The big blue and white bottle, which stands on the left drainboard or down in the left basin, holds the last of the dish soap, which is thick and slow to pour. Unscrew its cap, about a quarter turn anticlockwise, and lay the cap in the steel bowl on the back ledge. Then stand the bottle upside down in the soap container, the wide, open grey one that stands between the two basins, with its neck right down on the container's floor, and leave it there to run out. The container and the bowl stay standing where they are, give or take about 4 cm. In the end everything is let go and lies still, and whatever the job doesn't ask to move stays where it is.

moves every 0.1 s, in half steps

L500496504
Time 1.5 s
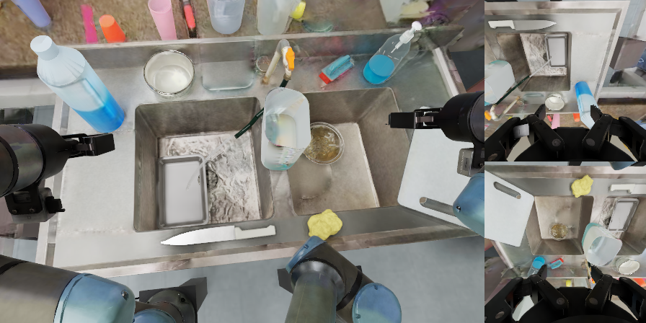C571 R588623318496589546400500490087 L431620301495587549400499491088

L497488516496500502500
L492476534492500501500
L484468553486500503500
L477464573482498503500
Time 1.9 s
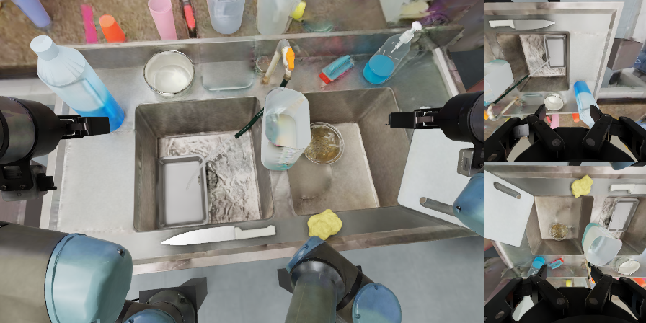C571 R588623318496589546400500490087 L429615308494590543400497491088

L470464590478498503500
L463470606476498502500
L452480617476500500500
L440496624474500500500
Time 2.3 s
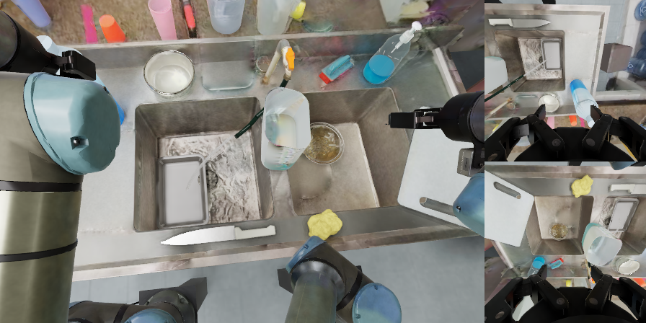C571 R588623318496589546400500490087 L422610327492595529401495491088

L427512627474498498500
L420528625472498496500
L414542619474498494500
L411556606476500492500
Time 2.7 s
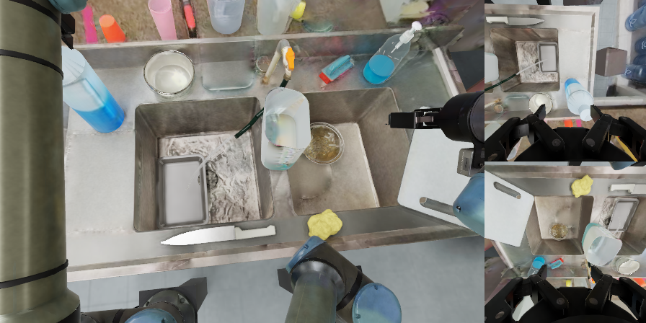C571 R588623318496589546400500490087 L407615350494599513401496491088

L412564592478498493500
L417564575482498493500
L428560557484498493500
L445548540490500493500
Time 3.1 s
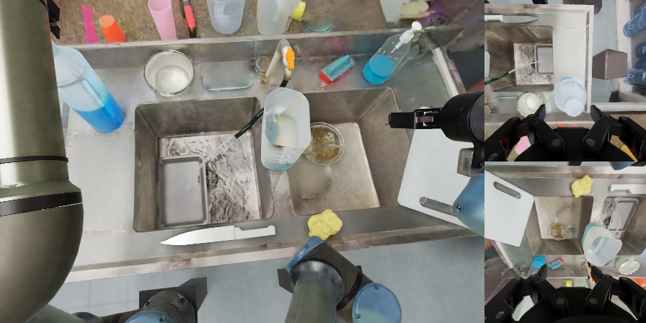C571 R588623318496589546400500490087 L393626363499600502401499490088

L466532524492500495500
L485514509
L496504502
hold
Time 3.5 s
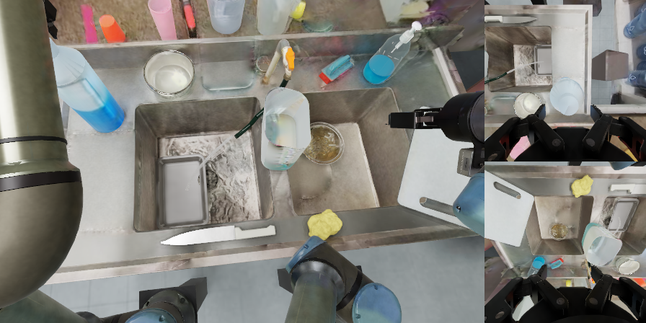C571 R588623318496589546400500490087 L390629365500600500400500490088

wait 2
L498512502
L498524502
L498532504
L498526502
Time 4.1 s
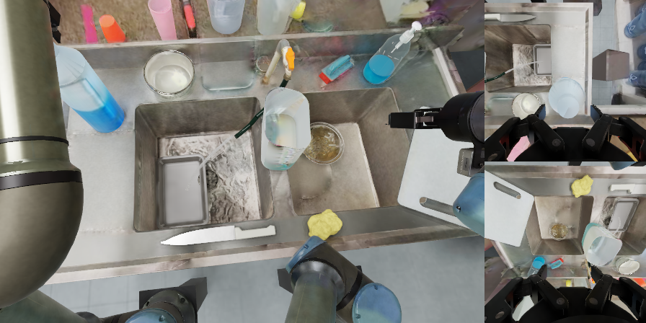C571 R588623318496589546400500490087 L390634365500600499400500490088

L498520502
L500512500
L500510500
L500512498
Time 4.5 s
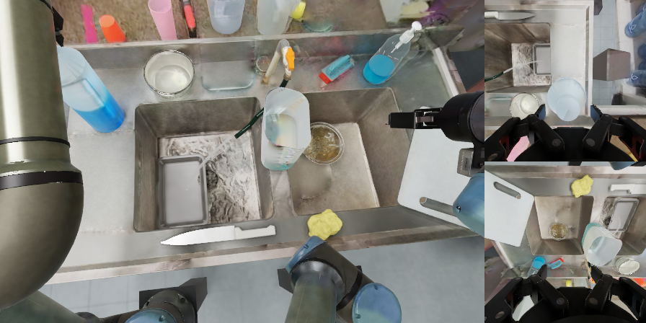C571 R588623318496589546400500490087 L389637366500600499400500490088

L500516498
L500512498
L500504498502500500460
L500498498502500500460
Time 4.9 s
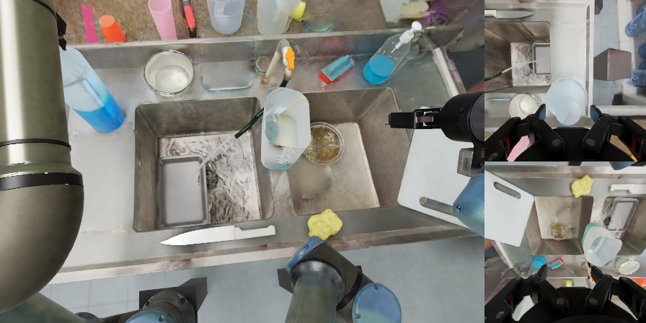C571 R588623318496589546400500490087 L389639366500600500400500490079

L500496498500500500460
L500498500500500500460
L500498500500500500460
L500500500500500500460
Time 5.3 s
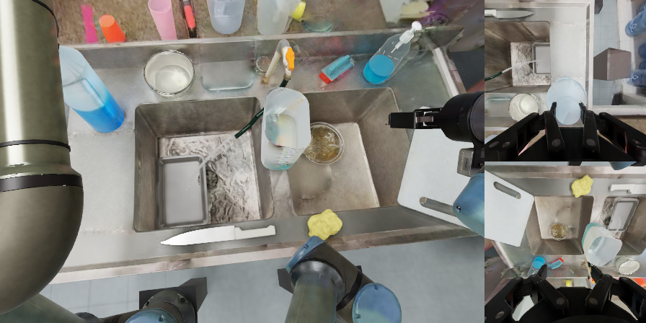C571 R588623318496589546400500490087 L389639366500600500400500490047

L502500500500500500460
L502500500500500500460
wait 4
L500496500
L500490500
L500478500
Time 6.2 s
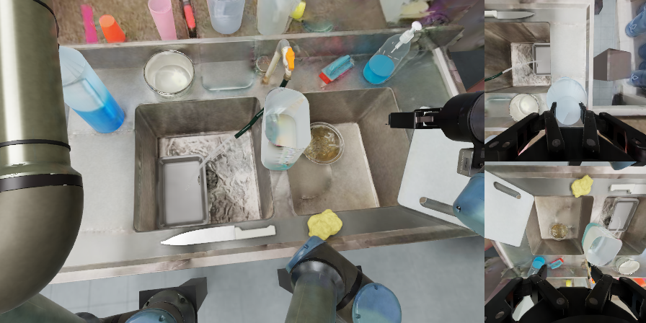C571 R588623318496589546400500490087 L389638365500600499401500490047

L500468502
L500464502
L500472502
L500484502
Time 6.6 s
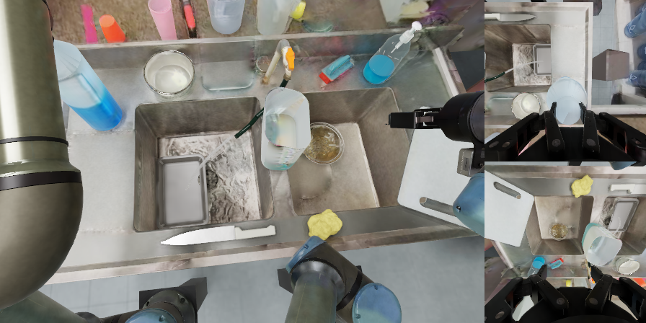C571 R588623318496589546400500490087 L389633365500600500401500490047

L500494502
hold
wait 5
L499496488
L497488452
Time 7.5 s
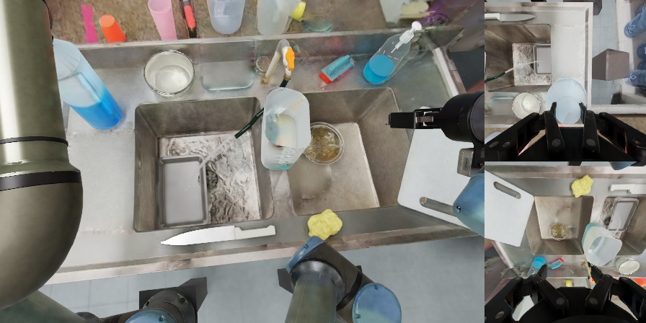C571 R588623318496589546400500490087 L390632364500600500400500490047

L497478402
L496472355
L500478324
L505492308
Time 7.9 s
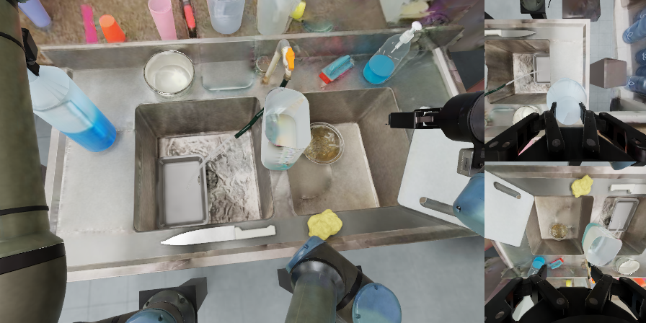C571 R588623318496589546400500490087 L389629338500600500400500490047

L511506306
L514518325
L513522359
L510518408
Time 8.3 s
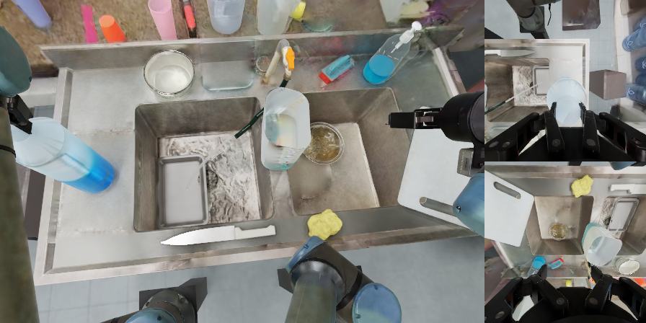C571 R588623318496589546400500490087 L392631309500600500400500490047

L505508458
L501502490
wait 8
R494502504500498502500
R473508510499496510500
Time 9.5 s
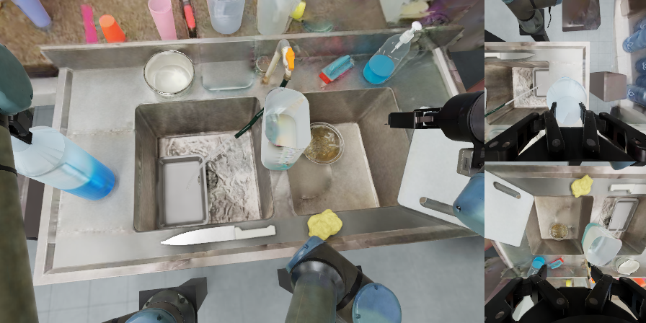C571 R588624318495589546401499490087 L392632306500600500400500490047

R443516520497492522500
R410524528494488534500
R382526532491482544500
R354526530486480553500
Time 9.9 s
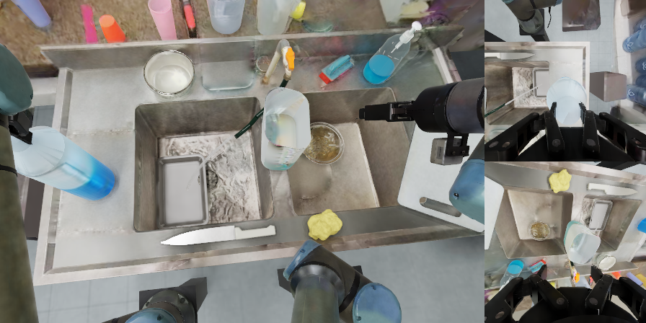C571 R571628323471587540404477482087 L392632306500600500400500490047

R330522525480480561500
R309516515474480566500
R295508506467482572500
R286498496457484573500
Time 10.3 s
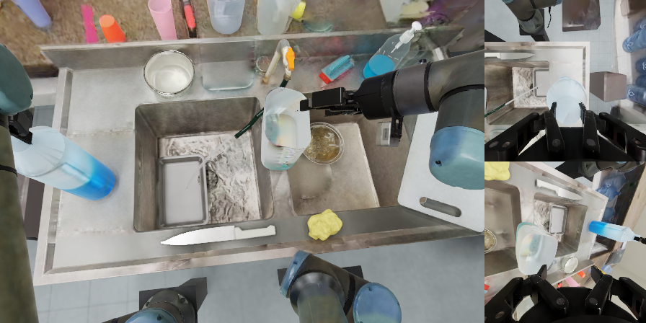C571 R535631325433571520426436480087 L392632306500600500400500490047

R284488486447486575500
R287480480439488572500
R293476476431492570500
R299478477424496561500
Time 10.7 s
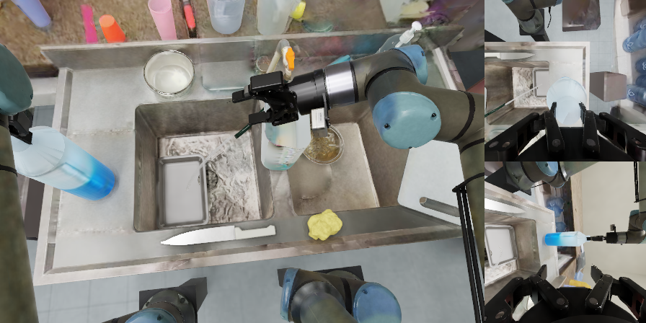C571 R496627321407536493464407508087 L392632306500600500400500490047

R307486479418498555500
R317500484415500544500
R324518488411504536500
R332538489410506526500
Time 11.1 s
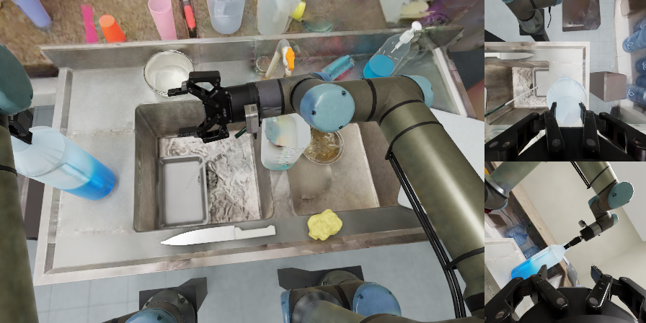C571 R463628318401502484489419558087 L392632306500600500400500490047

R339560485413508518500
R349580482417508509500
R359594477422510501500
R374606472428510495500
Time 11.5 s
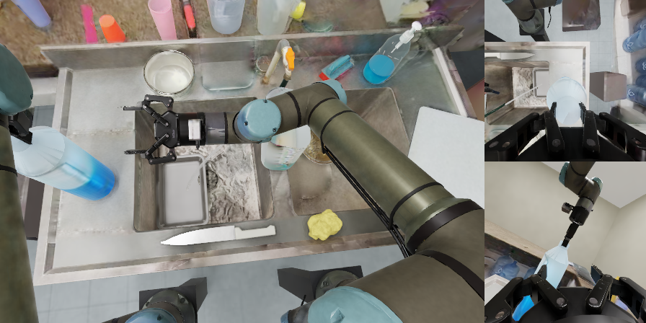C571 R436642315401490493498459591087 L392632306500600500400500490047

R388612467439510490500
R406612462447510488500
R424602463457508487500
R442590466465508488500
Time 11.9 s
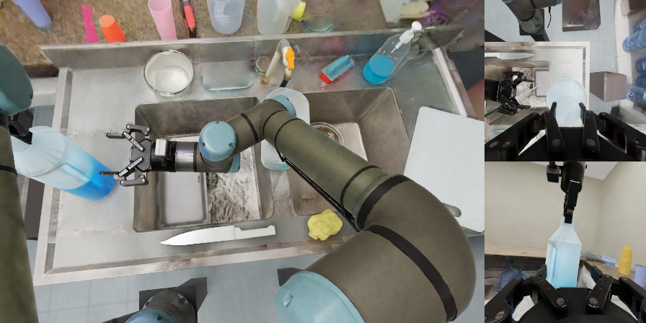C571 R419662308400496502502491600087 L392632306500600500400500490047

R458570473475506490500
R475542482484504493500
R489518491494500498500
R498506498
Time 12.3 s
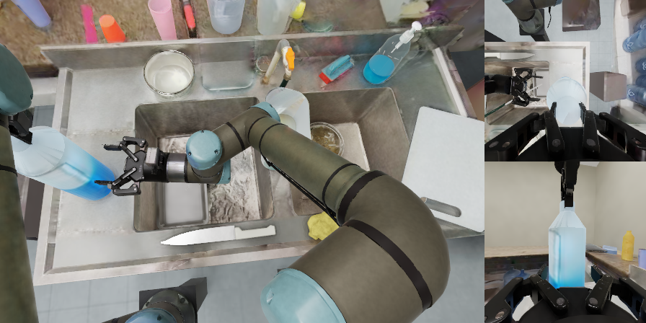C571 R415669305400500504504500600087 L392632306500600500400500490047

hold
hold
hold
R496512502500500500494 L500504500
R492524501500500500494 L500508500
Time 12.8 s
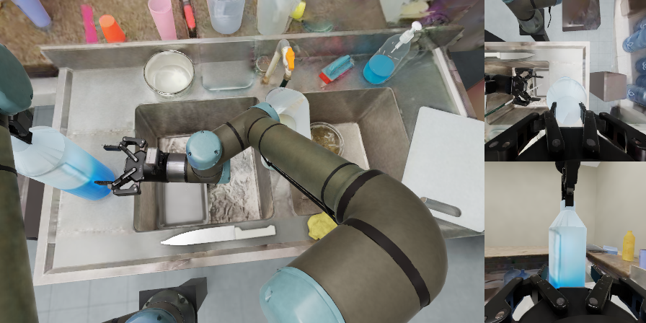C571 R414670306400500503503500600084 L392632306500600500400500490047

R488532501500500500494 L500512498
R486530499 L500512498
R486528499 L500510498
R484526499 L500510498500500500514
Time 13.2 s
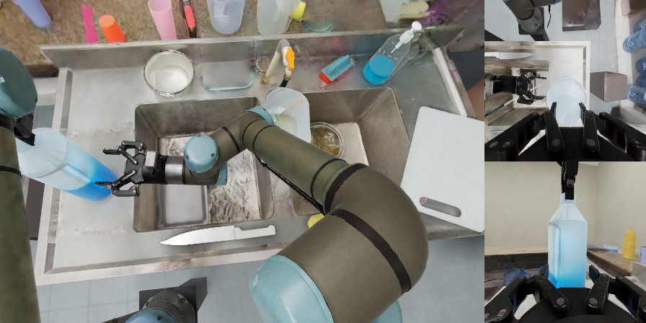C571 R412676306400500503503500600081 L392634306500600500401500490047

R484526501 L502510498
R482526501 L502510498
R482528501 L502510498500500500496
R482526501 L502512498500500500488
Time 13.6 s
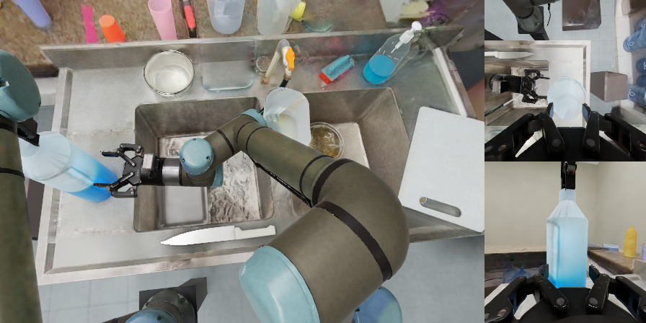C571 R409681306400500503503500600081 L392636306500600500401500490054

R478518501 L502512498500500500489
R472512500 L502512498
R466508500 L502514498
R470510500 L502514498
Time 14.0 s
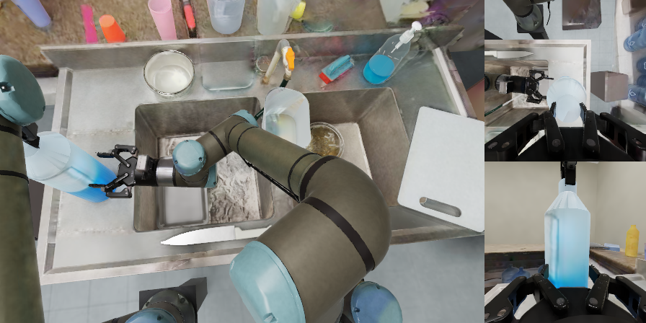C571 R404683306400500503503500600081 L392638306500600500401500490049

R474504500 L502512498
R478502501 L502508498
R486500499 L502506498498500500506
R494500500 L502504498498500500506
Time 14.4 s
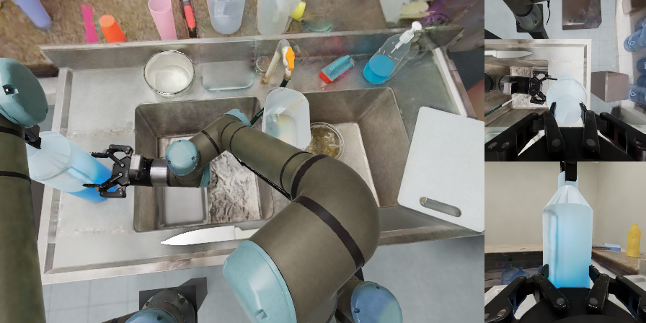C571 R401684306400500503503500600081 L392639306500600500401500490052

L500504498498500500506
hold
hold
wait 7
L500500500500500500460
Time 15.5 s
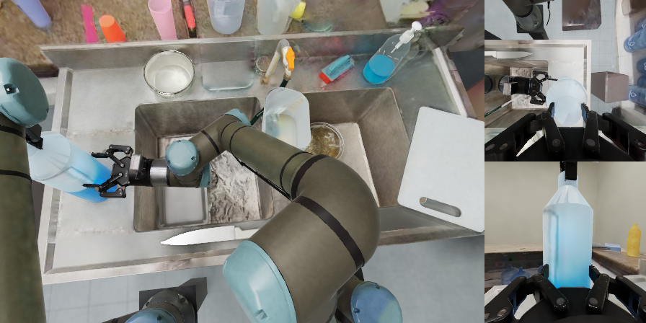C571 R401684306400500503503500600081 L392639305500600500401500490054

L500500500500500500460
L500500500500500500460
L502500500500500500460
L502500500500500500460
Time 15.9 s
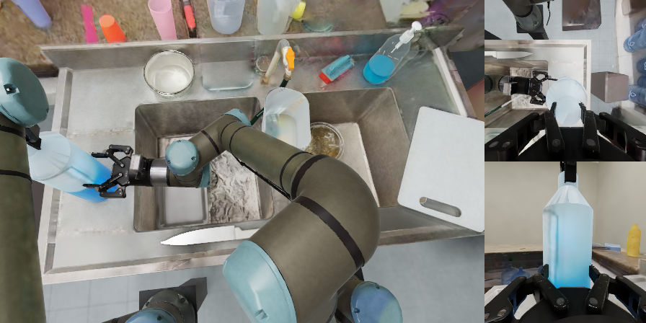C571 R401684306400500503503500600081 L392639306500600500401500490047

L502500500500500500460
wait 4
R494500500 L500500500500494500490
R486500499 L500498500500488500490
R488502501 L500498500500462500490
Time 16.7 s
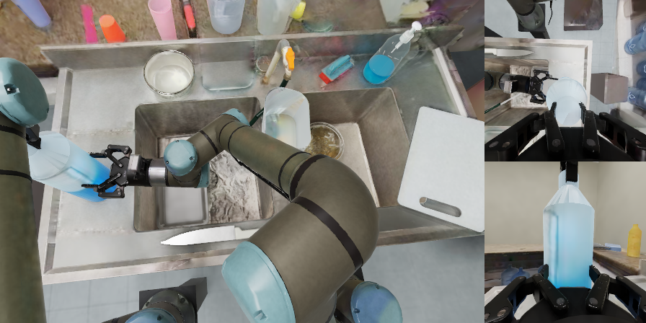C571 R400683306400500503503500600082 L392639306500600500401499484047

R494502502 L502500498500442500490
L504500500500426498490
L502500500500426498490
L502500500500426498490
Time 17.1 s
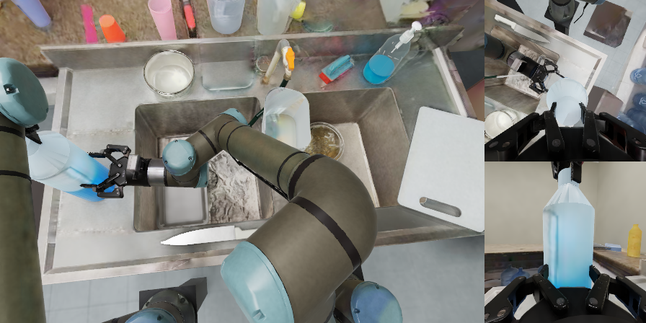C571 R399683306400500503503500600082 L392639306500600500418500443047

L502500500500426500490
L502500500500428500490
L502500498500428500490
L502500498500428500490
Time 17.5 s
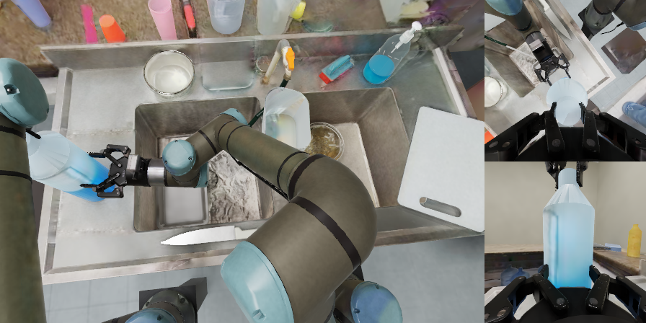C571 R399683306400500503503500600082 L392639306500600500452500412047

L502500498500426500490
L502500500500426500490
L502500500500426500490
R500500500 L500500500500500500490
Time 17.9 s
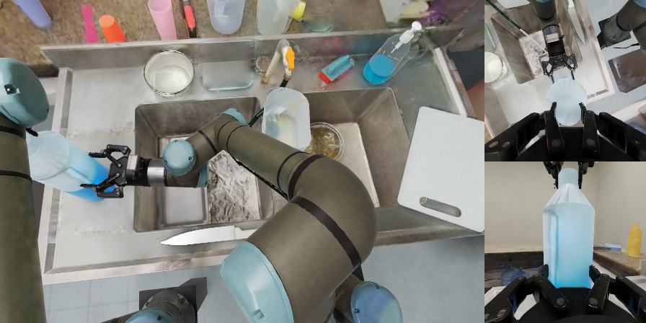C571 R399683306400500503503500600082 L392639306500600500482500402047

L500500500500500500490
L500500500500532500490
L500500498500506500490
hold
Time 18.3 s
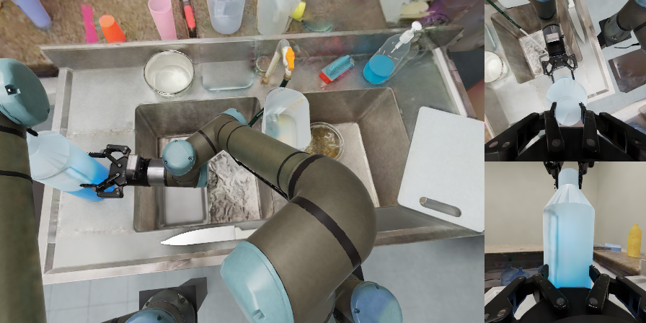C571 R399683306400500503503500600082 L392639306500600500475500403047

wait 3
L502496500
R502500500 L502494500
L502494500
R502502500 L502494502
R504502500 L502492502
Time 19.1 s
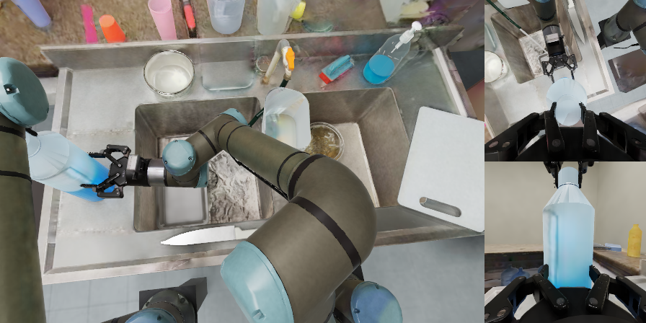C571 R399683306400500503503500600082 L392639305500600499475499403047

R504502500 L502492502
L502494502
hold
hold
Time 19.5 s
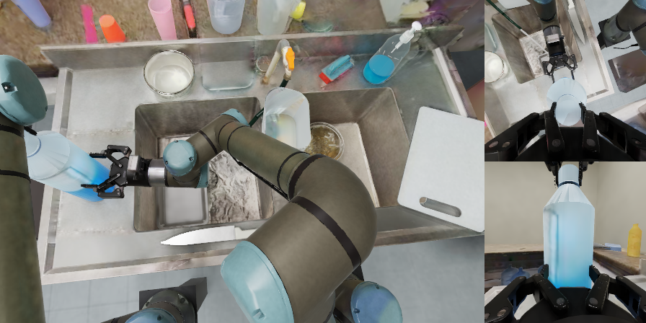C571 R400684306400500503503500600081 L392638306500600500475499403047

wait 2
R502498500 L500490500500490498490
R506498500 L500480500500480498490
R504500500 L500470500500472498490
L500470498500474500490
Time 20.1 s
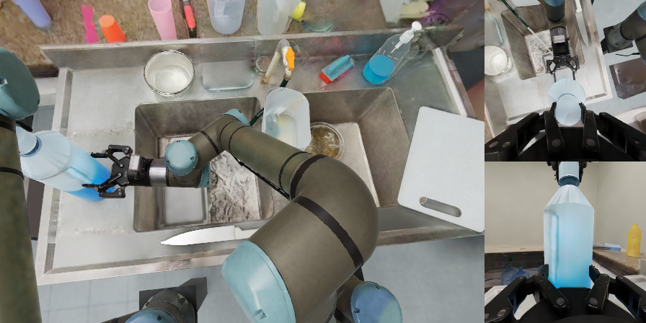C571 R401684306400500503503500600081 L392634306501600500487500401047

L498470500500478500490
L498482498500488500490
L498484500500492500490
L498486498500494500490
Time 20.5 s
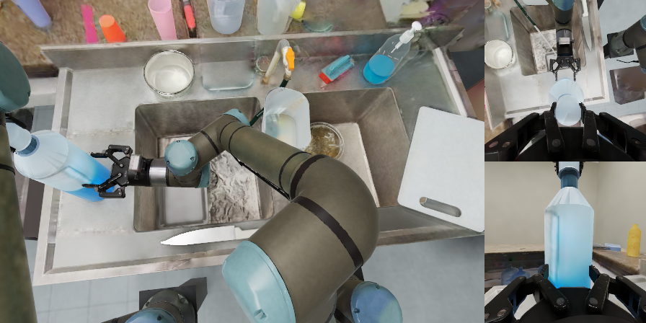C571 R401684306400500503503500600081 L392630306501600500495500400047

L498478500500492502490
L498482500500494502490
L498482500500494500490
L500486500
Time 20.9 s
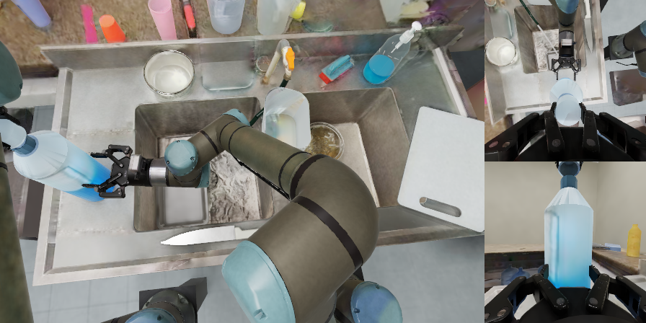C571 R400684306400500503503500600081 L392627306500600500499500400047

L500486500500496500490
L498488498500496502490
L498488498
L498490500500496500490
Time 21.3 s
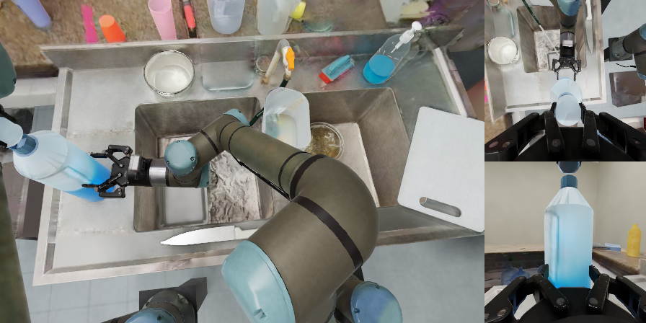C571 R400684306400500503503500600081 L392625306500600500501500400047

L500490500
L498492500
L498492498500498500490
L498492500
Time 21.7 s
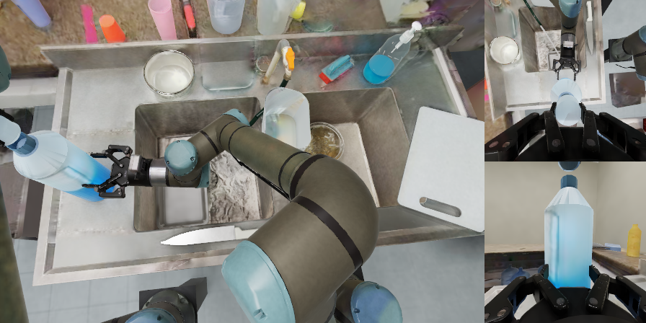C571 R400684306400500503503500600081 L392623306500600500503500400047

L500494500500496500490
L498494500
L498496498
L498494500
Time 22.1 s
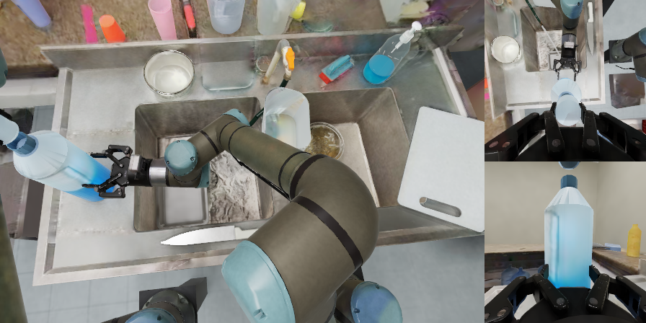C571 R400684306400500503503500600081 L392622306500600500504500400047

L500496498500498500490
L500494500
L500494498
L498492500500498500490
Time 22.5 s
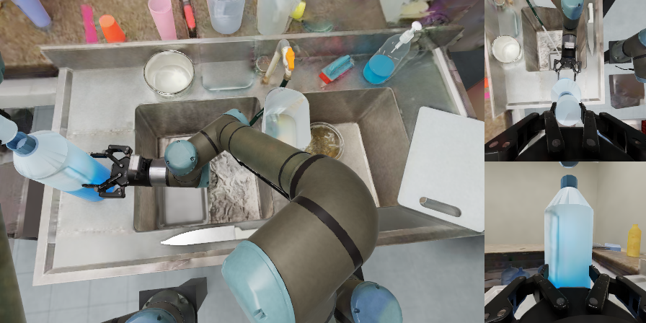C571 R400684306400500503503500600081 L392621306500600500505500400047

L498494500
L498496500
hold
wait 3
L503506518500498500490
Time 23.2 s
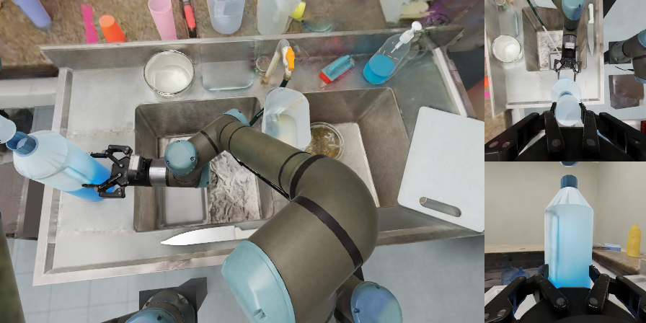C571 R400684306400500503503500600081 L392621306500600500506500400047

L509524569
L525554642
L546592708500498500490
L576628750
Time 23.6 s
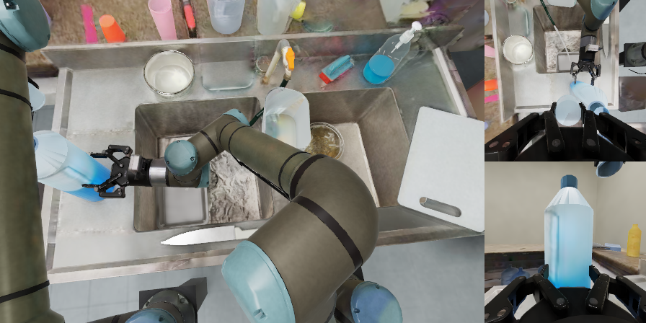C571 R400684306400500503503500600081 L397632333500600500508500400047

L557592668
L579612674
L610646692500498500490
L599632669
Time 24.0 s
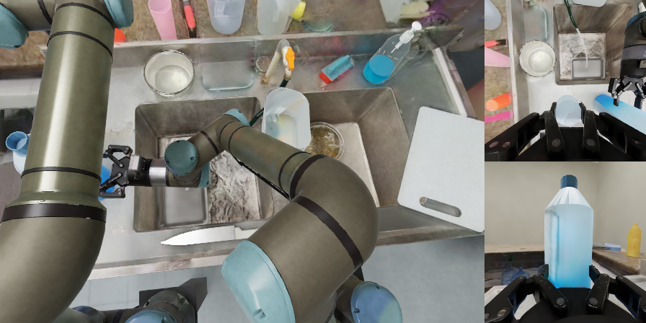C571 R400684306400500503503500600081 L414656368501600500508500400047

L607636643
L625652641500498502490
L612634622
L596618589
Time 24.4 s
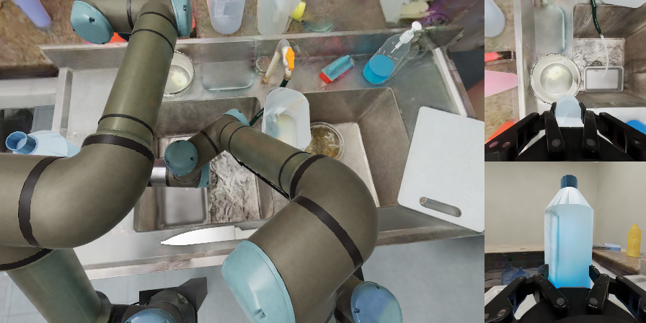C571 R400684306400500503503500600081 L433679391500600499510499400047

L586604570
L590606566
L540548529
L512512507
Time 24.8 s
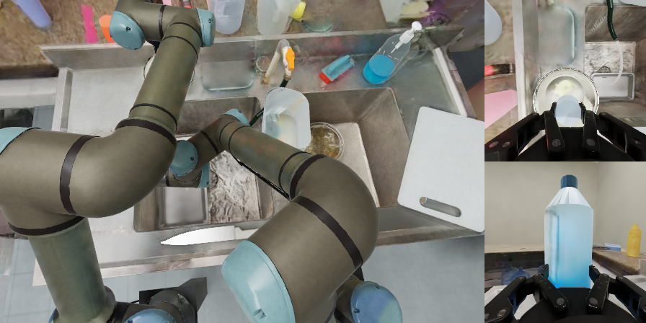C571 R400684306400500503503500600081 L445693400500600500510500400047

hold
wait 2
L502514500
L500526500
L500534500
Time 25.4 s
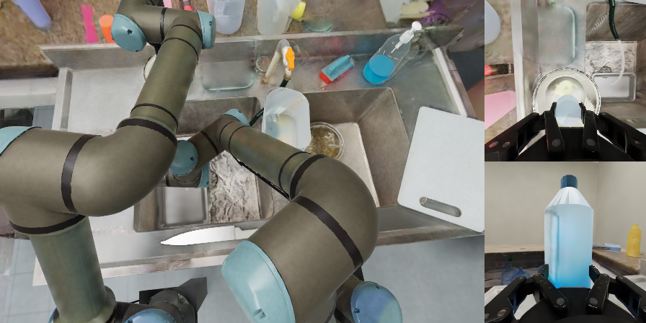C571 R400684306400500503503500600081 L445696400500600500510500400047

L500534500
L500534500
L500536500
L500536500
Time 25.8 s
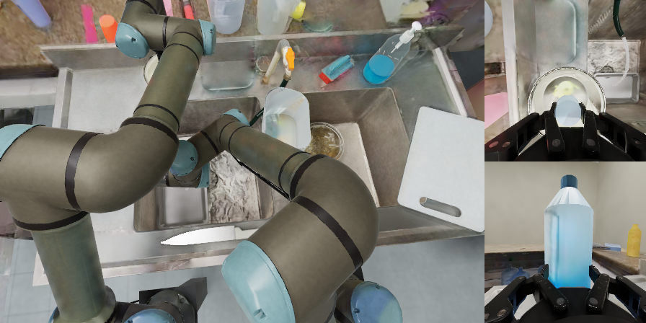C571 R400684306400500503503500600081 L445702400500600500510500400047

L502534500
L502532500
L500530500
L500528500
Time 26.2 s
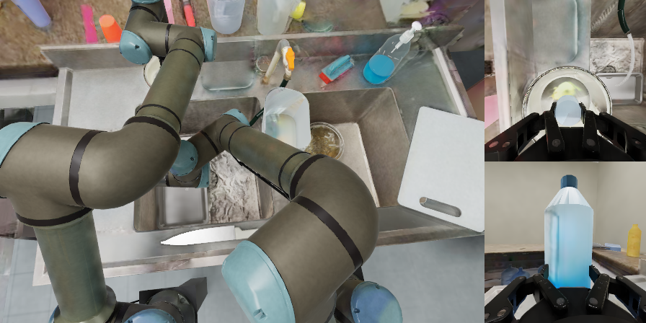C571 R400684306400500503503500600081 L445707400500600500510500400047

L500526498
L500524498
L500522500
L500520500
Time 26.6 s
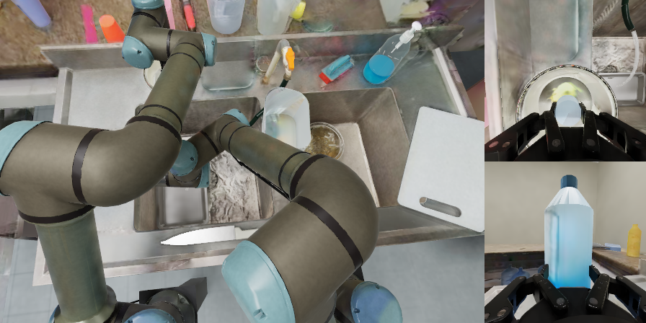C571 R400684306400500503503500600081 L445711400500600500510500400047

L500518500
L500516498
L500514500
L500514500
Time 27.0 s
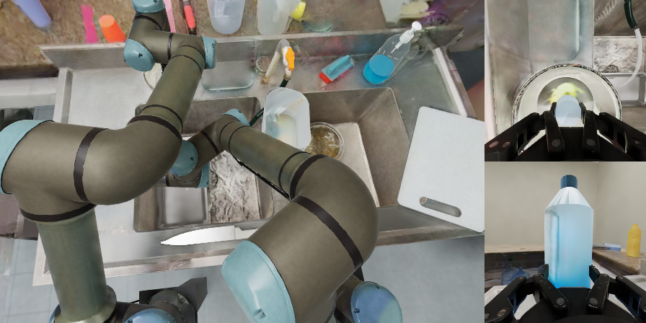C571 R400684306400500503503500600081 L445714400500600500510500400047

L500514500
L500512500
L500508498
L500508500
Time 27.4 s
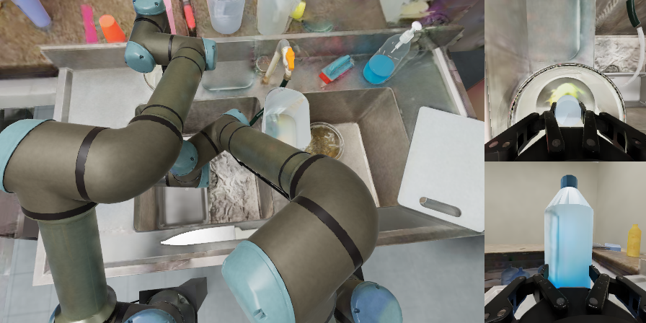C571 R400684306400500503503500600081 L445715400500600500510500400047

L500508498
L500508500
L500508500
L500508500
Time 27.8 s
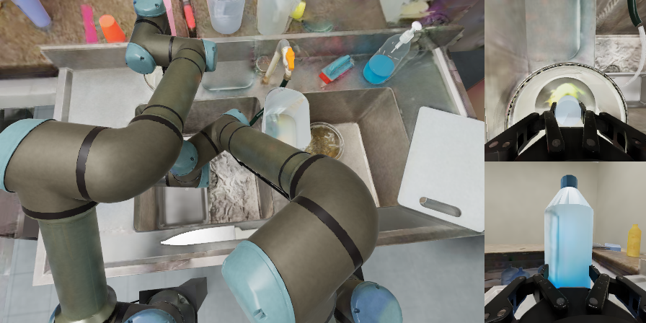C571 R400684306400500503503500600081 L445716400500600500510500400047

L500508500
L500506500
L500506500
L500508500
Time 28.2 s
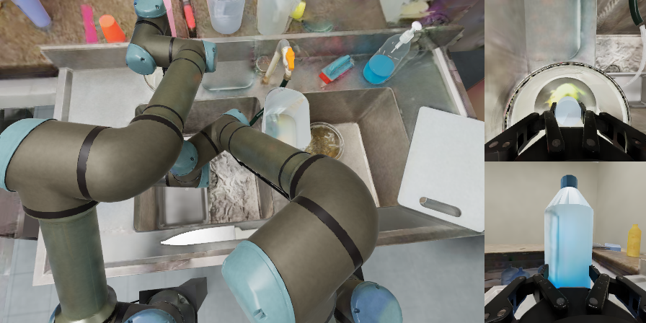C571 R400684306400500503503500600081 L445717400500600500510500400047

L500508500
L500508498
L500508498
L500508498
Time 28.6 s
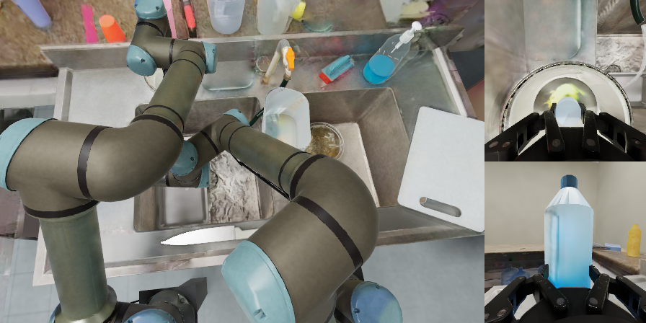C571 R400684306400500503503500600081 L445718400500600500510500400047

L500506500500498500516
L500504500500498500516
L500502500500500500516
L500502500500500500511
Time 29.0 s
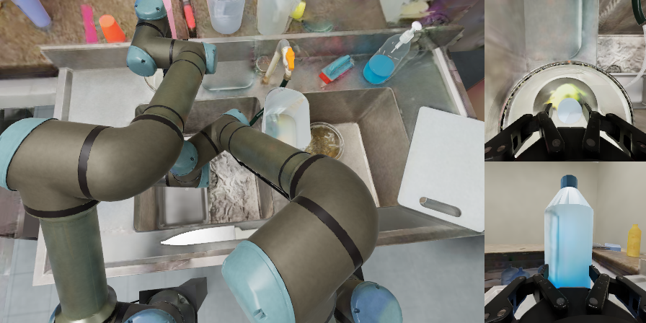C571 R400684306400500503503500600081 L445719400500600500510500401063

hold
hold
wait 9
L500488500
L500476500
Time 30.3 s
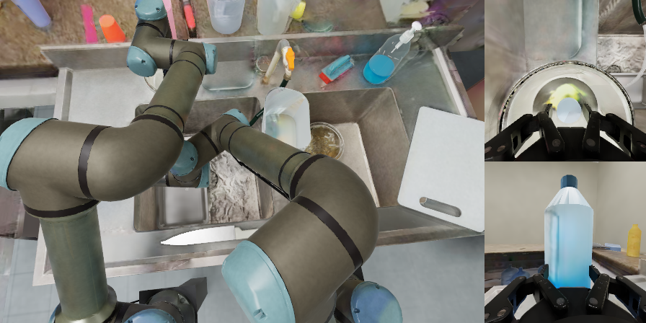C571 R400684306400500503503500600081 L445719400500600499510499401063

L500464500
L500458502
L500460502
L500460502
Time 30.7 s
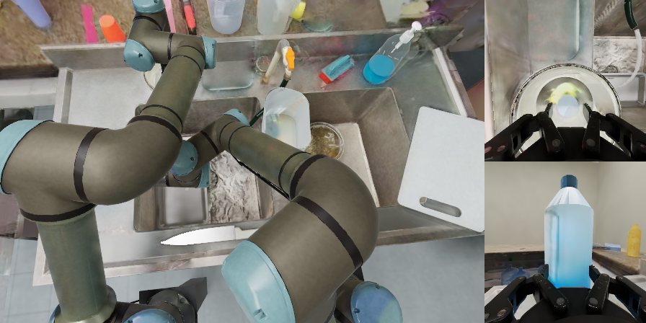C571 R400684306400500503503500600081 L445713400500600499510499401063

L500460502
L500460502
L500460502
L500460502
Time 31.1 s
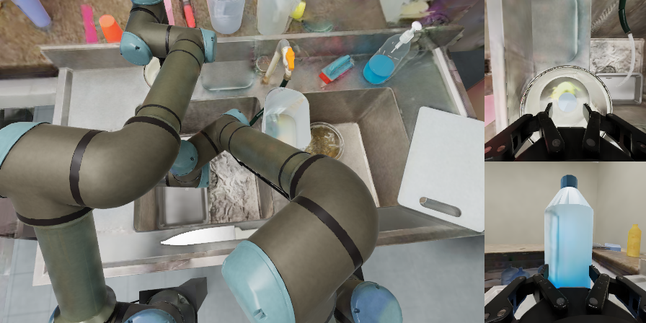C571 R400684306400500503503500600081 L445707400500600499510499401063

L500458502
L500458502
L500460502
L500460502
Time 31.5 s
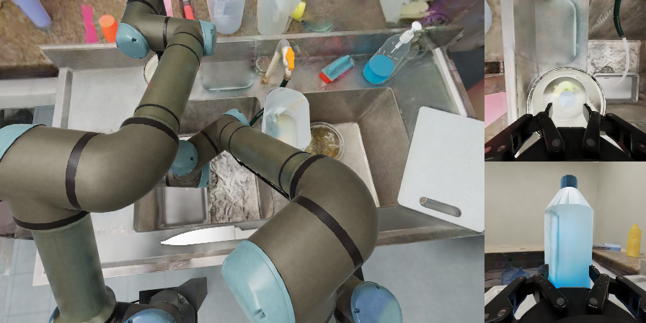C571 R400684306400500503503500600081 L445701400500600499511499401063

L500460502
L496460496498494498516
L493464489496488496516
L489464487494484494515
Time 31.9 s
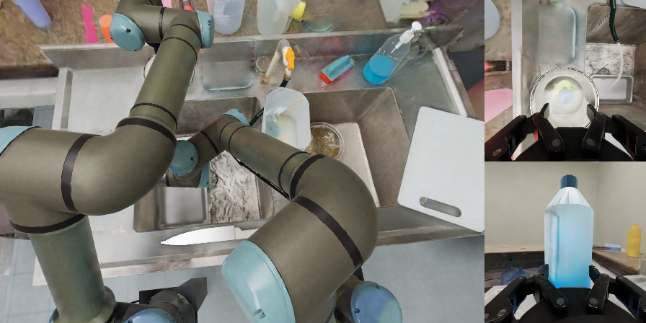C571 R400684306400500503503500600081 L444695399501600497515497401077

L489466487494484494500
L493470489496488496500
L489476485494484496509
L485478483492482493509
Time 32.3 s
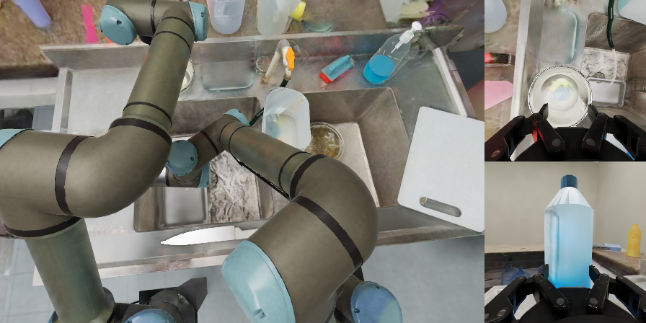C571 R400684306400500503503500600081 L443691396505600494524493403083

L481478479491478491509
L485482481492482493500
L485484479492482493500
L483480479492482493500
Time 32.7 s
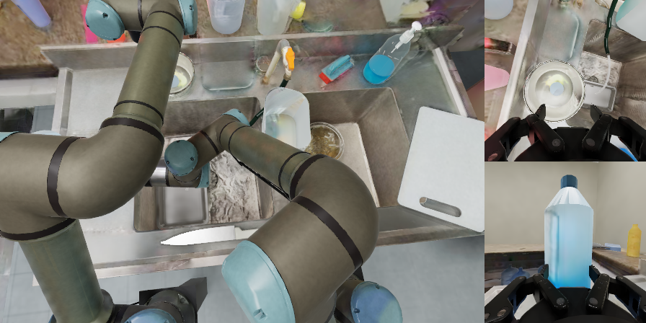C571 R400684306400500503503500600081 L440689392510599489535486407087

L480478477493480491500
L479480479492480493500
L487484485494488496500
L487484487496490496500
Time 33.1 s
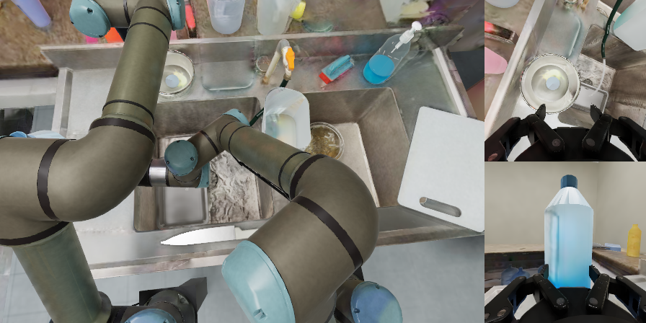C571 R400684306400500503503500600081 L437687389515598485543480412087

L483484483496490494500
L477484478494484494500
L478484476492484493500
L479484479492484493500
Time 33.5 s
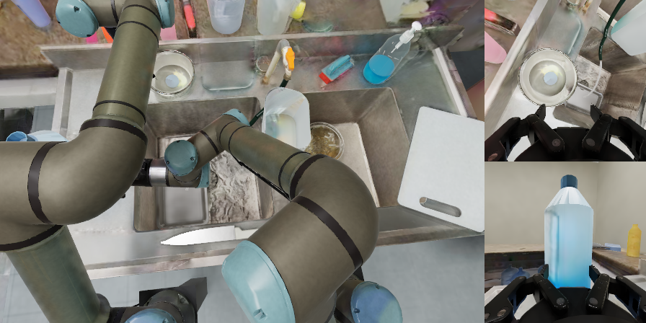C571 R400684306400500503503500600081 L433685385520596483550475417087

L485484485496490494500
L483486487496492496500
L481486485498494496500
L475486480496492494500
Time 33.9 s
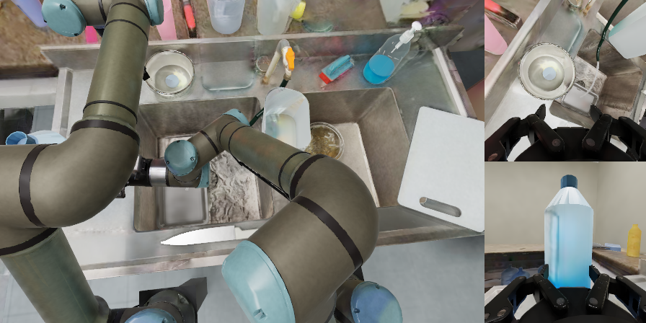C571 R400684306400500503503500600081 L430683382524595481553471421087

L475488478497492492500
L473488478497492492500
L475486480498492494500
L475486480496492494500
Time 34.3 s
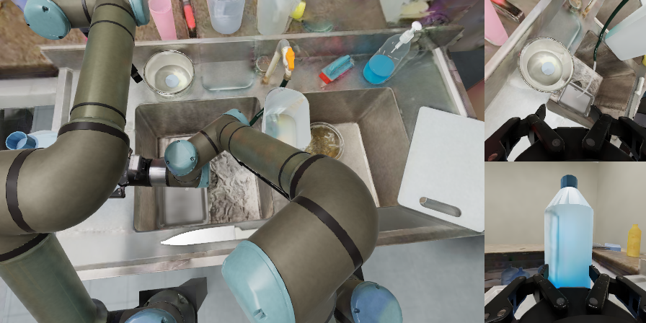C571 R400684306400500503503500600081 L426682378530593480556466424087

L481488483496494496500
L479490485498496496500
L477494484502498496500
L471492482502498494500
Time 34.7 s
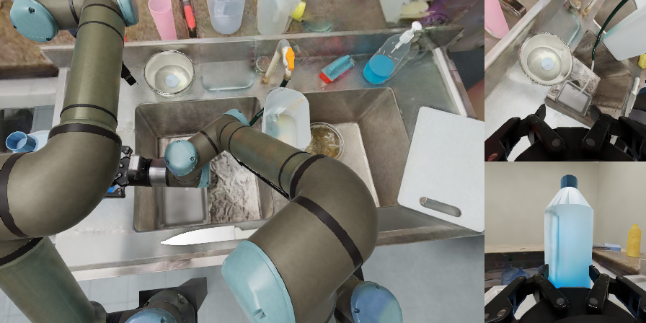C571 R400684306400500503503500600081 L422681375533592480557464426087

L471490482502500494500
L471492482500500494500
L471492482502500494500
L473492482502498494500
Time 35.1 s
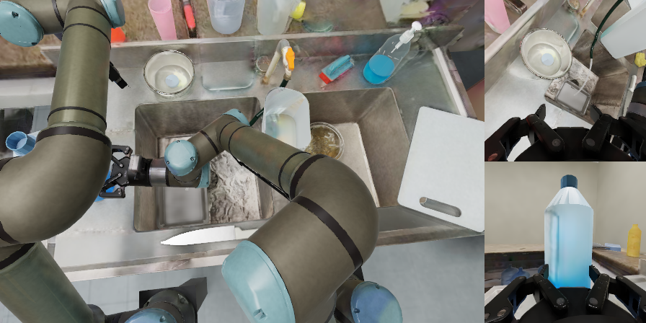C571 R400684306400500503503500600081 L416681372536591481555463426087

L473492482502500494500
L473492484
L471494484502504494500
L471494484504504494500
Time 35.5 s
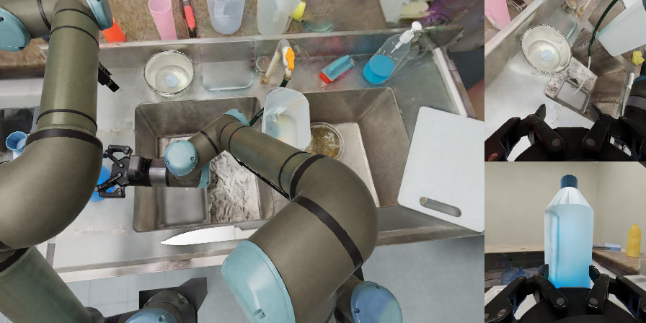C571 R400684306400500503503500600081 L412680369539590482553462424087

L469496484506504494500
L471496484504502496500
L471496484504504496500
L471494484504504496500
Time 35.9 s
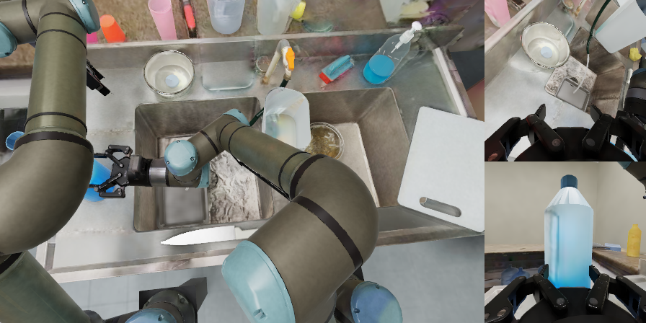C571 R400684306400500503503500600081 L406681366541589483550462422087

L471496484504504496500
L471496484504504496500
L471496484504506496500
L471496484504506496500
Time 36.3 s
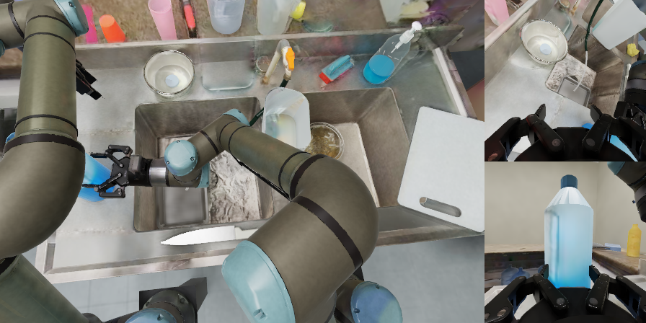C571 R400684306400500503503500600081 L401681363543589484547463420087

L471496484504504496500
L471498484504504494500
L471498484506506494500
L471498484504506496500
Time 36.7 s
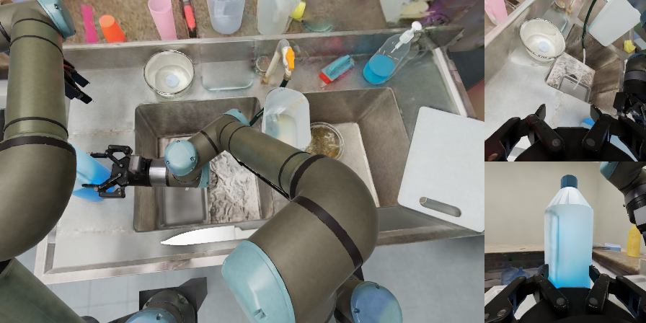C571 R400684306400500503503500600081 L396681361545588485543464417087

L471500486504506496500
L471498484504504496500
L471500482504504496500
L471500482502504496500
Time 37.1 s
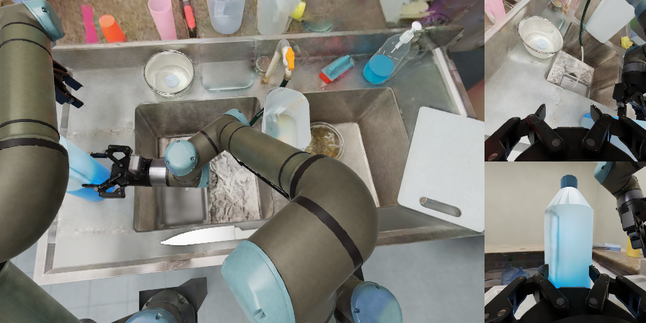C571 R400684306400500503503500600081 L391681358546587485539465415087

L471498482502504494500
L471498482502504494500
L473500482502504494500
L473498484502504496500
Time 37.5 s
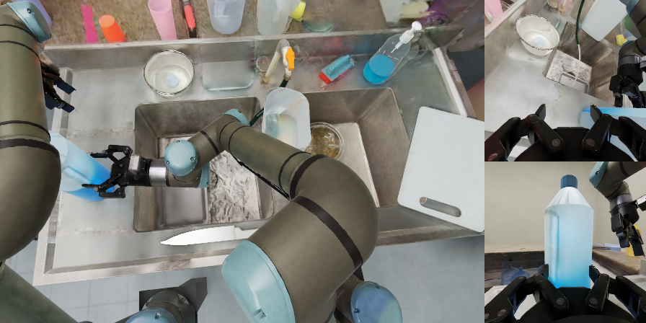C571 R400684306400500503503500600081 L386681354549586485536465413087

L471500484502504496500
L473498480502502494500
L473498478503502492500
L475496478501502492500
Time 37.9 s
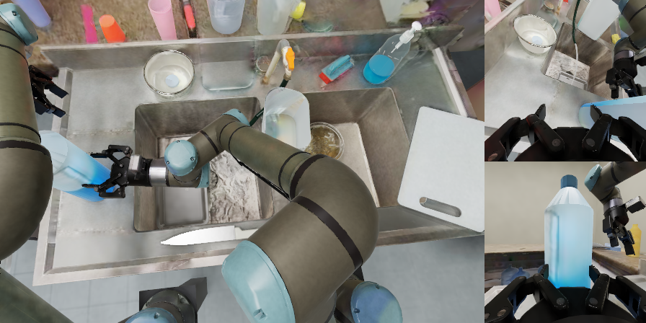C571 R400684306400500503503500600081 L381681351552584485533464412087

L475498478501502492500
L475498478501502492500
L475498478501502492500
L475496478500502494500
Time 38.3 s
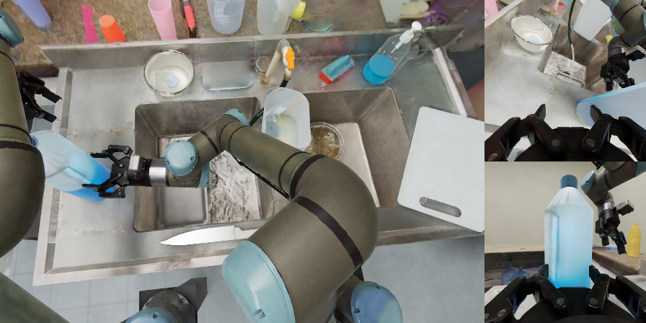C571 R400684306400500503503500600081 L377681347556582484529463412087

L475496478500502494500
L480496477501500490500
L482494475501500488500
L484494473501500488500
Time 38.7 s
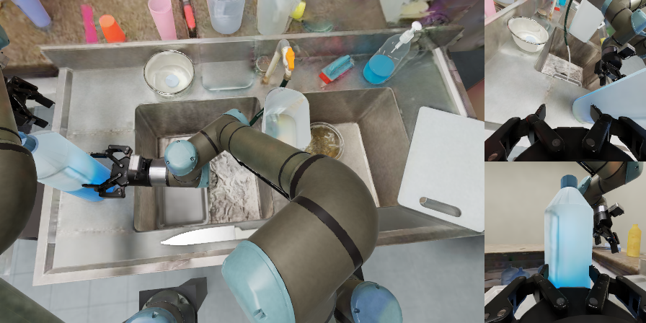C571 R400684306400500503503500600081 L373681342561578484527461412087

L482492473501500490500
L482494473499500488500
L482494473499500488500
L482494473501500488500
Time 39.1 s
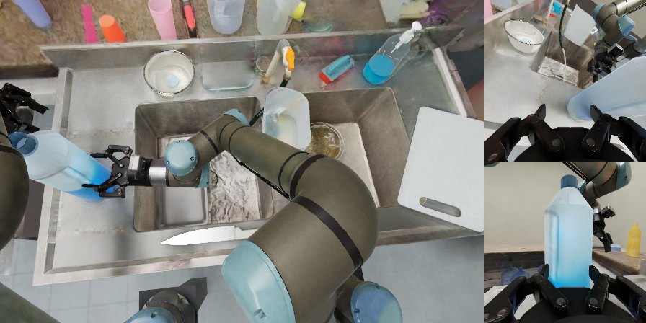C571 R400684306400500503503500600081 L370680337566573484523459412087

L485494477501500492500
L489494477503500490500
L492494475503502488500
L492492469503500484500
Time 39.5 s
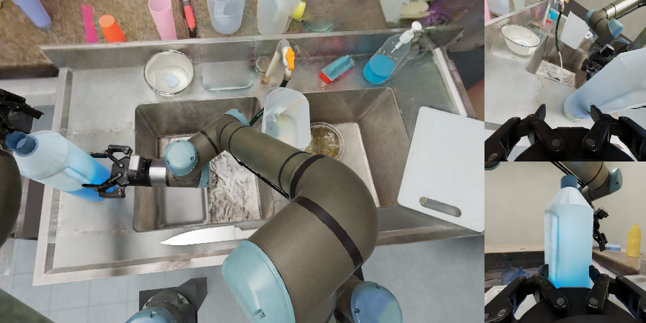C571 R400684306400500503503500600081 L368679333571569484520459411087

L492492469503500484500
L490490469505500484500
L490492473505502486500
L494492472507502486500
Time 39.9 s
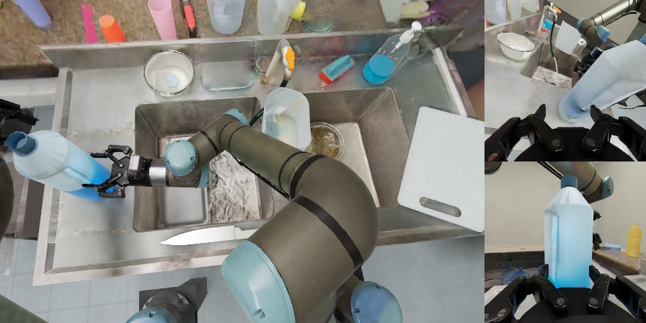C571 R400684306400500503503500600081 L367678327577562485515459410087

L498492470509502485500
L500492468511502483500
L498488468511502483500
L500494474509502487500
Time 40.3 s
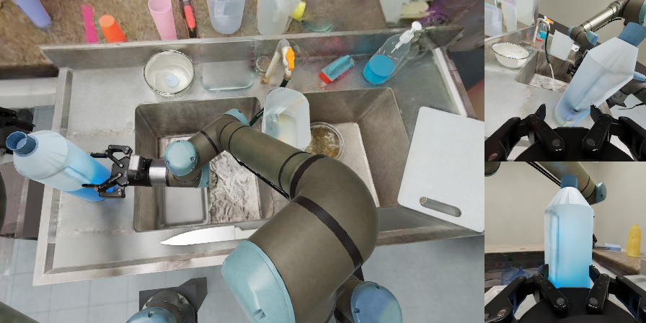C571 R400684306400500503503500600081 L367676322583555488510464407087

L500496474511502489500
L504496474513504489500
L504494472517504487500
L504492474517504487500
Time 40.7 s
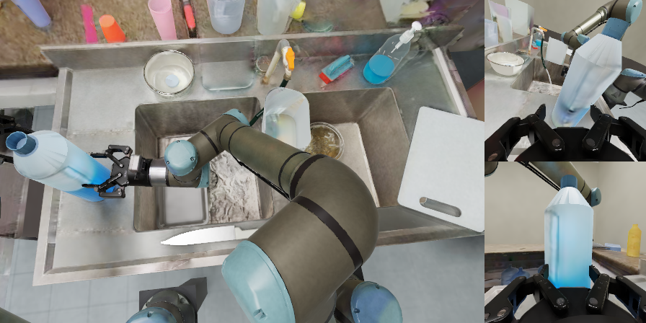C571 R400684306400500503503500600081 L367676317587549490505471404087

L501494482513502491500
L503494484511502493500
L505494484510502495500
L505494482513502493500
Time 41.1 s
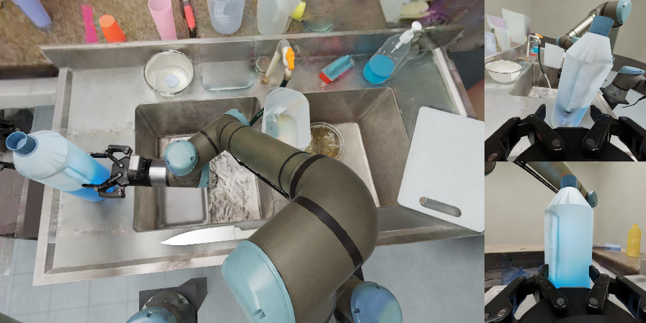C571 R400684306400500503503500600081 L368676314589545492502478402087

L505494484513502493500
L503496486512502495500
L503496486510502495500
L503494490508502497500
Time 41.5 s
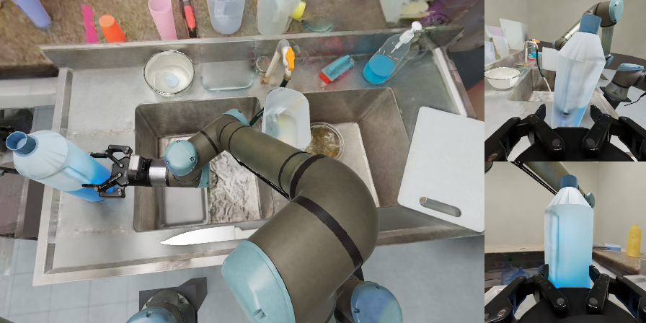C571 R400684306400500503503500600081 L369676311591542494500485401087

L505496490508502497500
L505498492508502497500
L503496492508502497500
L503496492506500498500
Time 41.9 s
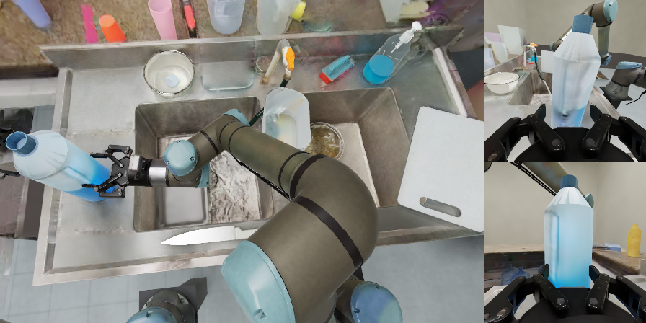C571 R400684306400500503503500600081 L369676310591540494498490401087

L503498492506500498500
L502498494506500498500
L500496496506502498500
L500496494506502498500
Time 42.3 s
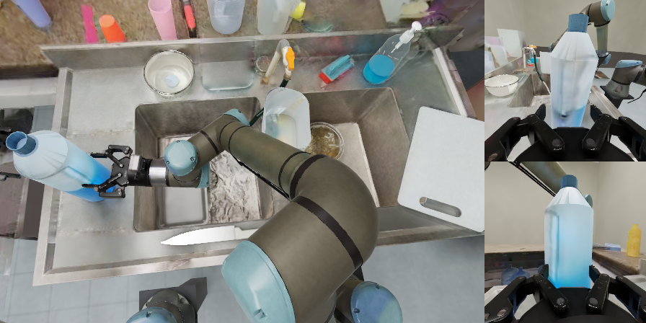C571 R400684306400500503503500600081 L370676309592539495498493400087

L502496494
L502498494504500498500
L502496494504500498500
L500496494506500498500
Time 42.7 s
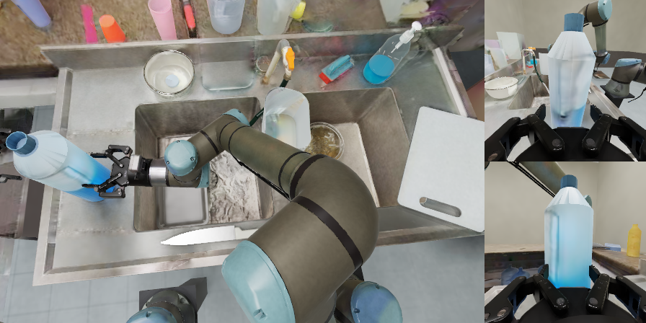C571 R400684306400500503503500600081 L370676308592538496497496400087

L502496494506500498500
L502496494
L502496494506502498500
L500496496
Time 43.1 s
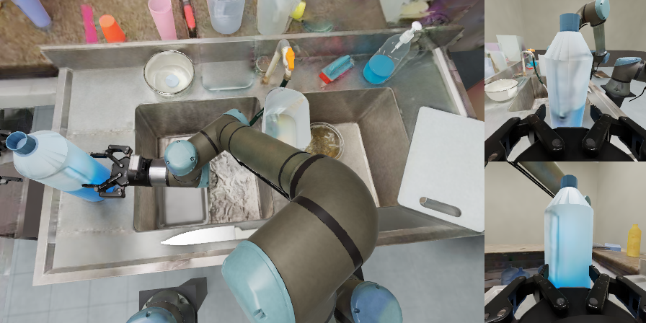C571 R400684306400500503503500600081 L371676307593537496496499400087

L500496498
hold
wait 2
L506506498501500492494
L514514499499500484494
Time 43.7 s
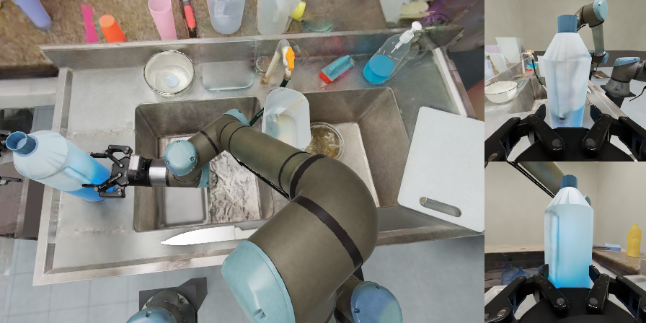C571 R400684306400500503503500600081 L371676307594535496496500400084

R498500500 L518520499499498480495
L516520501499500482500
L512518501499500484500
L512516501499500486500
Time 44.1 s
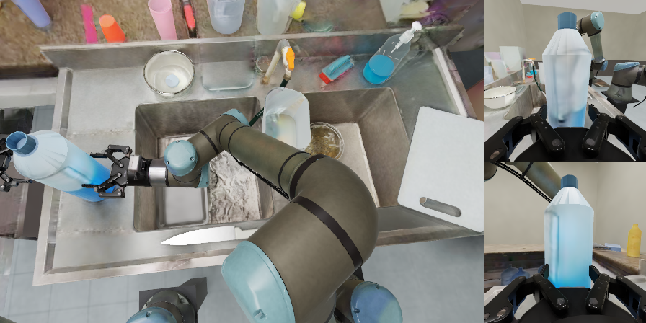C571 R400684306400500503503500600081 L374680307597524496496500400082

R498500500 L514512501499500486500
L516510501501500486500
L514510501499500488500
L512508501501500490500
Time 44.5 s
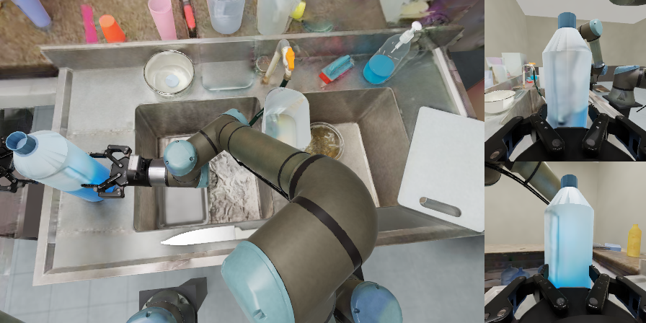C571 R400684306400500503503500600081 L376681306599517496496500400082

R498500500 L512510501499500490500
L512508501501500490500
L510508503499500492500
L508506501498500494500
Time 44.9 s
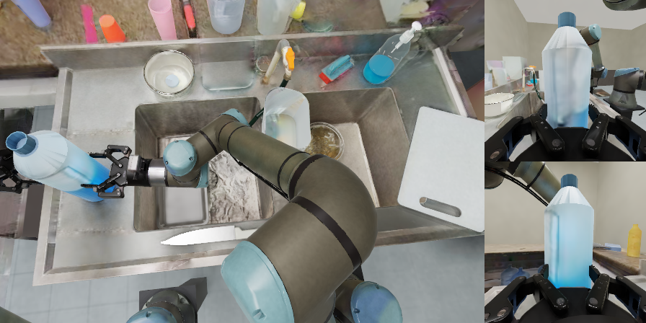C571 R400684306400500503503500600081 L378682306599511496496500400082

L508506501498500494500
L508504501500500494500
L508504501500500494500
R498500502 L508504503500500494500
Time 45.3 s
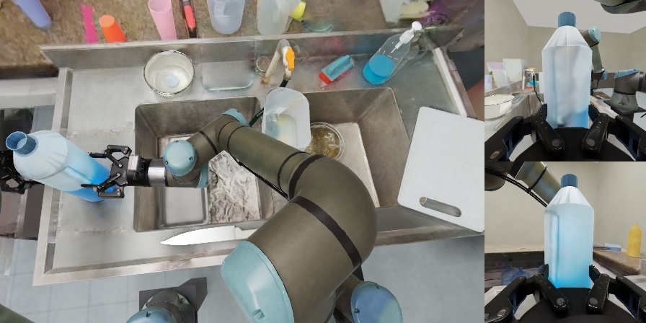C571 R400684306400500503503500600081 L379683306600508496496500400082

L506504502
L506506500498500494500
L506504500
L508504501500500494500
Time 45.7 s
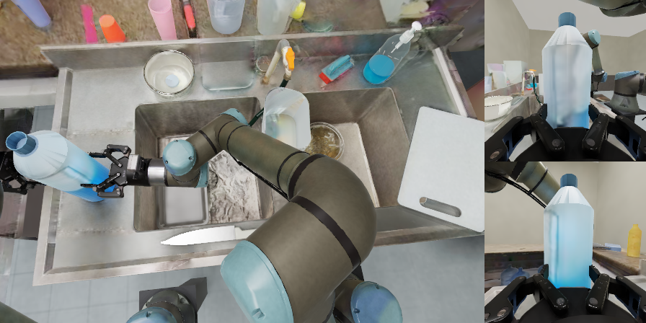C571 R400684306400500503503500600081 L380683306600505496496500400082

L508502503500500494500
L506504500
L506504502498500496500
L506504502500500496500
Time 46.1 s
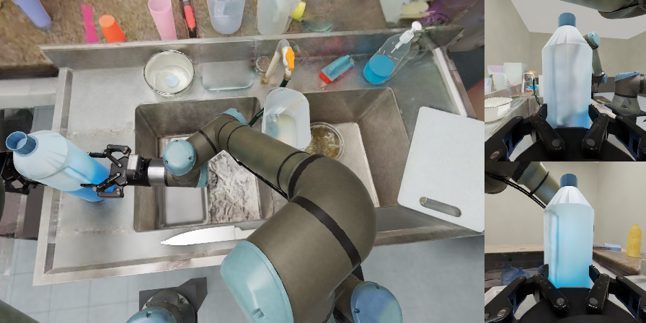C571 R400684306400500503503500600081 L381683306600502496496500400082

L508504501
L504504500
hold
hold
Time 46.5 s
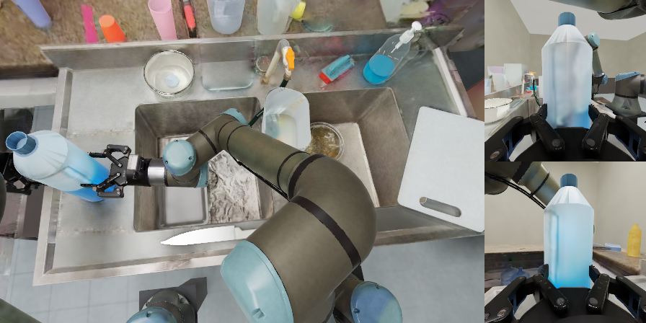C571 R400684306400500503503500600081 L381684306600501496496500400082

hold
R498500500 L504500502
R496500500 L506500502
R494500500 L508500501
R494500500 L506498498
R494500500 L504498498
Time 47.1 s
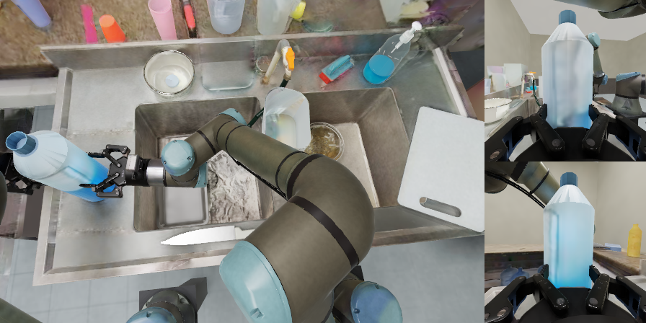C571 R399684306400500503503500600082 L382684306600501496496500400082

R494500500 L504498500
R496500500 L504498500
L504498500
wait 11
R498494494498500500500 L502492494498500498500
R499488488 L503488490
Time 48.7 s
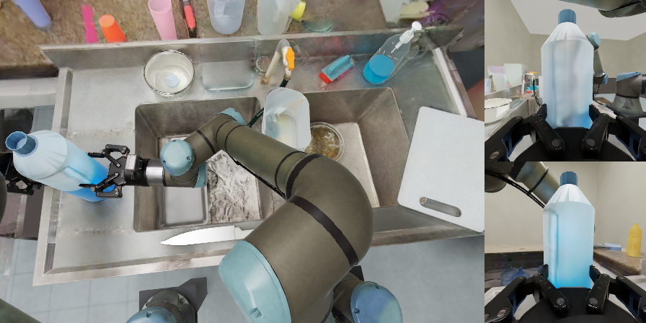C571 R398684306400501504504501600082 L383684306600500497497500400083

R499480480486504501500 L503480482486504499500
R501474478478506503500 L505474480476506500500
R502472476470508504500 L505472480468508502500
R501474478470508504500 L505474482468508502500
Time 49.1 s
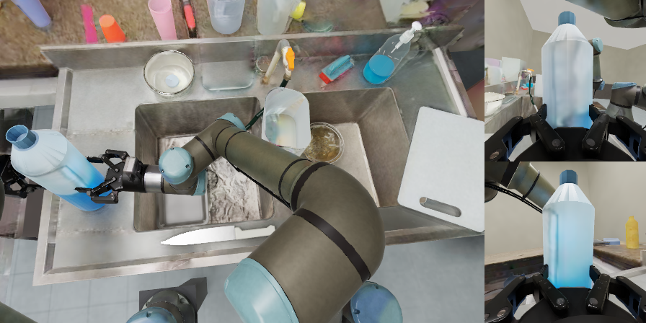C571 R399681302400500507507515599082 L383681303600500493494485401083

R499474478470510504500 L505476484468510502500
R499474478470510504500 L505476484470512502500
R501472480472510504500 L505474484470512504500
R503474480472510504500 L507474484470512504500
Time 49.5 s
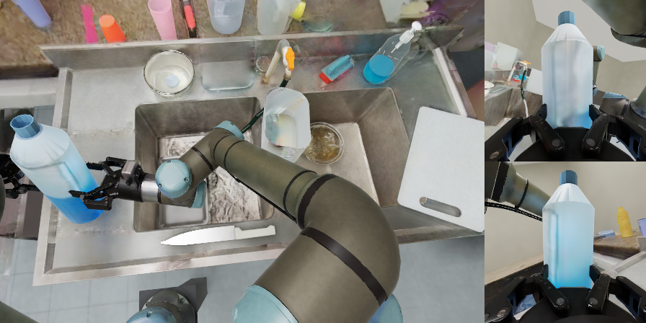C571 R399677298401501514513534593082 L383677300599500487488466407083

R503472480472510506500 L509474485468510504500
R505474482470508506500 L509474487468508504500
R507472482469506508500 L511474487468506506500
R509472483470504506500 L511474487468506506500
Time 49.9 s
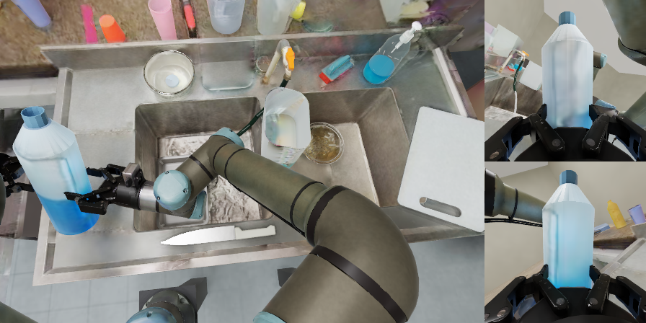C571 R400673295402501518516552584082 L385673297598500482485448416083

R511472485470502506500 L513474485468504506500
R511472487470502506500 L513474487468502506500
R515472489469500508500 L517474487468500506500
R517472491469500508500 L519474489468500506500
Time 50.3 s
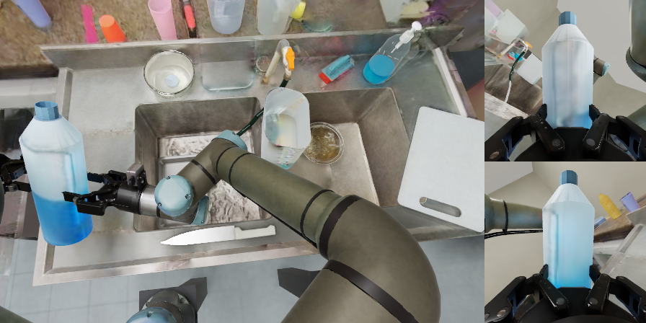C571 R403670292402501519514569571082 L387670295598500481486431429083

R520472493467500508500 L523474491468500506500
R520472495467500508500 L522474495468500506500
R514480499480500505500 L516482497480500503500
R506488500494500504500 L508490499492500501500
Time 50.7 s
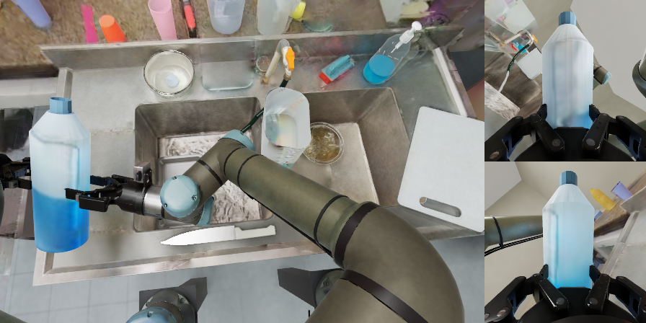C571 R406666292402501519512580558082 L390666294598500481489420441083

R500494500 L502496498
R500494502 L502496500
R500494500 L502496500
R500494500 L502496500
R500494500 L502496500
R500494500 L502496500
R500494500 L502496500
R500494500 L502496500
R500494500 L502496500
R500494500 L502496500
R500494500 L502496500
R508486501488500503500 L510488499488500503500
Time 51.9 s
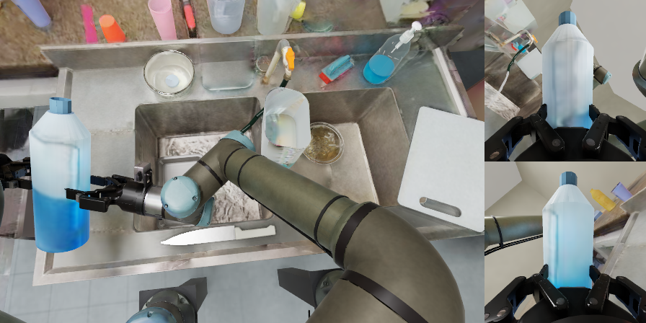C571 R406666292402500519512581558082 L390666294598500481489420442083

R518480499476500504500 L520482499476500504500
R518482501480500505500 L520482499478500505500
R518484503482500505500 L520484503480502503500
R522482503478500507500 L522482503478500505500
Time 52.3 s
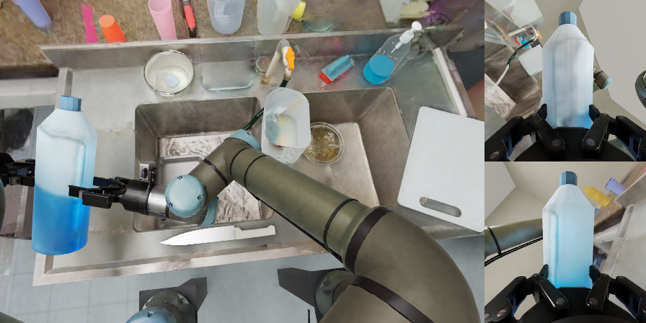C571 R409664292402500519510588547082 L393664295598500481491412453083

R520482503480500505500 L522484503478500503500
R520484505480500505500 L522484503478500505500
R522484507478500505500 L524486506476500504500
R522484507478500505500 L524486506478500505500
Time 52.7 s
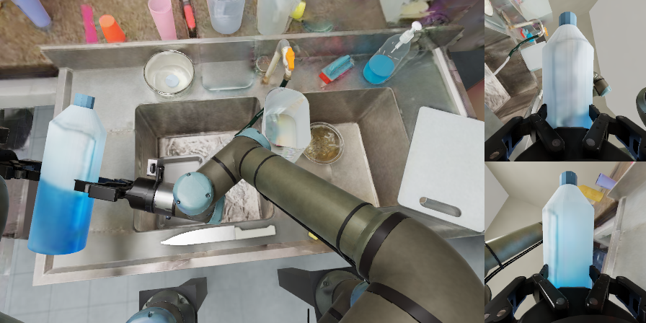C571 R413662293402501519507594533082 L397662295598500481494406467083

R522486507480500505500 L524486506480500503500
R523486510480500505500 L525486510480502505500
R523484510480500507500 L526486508478500505500
R523484510482500505500 L526486508480500505500
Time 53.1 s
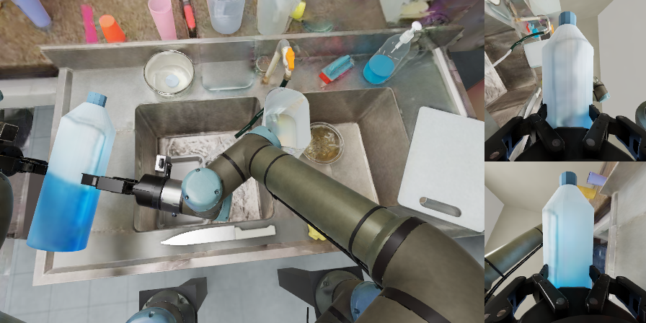C571 R417660294402501519504598520082 L401660297598500481496402480083

R525486510480500505500 L528486508478500503500
R527484512480500505500 L529484510478500505500
R527484512480498505500 L529484510478500505500
R527484512480498505500 L529484510480500505500
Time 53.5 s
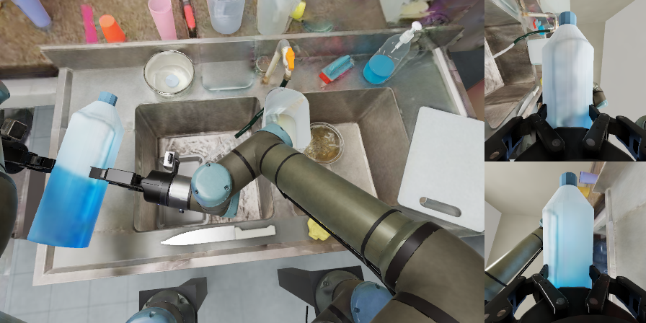C571 R422658296402501519502600507082 L406658299598500481499400493083

R529484512480498505500 L531486510478500503500
R520488507486500505500 L524488506486500501500
R520488507488500503500 L524488506486500503500
R523486510486500503500 L526486508486500503500
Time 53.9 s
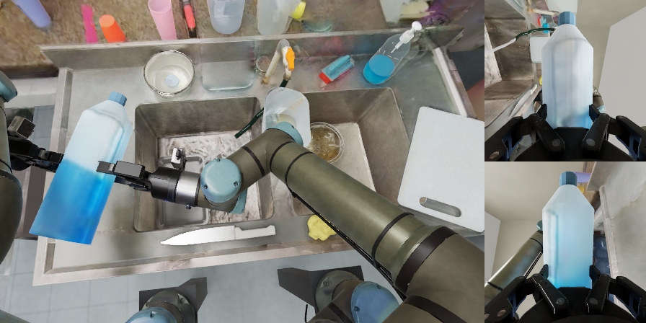C571 R426657298402501518500600496082 L410657300598500481501400503083

R529482512482498503500 L531484510480498503500
R525484510486498505500 L530486508484498503500
R523486510488498505500 L526486508486498503500
R523486510490500503500 L526486508488500503500
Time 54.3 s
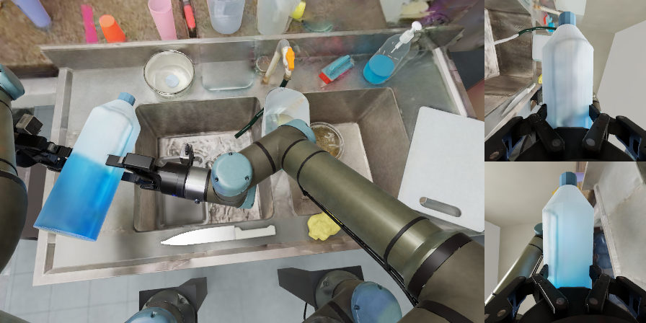C571 R430655299402500517498599486082 L415655302598500483503401513083

R523484510488498503500 L528486508486500501500
R521486509490498501500 L526488506488500501500
R520488507490498503500 L522488505488498501500
R518488507492500501500 L520488505490498501500
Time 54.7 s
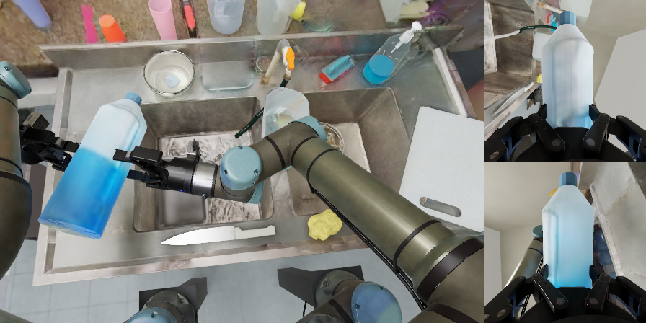C571 R434653301401500517497598479082 L419653303599500483504402521083

R512490505 L516490503494500502500
R512490505496500502500 L514492503494500500500
R510490505 L514492503
R512490505496498502500 L516492503494498500500
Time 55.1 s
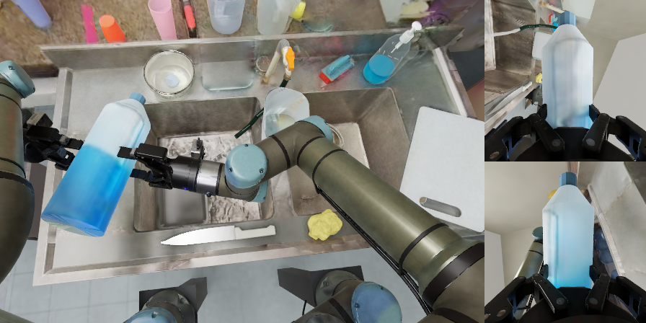C571 R436652302401500517496597475082 L421652304599500484504403524083

R512490505496498502500 L514492503494500502500
R510492505 L514492503494500502500
R510492505496500502500 L512492503496500502500
R508492505 L510492503496500500500
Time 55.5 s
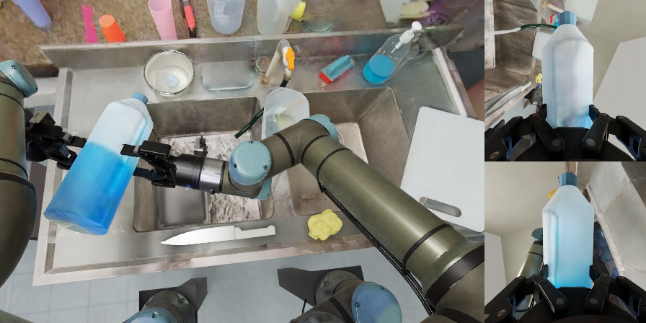C571 R438652303401500516496596472082 L422652305599500484504404527083

R508492503498498502500 L510492501496500500500
R508492503498498500500 L510494501496500500500
R506494502 L510494501
R506494502498500500500 L508494503496500502500
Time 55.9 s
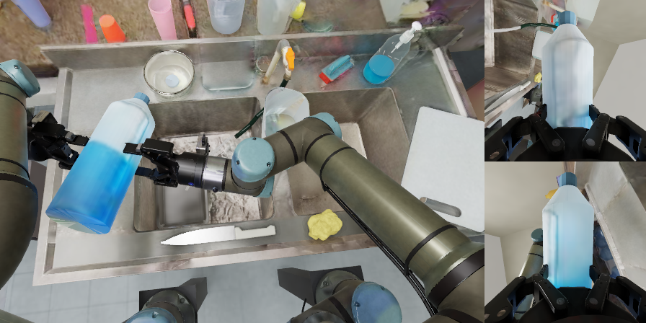C571 R439651303401501515496595470082 L424651305599500485504404529083

R504494502 L508494501
R504494502498500502500 L508494501
R504494500 L508496501498500500500
R506494502 L508494501
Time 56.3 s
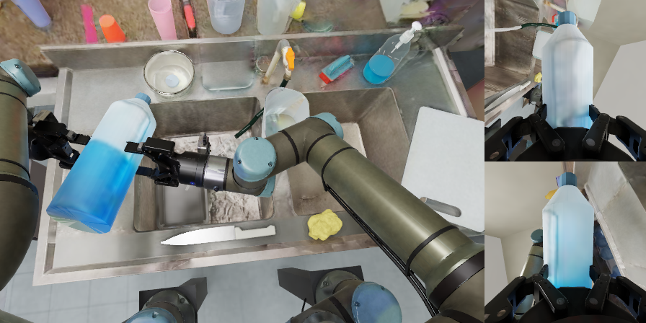C571 R440651303401500515496595469082 L424651306599500485505405530083

R506492502498500502500 L508494501496500500500
R506492502 L508494501
R506494502 L508494501
R506494502500498500500 L508494501498500500500
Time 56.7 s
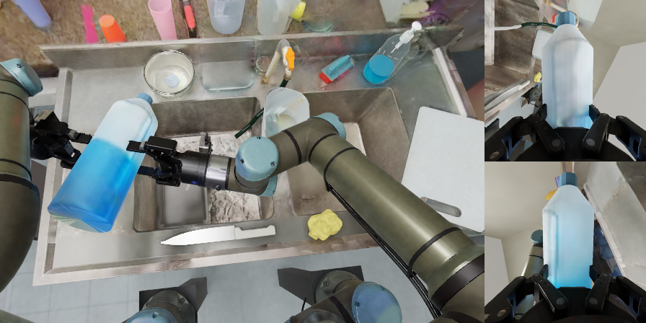C571 R441650304401500515495594468082 L425651306599500485505405532083

R504494502 L508494501
R502494500 L506496500
R502496500 L504496500
R500496500 L504496500
R500496500 L502496498
R500496500 L502496498
R500496500 L502496498
R500496500 L502496498
R500496500 L502496498
R500496500 L502496498
R500496500 L502496498
R500496500 L502496498
R500496500 L502496498
R500496500 L502496498
R510492505496500502500 L512492503494498502500
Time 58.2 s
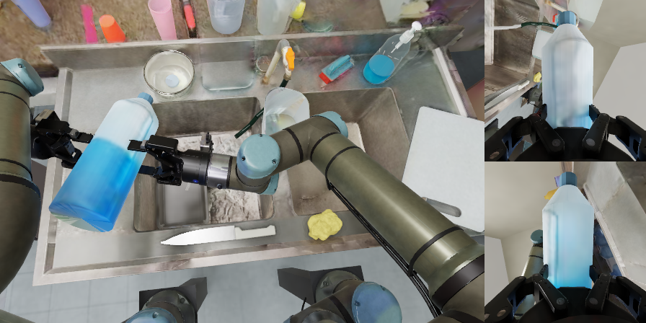C571 R442650304401501514496594467082 L426650306599500485505406533083

R522488507490498503500 L524488506488498501500
R529484512486498503500 L531486510484496503500
R529484510486496503500 L532486508486498501500
R525486510488498501500 L528486508488498501500
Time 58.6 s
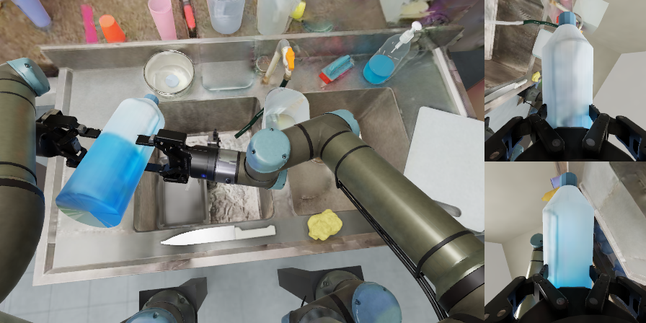C571 R447648306401500513495591459082 L431648308599500487505409541083

R525484510490496501500 L528486508488498501500
R525484512488498501500 L529486510486498503500
R527484512488496503500 L531486510486496503500
R529484512488496503500 L531486510486498501500
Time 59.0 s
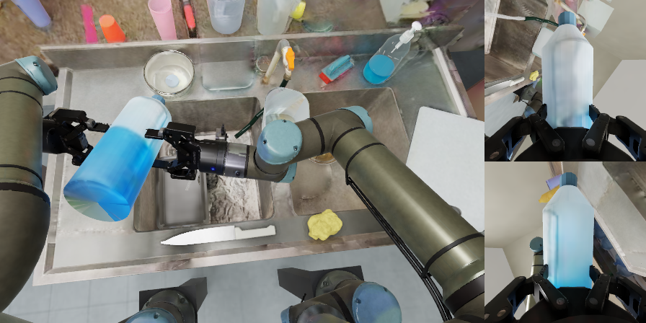C571 R451646308401500511495587451082 L435646310599500489506413548083

R525486510490496501500 L528486508488498501500
R525486510488498501500 L530486508486498501500
R525486510488498501500 L528486508486496501500
R529484510486496501500 L532486508486496501500
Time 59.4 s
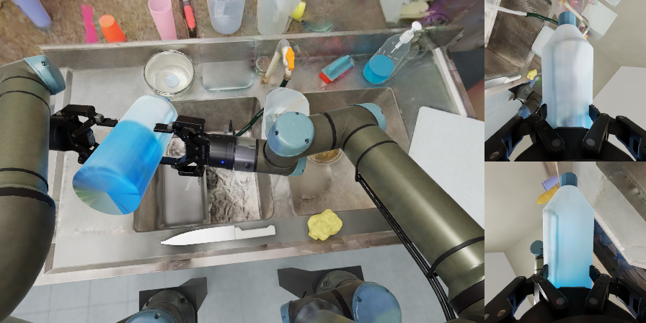C571 R456644310400500510495583444082 L440645311600500491505417556083

R529484510488496501500 L532486508486496501500
R525486510488496501500 L528486508488498501500
R525486510490496501500 L528488508488498501500
R525486510488496501500 L530488508486498501500
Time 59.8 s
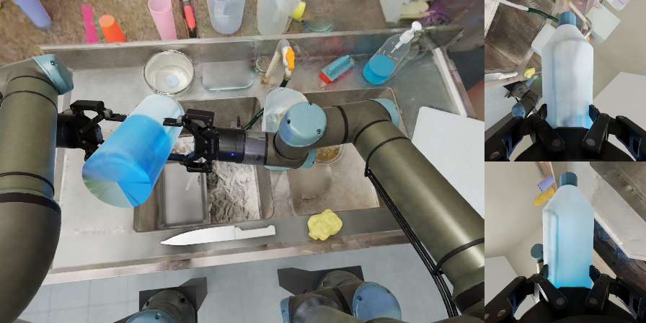C571 R461642312400500507496578437082 L445643313600500493504422562083

R527486512488496501500 L532486508486496501500
R527484512486496501500 L531486510486496501500
R525484510488496501500 L528486508488496501500
R525486510488496501500 L530488508488498501500
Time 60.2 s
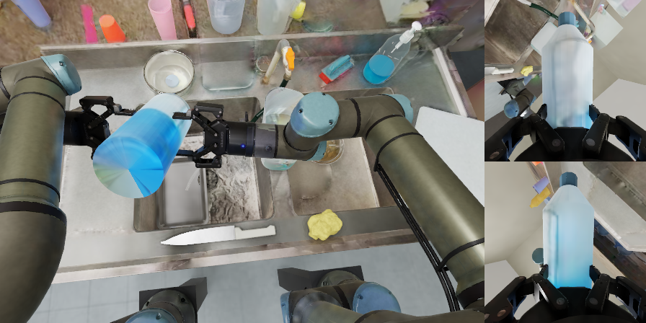C571 R466640314400500505497572430082 L450641315600500495503428569083

R525486510490496501500 L530488508488498499500
R527486512490496501500 L531486510488496499500
R527484512490496501500 L532486508488496499500
R527486510490496499500 L532486508488496501500
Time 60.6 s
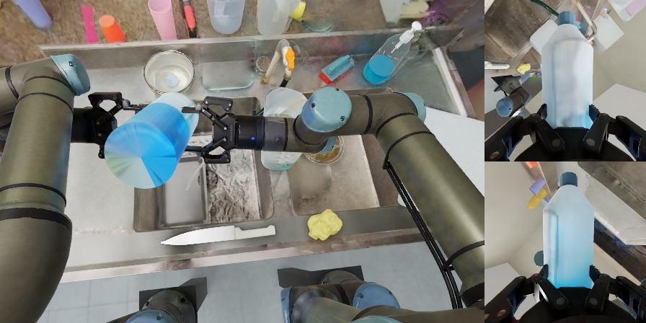C571 R471638316400500502498566425082 L455639317600500498501433574083

R527484510492496499500 L532486508490498501500
R525486510494496500500 L530488508492498501500
R523488510494496500500 L528490508494498500500
R522488507494498500500 L526490506494498500500
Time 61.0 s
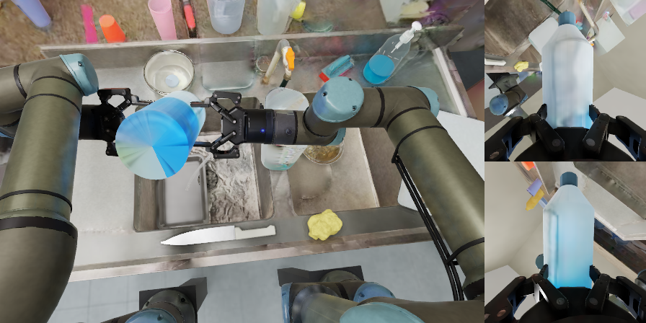C571 R476636318400500500500563422082 L460637318600500500500437578083

R520488507494498500500 L524490506494498500500
R518490507 L522490505494498500500
R514490505498498502500 L518492503
R514492505498498502500 L516494503
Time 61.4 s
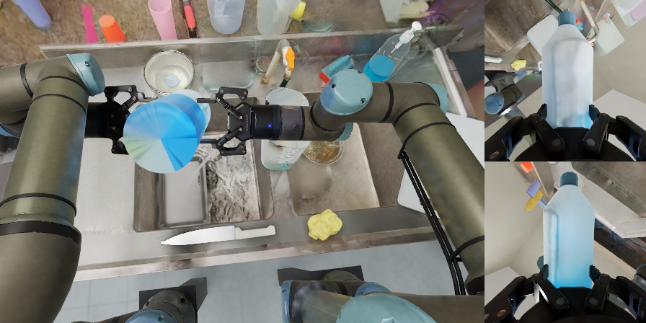C571 R479635319400500499501560420082 L463635319600500501499440580083

R512492505 L516494503498498500500
R514494505498498502500 L516494503
R512494505 L514492501
R510494505 L514494501
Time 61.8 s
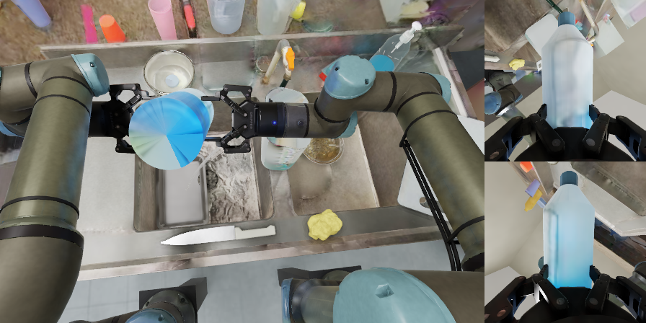C571 R481634320400500498501559420082 L465635320600500502498440580083

R508494505500498500500 L512494501498500500500
R508494505 L512494501
R508494503 L512494501
R508494501 L510496501
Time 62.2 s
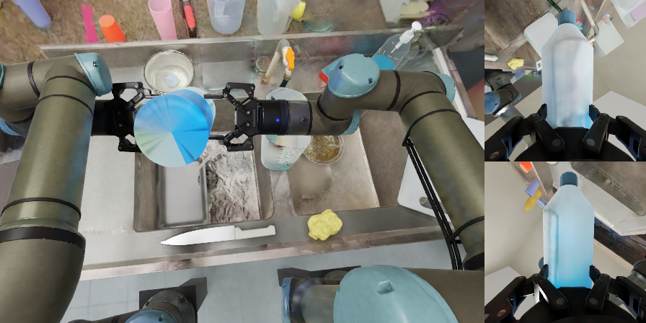C571 R482634321400500498502559419082 L466634321600500503498441581083

R506494500500498500500 L510496501500500500500
R506494500 L508496501
R504494500 L508496501498498500500
R504496500 L508496501
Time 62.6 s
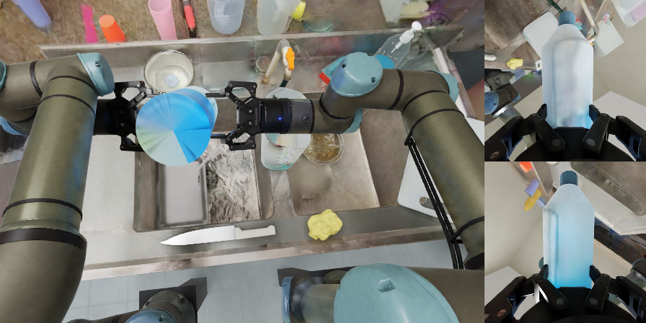C571 R483633321400500497502559419082 L467634321600500503497441581083

R504496502 L508496501
R504496500 L508496501
R504496500 L508496501
R504496500498500500500 L508496499
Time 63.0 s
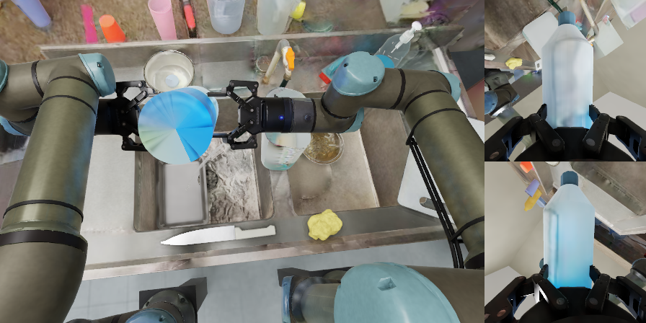C571 R484633322400500497502558419082 L468633321600500504497442581083

R506494500 L508494499
R506494500 L508494499
R506494500 L508496501
R504496502 L506496500
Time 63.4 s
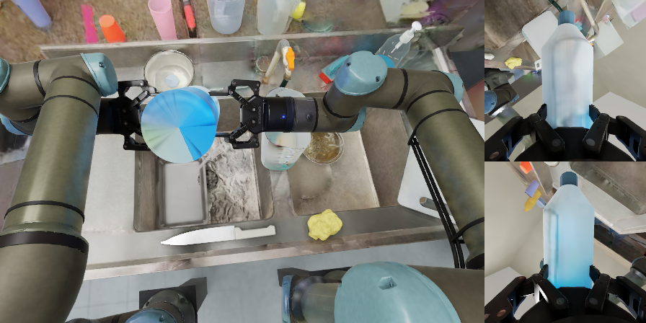C571 R485633322400500497502558418082 L469633322600500504497442581083

R502496500 L504496500
R500496500 L502496498
L502498498
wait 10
R510492505500498500500 L514494503500498502500
R520488507500496500500 L524490506
R527486512 L532486508498496500500
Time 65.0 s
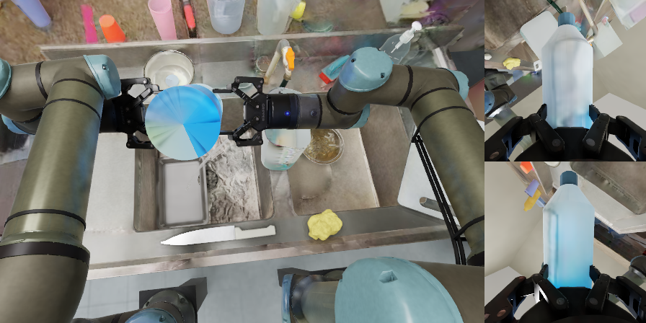C571 R488632323400500495503557418082 L472632323600500505496442581083

R527488510500496500500 L532488508
R525488512 L530488508
R527488510500496500500 L532488508500498500500
R527486510 L532486506
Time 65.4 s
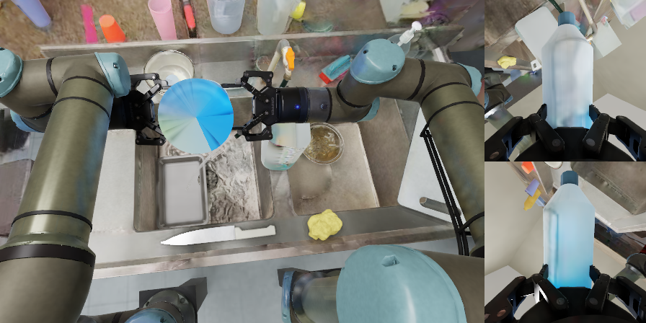C571 R493630325400500493505557418082 L477630324600500507494443582083

R529486510500496500500 L534486508500496500500
R527488512498496500500 L532486508
R525488510 L530488508498498500500
R523488510498496500500 L528488506498498500500
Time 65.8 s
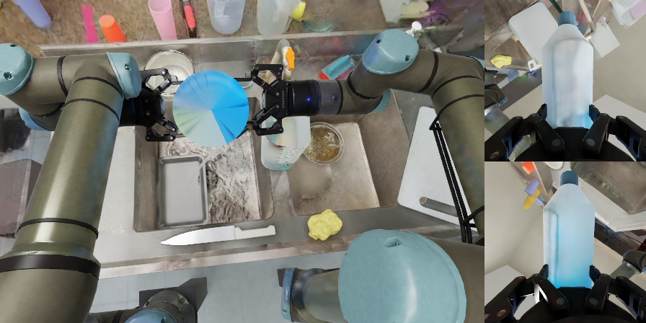C571 R498628327400499491507557418082 L482628326600500509492443582083

R525486510 L530486506
R527486512 L532486508
R527488510500498498500 L534488508500498500500
R525488510 L530488508
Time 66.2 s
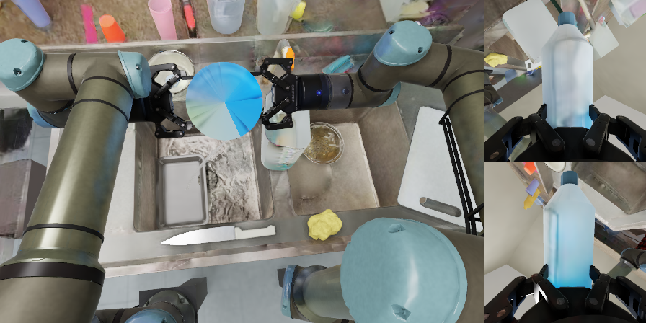C571 R503626329401500490508557418082 L487626328599500511491444582083

R525488510500496500500 L530488506
R525486510 L532486508500498500500
R527486510 L532486508
R527486510498498500500 L532486508
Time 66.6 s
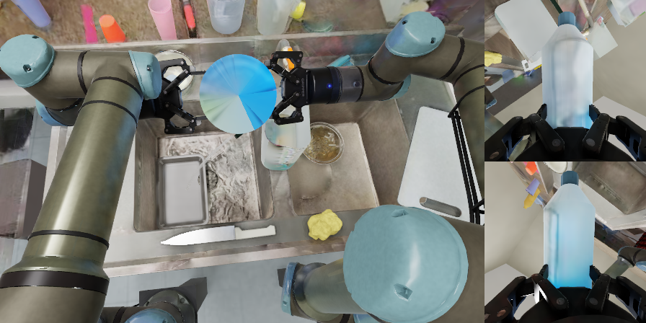C571 R508624331401500488509557418082 L492624330599500513490444582083

R525488510 L530488506500500500500
R525488510 L530486508498498500500
R525488510500498500500 L532486506
R527486512 L534486508
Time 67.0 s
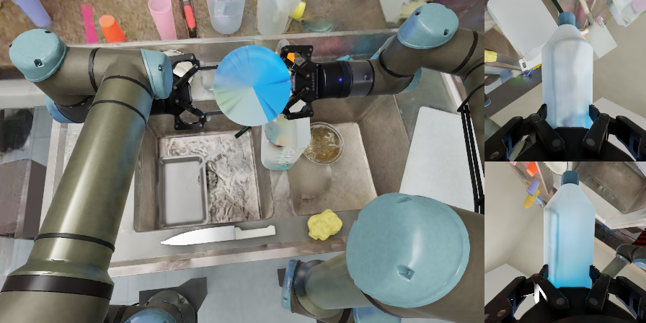C571 R512622333401500487511556418082 L496622332599500514488445583083

R527486510500496500500 L534486508
R525488510 L532486506
R525488510 L530488506500500500500
R523488510 L530488508
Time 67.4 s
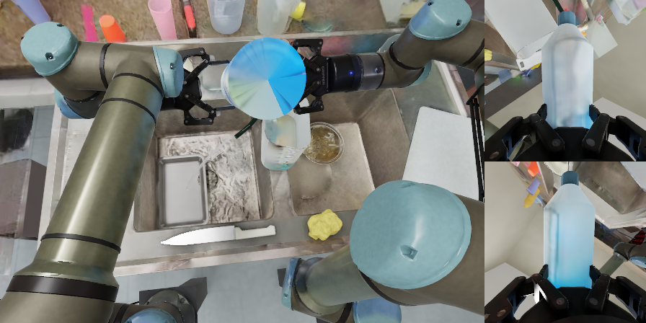C571 R517620335401500486512556418082 L501620334599500514488445582083

R524488508498500500500 L528488506
R520488507 L526488506
R518490507 L524490506500500500500
R518490507 L522492505
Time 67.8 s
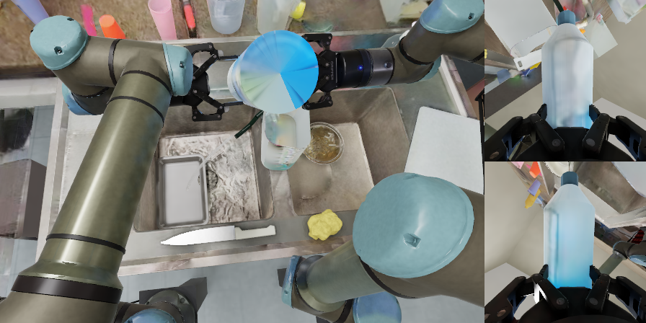C571 R521618337401500486512555418082 L505619335599500515488445583083

R514494505498498500500 L518494503
R512492503 L516494501
R510492503 L516492501
R512492503 L516494503
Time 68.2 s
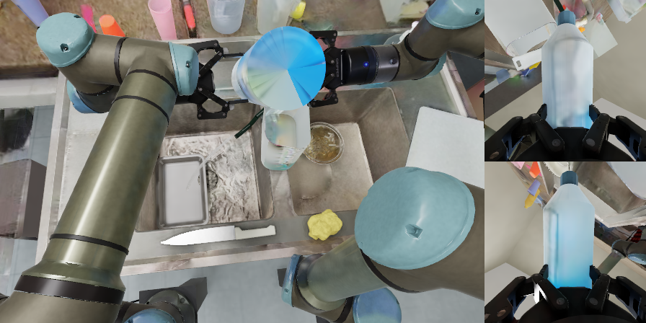C571 R524617338401500485513555417082 L508618336599500515487445583083

R510494505 L516494503
R508494505 L514496503
R508494503 L512494501498500500500
R508494503 L512496501
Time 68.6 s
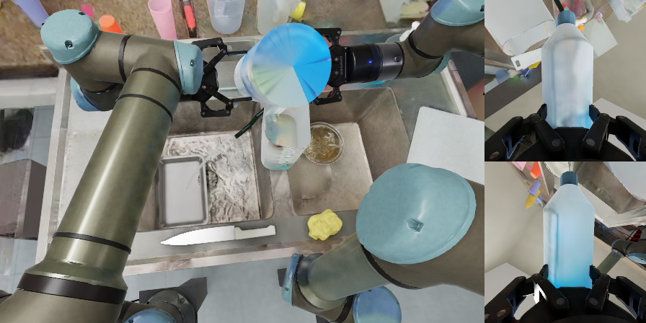C571 R525617339401500485513555417082 L509617337599500516487445583083

R506494500 L512496501
R506494502 L510494501
R504496500 L510496501
R504496502 L510496501
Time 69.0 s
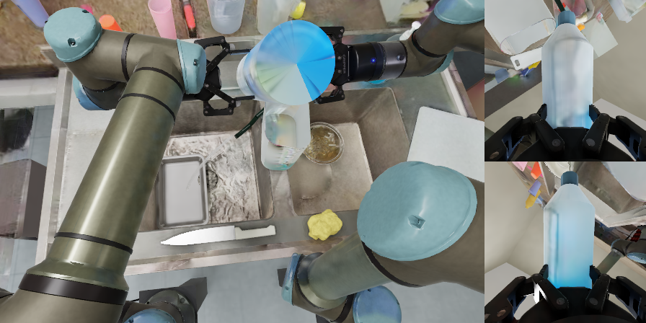C571 R527616339401500485513555417082 L511616337599500516487446583083

R504496500 L510498501
R504496500 L510496501
R504496500 L510496499
R504496500 L508496501
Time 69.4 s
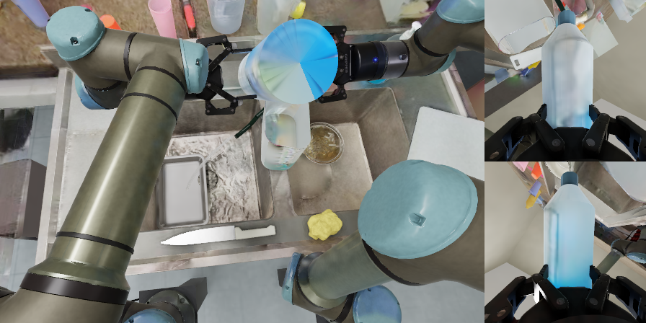C571 R528616339401500485512555417082 L512616337599500516487446583083

R504496500 L508498501
R504496500 L508496501
R504496502 L508496501
R504494502 L508496501
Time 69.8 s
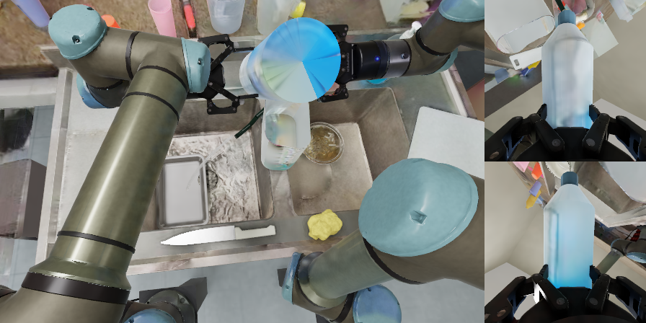C571 R528615340401500485513555417082 L512616338599500516487446583083

R504496502 L508498501
R502496500 L508498499
L506498498
L504498498
L504498498
L504500498
L504500498
L504500498
L504498498
L504498498
L504500498
L504500498
L504500498
L504500498
R510498501488500497500 L516498501490500497500
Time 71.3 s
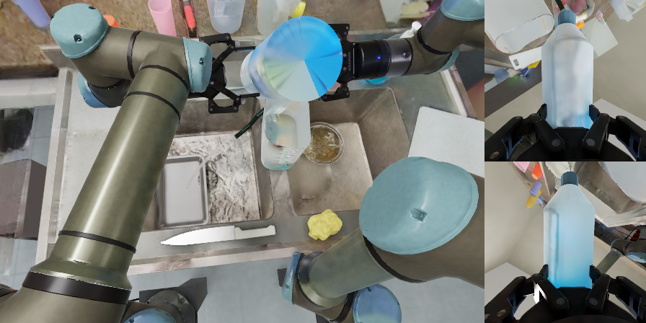C571 R529615340401500485513554417082 L513616338599500516487446583083

R522498503478500497500 L528498504478500497500
R526498506472500496500 L532498504474500496500
R526498506474500496500 L532496504474502496500
R528498506474500494500 L532498506476502494500
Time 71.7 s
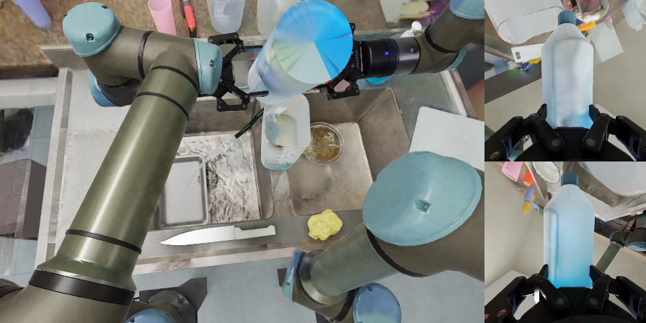C571 R534615341401500485514540409082 L518616339599500516486460591083

R530498506474500496500 L536498506474502494500
R530498506476500496500 L536498506476500496500
R530500506476500496500 L536500506476500496500
R530500506476500496500 L536500506476500496500
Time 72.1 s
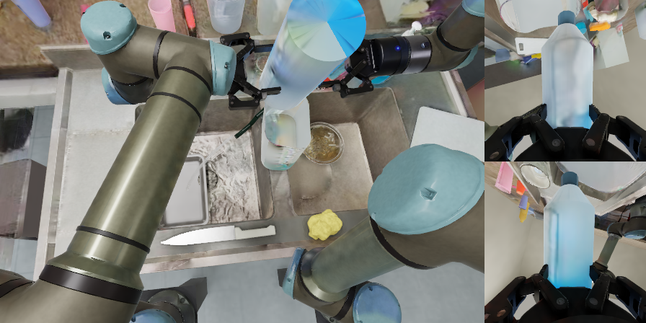C571 R540615342401500485514525404082 L524616340599500516485476596083

R524500506482498497500 L528500504482502497500
R520508503482498497500 L526508504484502497500
R518514503482500497500 L524514504484502497500
R520522503480500497500 L528522504480500497500
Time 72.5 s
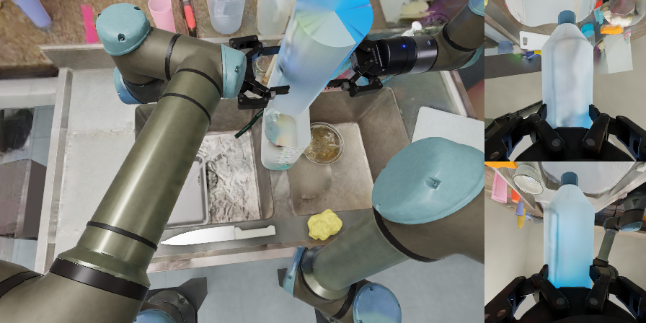C571 R544617343401500485515513402082 L528618341599500516485487598083

R520522503480500499500 L526522504482500497500
R514526501486500499500 L520526501486500497500
R506528500490500499500 L512528501492502497500
R500532500 L506532498496502500500
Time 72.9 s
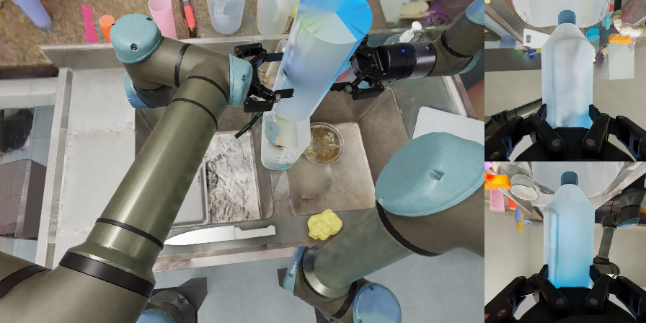C571 R546622344401500485515505401082 L530623342599500516484496599083

R498532500494500498500 L504532498496500500500
R498532498 L504532496496500500500
R498530498494500500500 L504532498494500498500
R498522498 L504522500
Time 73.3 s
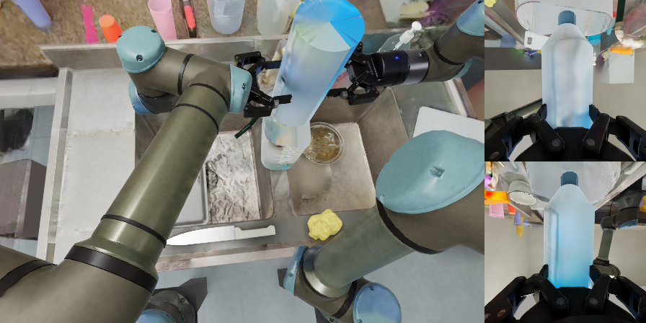C571 R546628344401500485515502401082 L530628342599500516484499599083

R498524498 L504524498
R498526498 L504526498
R498532498 L504532498
R498532498 L504532500
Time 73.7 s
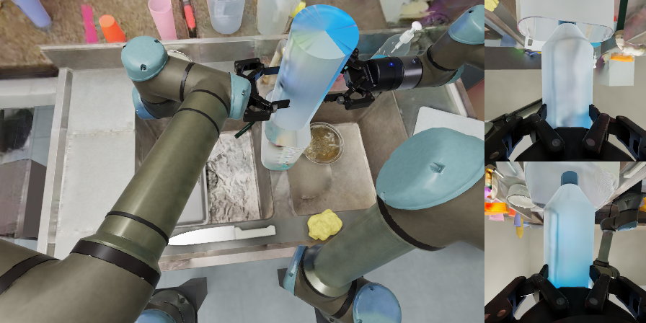C571 R546633344401500485515502401082 L530634342599500516484500599083

R498532498 L504532498
R498532498 L504532498
R498532498 L502532498
R498522500 L502522500
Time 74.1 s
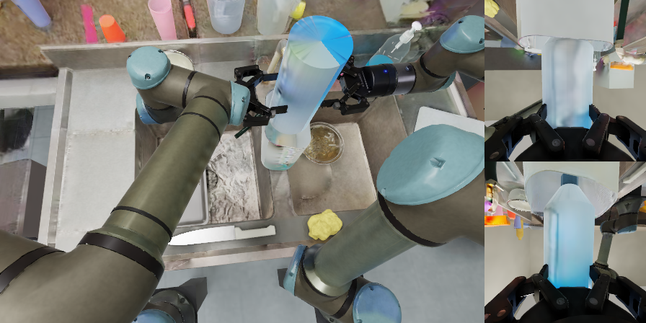C571 R546639344401500485515502401082 L530639342599500516484500599083

R498522498 L502522500
R498524498 L502524498
R498532498 L502532498
R498532498 L502532498
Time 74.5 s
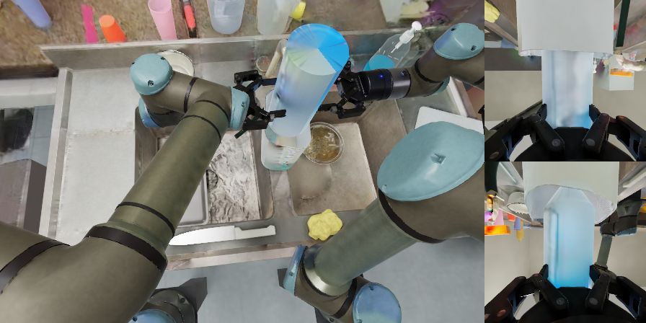C571 R546644344401500485515502401082 L530644342599500516484499599083

R498532500 L502532500
R498532498 L502532498
R498532500 L502532500
R498522498 L502522498
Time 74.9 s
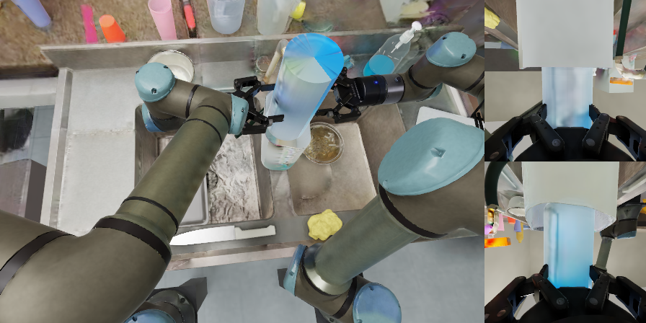C571 R546650344401500485515502401082 L530650342599500516484499599083

R500522500 L502522500
R498524498 L502524498
R500532498 L502532498
R498532498 L502532498
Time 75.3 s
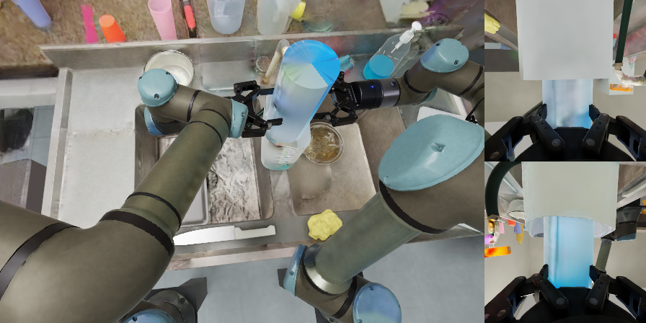C571 R546655344401500485515502401082 L530655342599500516484499599083

R500528498 L502526500
R500522500 L502522500
R500520498 L500518498
R500512498 L500512498
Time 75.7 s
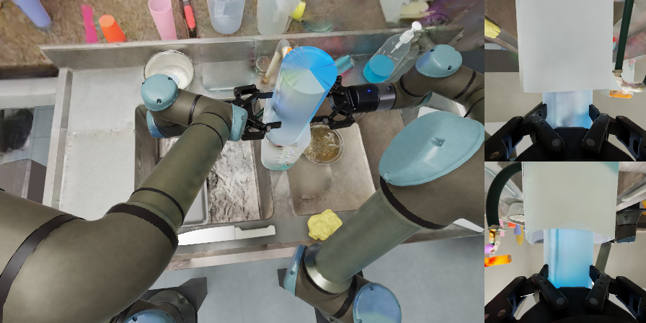C571 R546659344401500485515501401082 L530659342599500516484499599083

R500506498 L500506498
R502500500498500500505 L500500500500502500505
R504500500498500500505 L498500500500502500505
R510498501498500500505 L492498499500500500505
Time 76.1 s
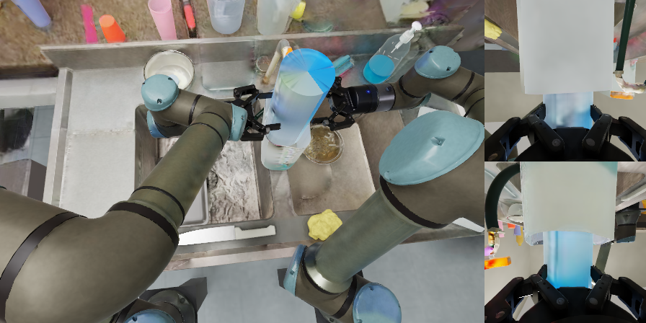C571 R547659344401500485515501401087 L530660342599500515485500599088

R516498503 L484500499
R520500503 L480498497
R522500503 L478498497
R522500503 L478498495
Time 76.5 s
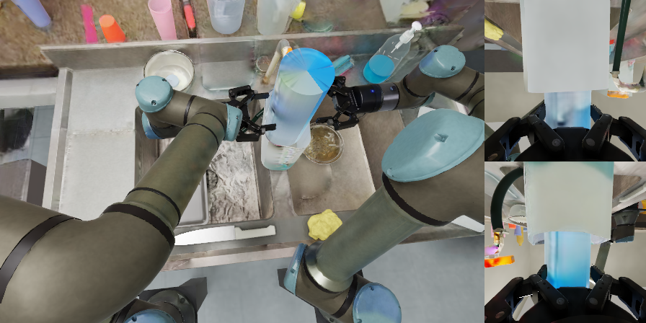C571 R550659344401500485515500401087 L527660341599500516484500599088

R516498503 L484498497
R514500501 L486498497
R514500501 L488498497
R518500501 L484498497
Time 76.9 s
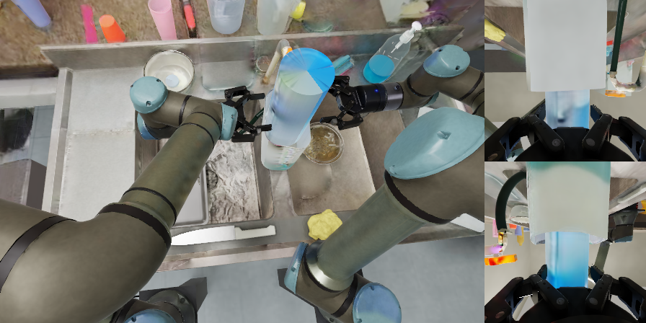C571 R552659345401500485515500401087 L525660341599500516484500599088

R516500503 L486498497
R514500503 L486498497
R512500503 L488498497
R510498501 L490498497
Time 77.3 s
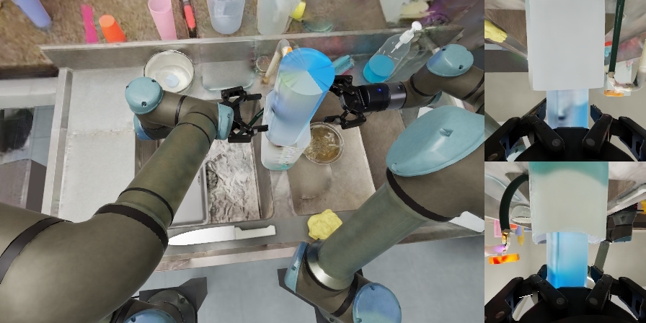C571 R554659345401500485515500401087 L522660340599500516484500599088

R510498501 L492498497
R510500501 L492498497
R510500501 L492498497
R510500501 L492498499
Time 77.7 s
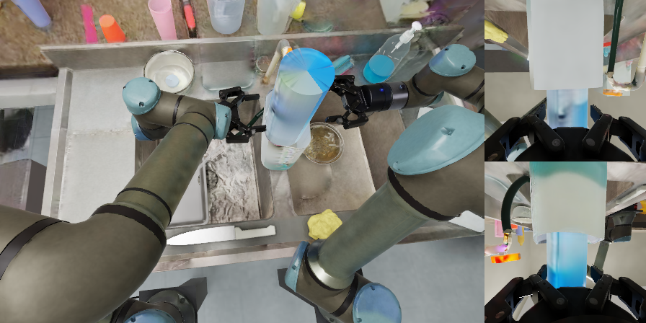C571 R556659345401500485515500401087 L521660340599500516484500599088

R508498501 L494498498
R508500501 L492498499
R508500501 L494498498
R508500501 L492498499
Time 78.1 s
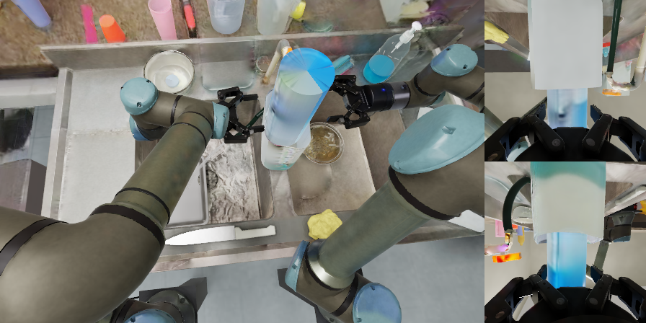C571 R557659345401500485515500401087 L520660340599500516484500599088

R508500501 L494498498
R506500500 L492498499
R508500501 L494498498
R508498501 L494498500
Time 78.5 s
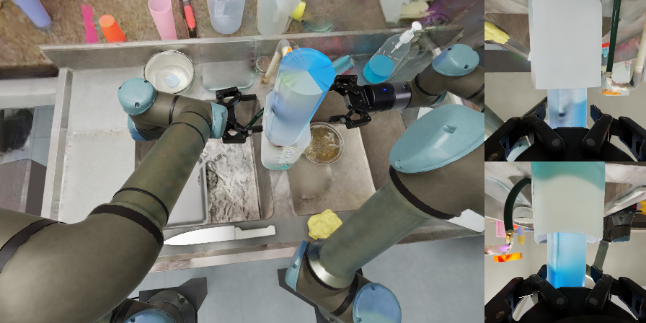C571 R558659345401500485515500401087 L519660340599500516484500599088

R508498501 L494498498
R508500501 L494498500
R506500500 L496498500
hold
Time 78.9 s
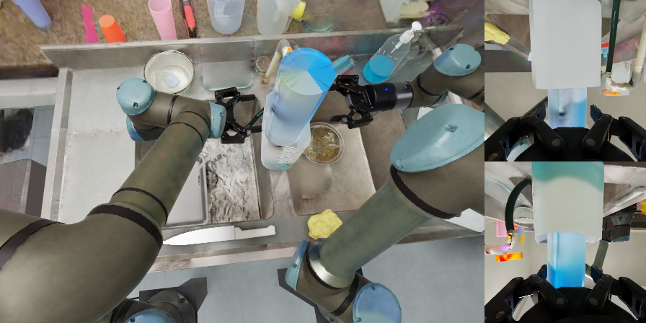C571 R558659346401500485515500401087 L518660340599500516484500599088

hold
hold
hold
hold
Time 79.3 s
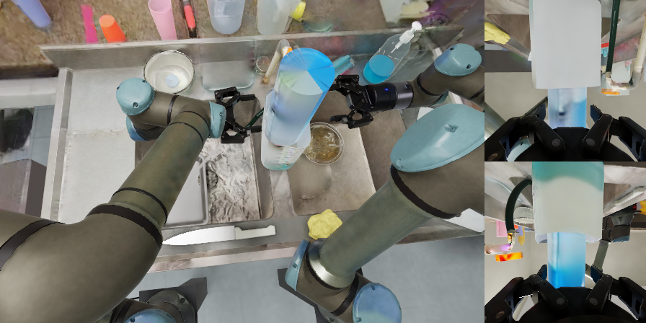C571 R559659346401500485515500401087 L518660340599500516484500599088

hold
hold
hold
hold
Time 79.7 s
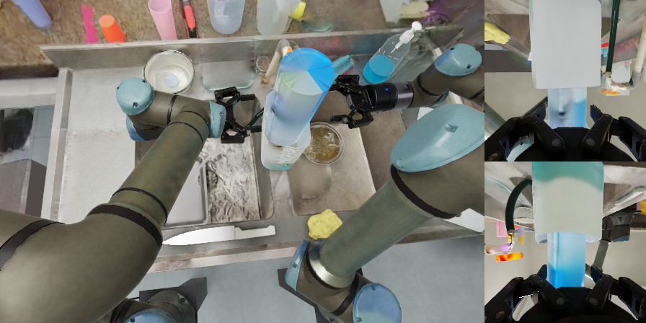C571 R559659346401500485515500401087 L518660340599500516484500599088

hold
hold
hold
hold
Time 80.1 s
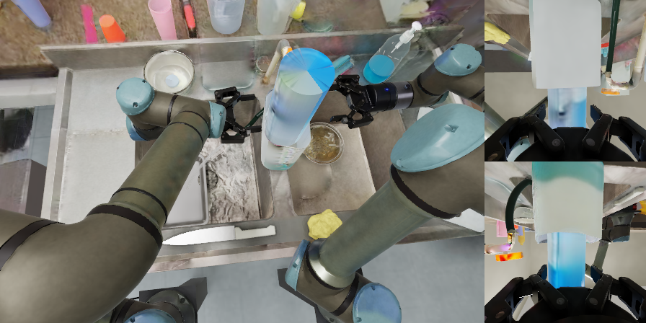C571 R559659346401500485515500401087 L518660340599500516484500599088

done
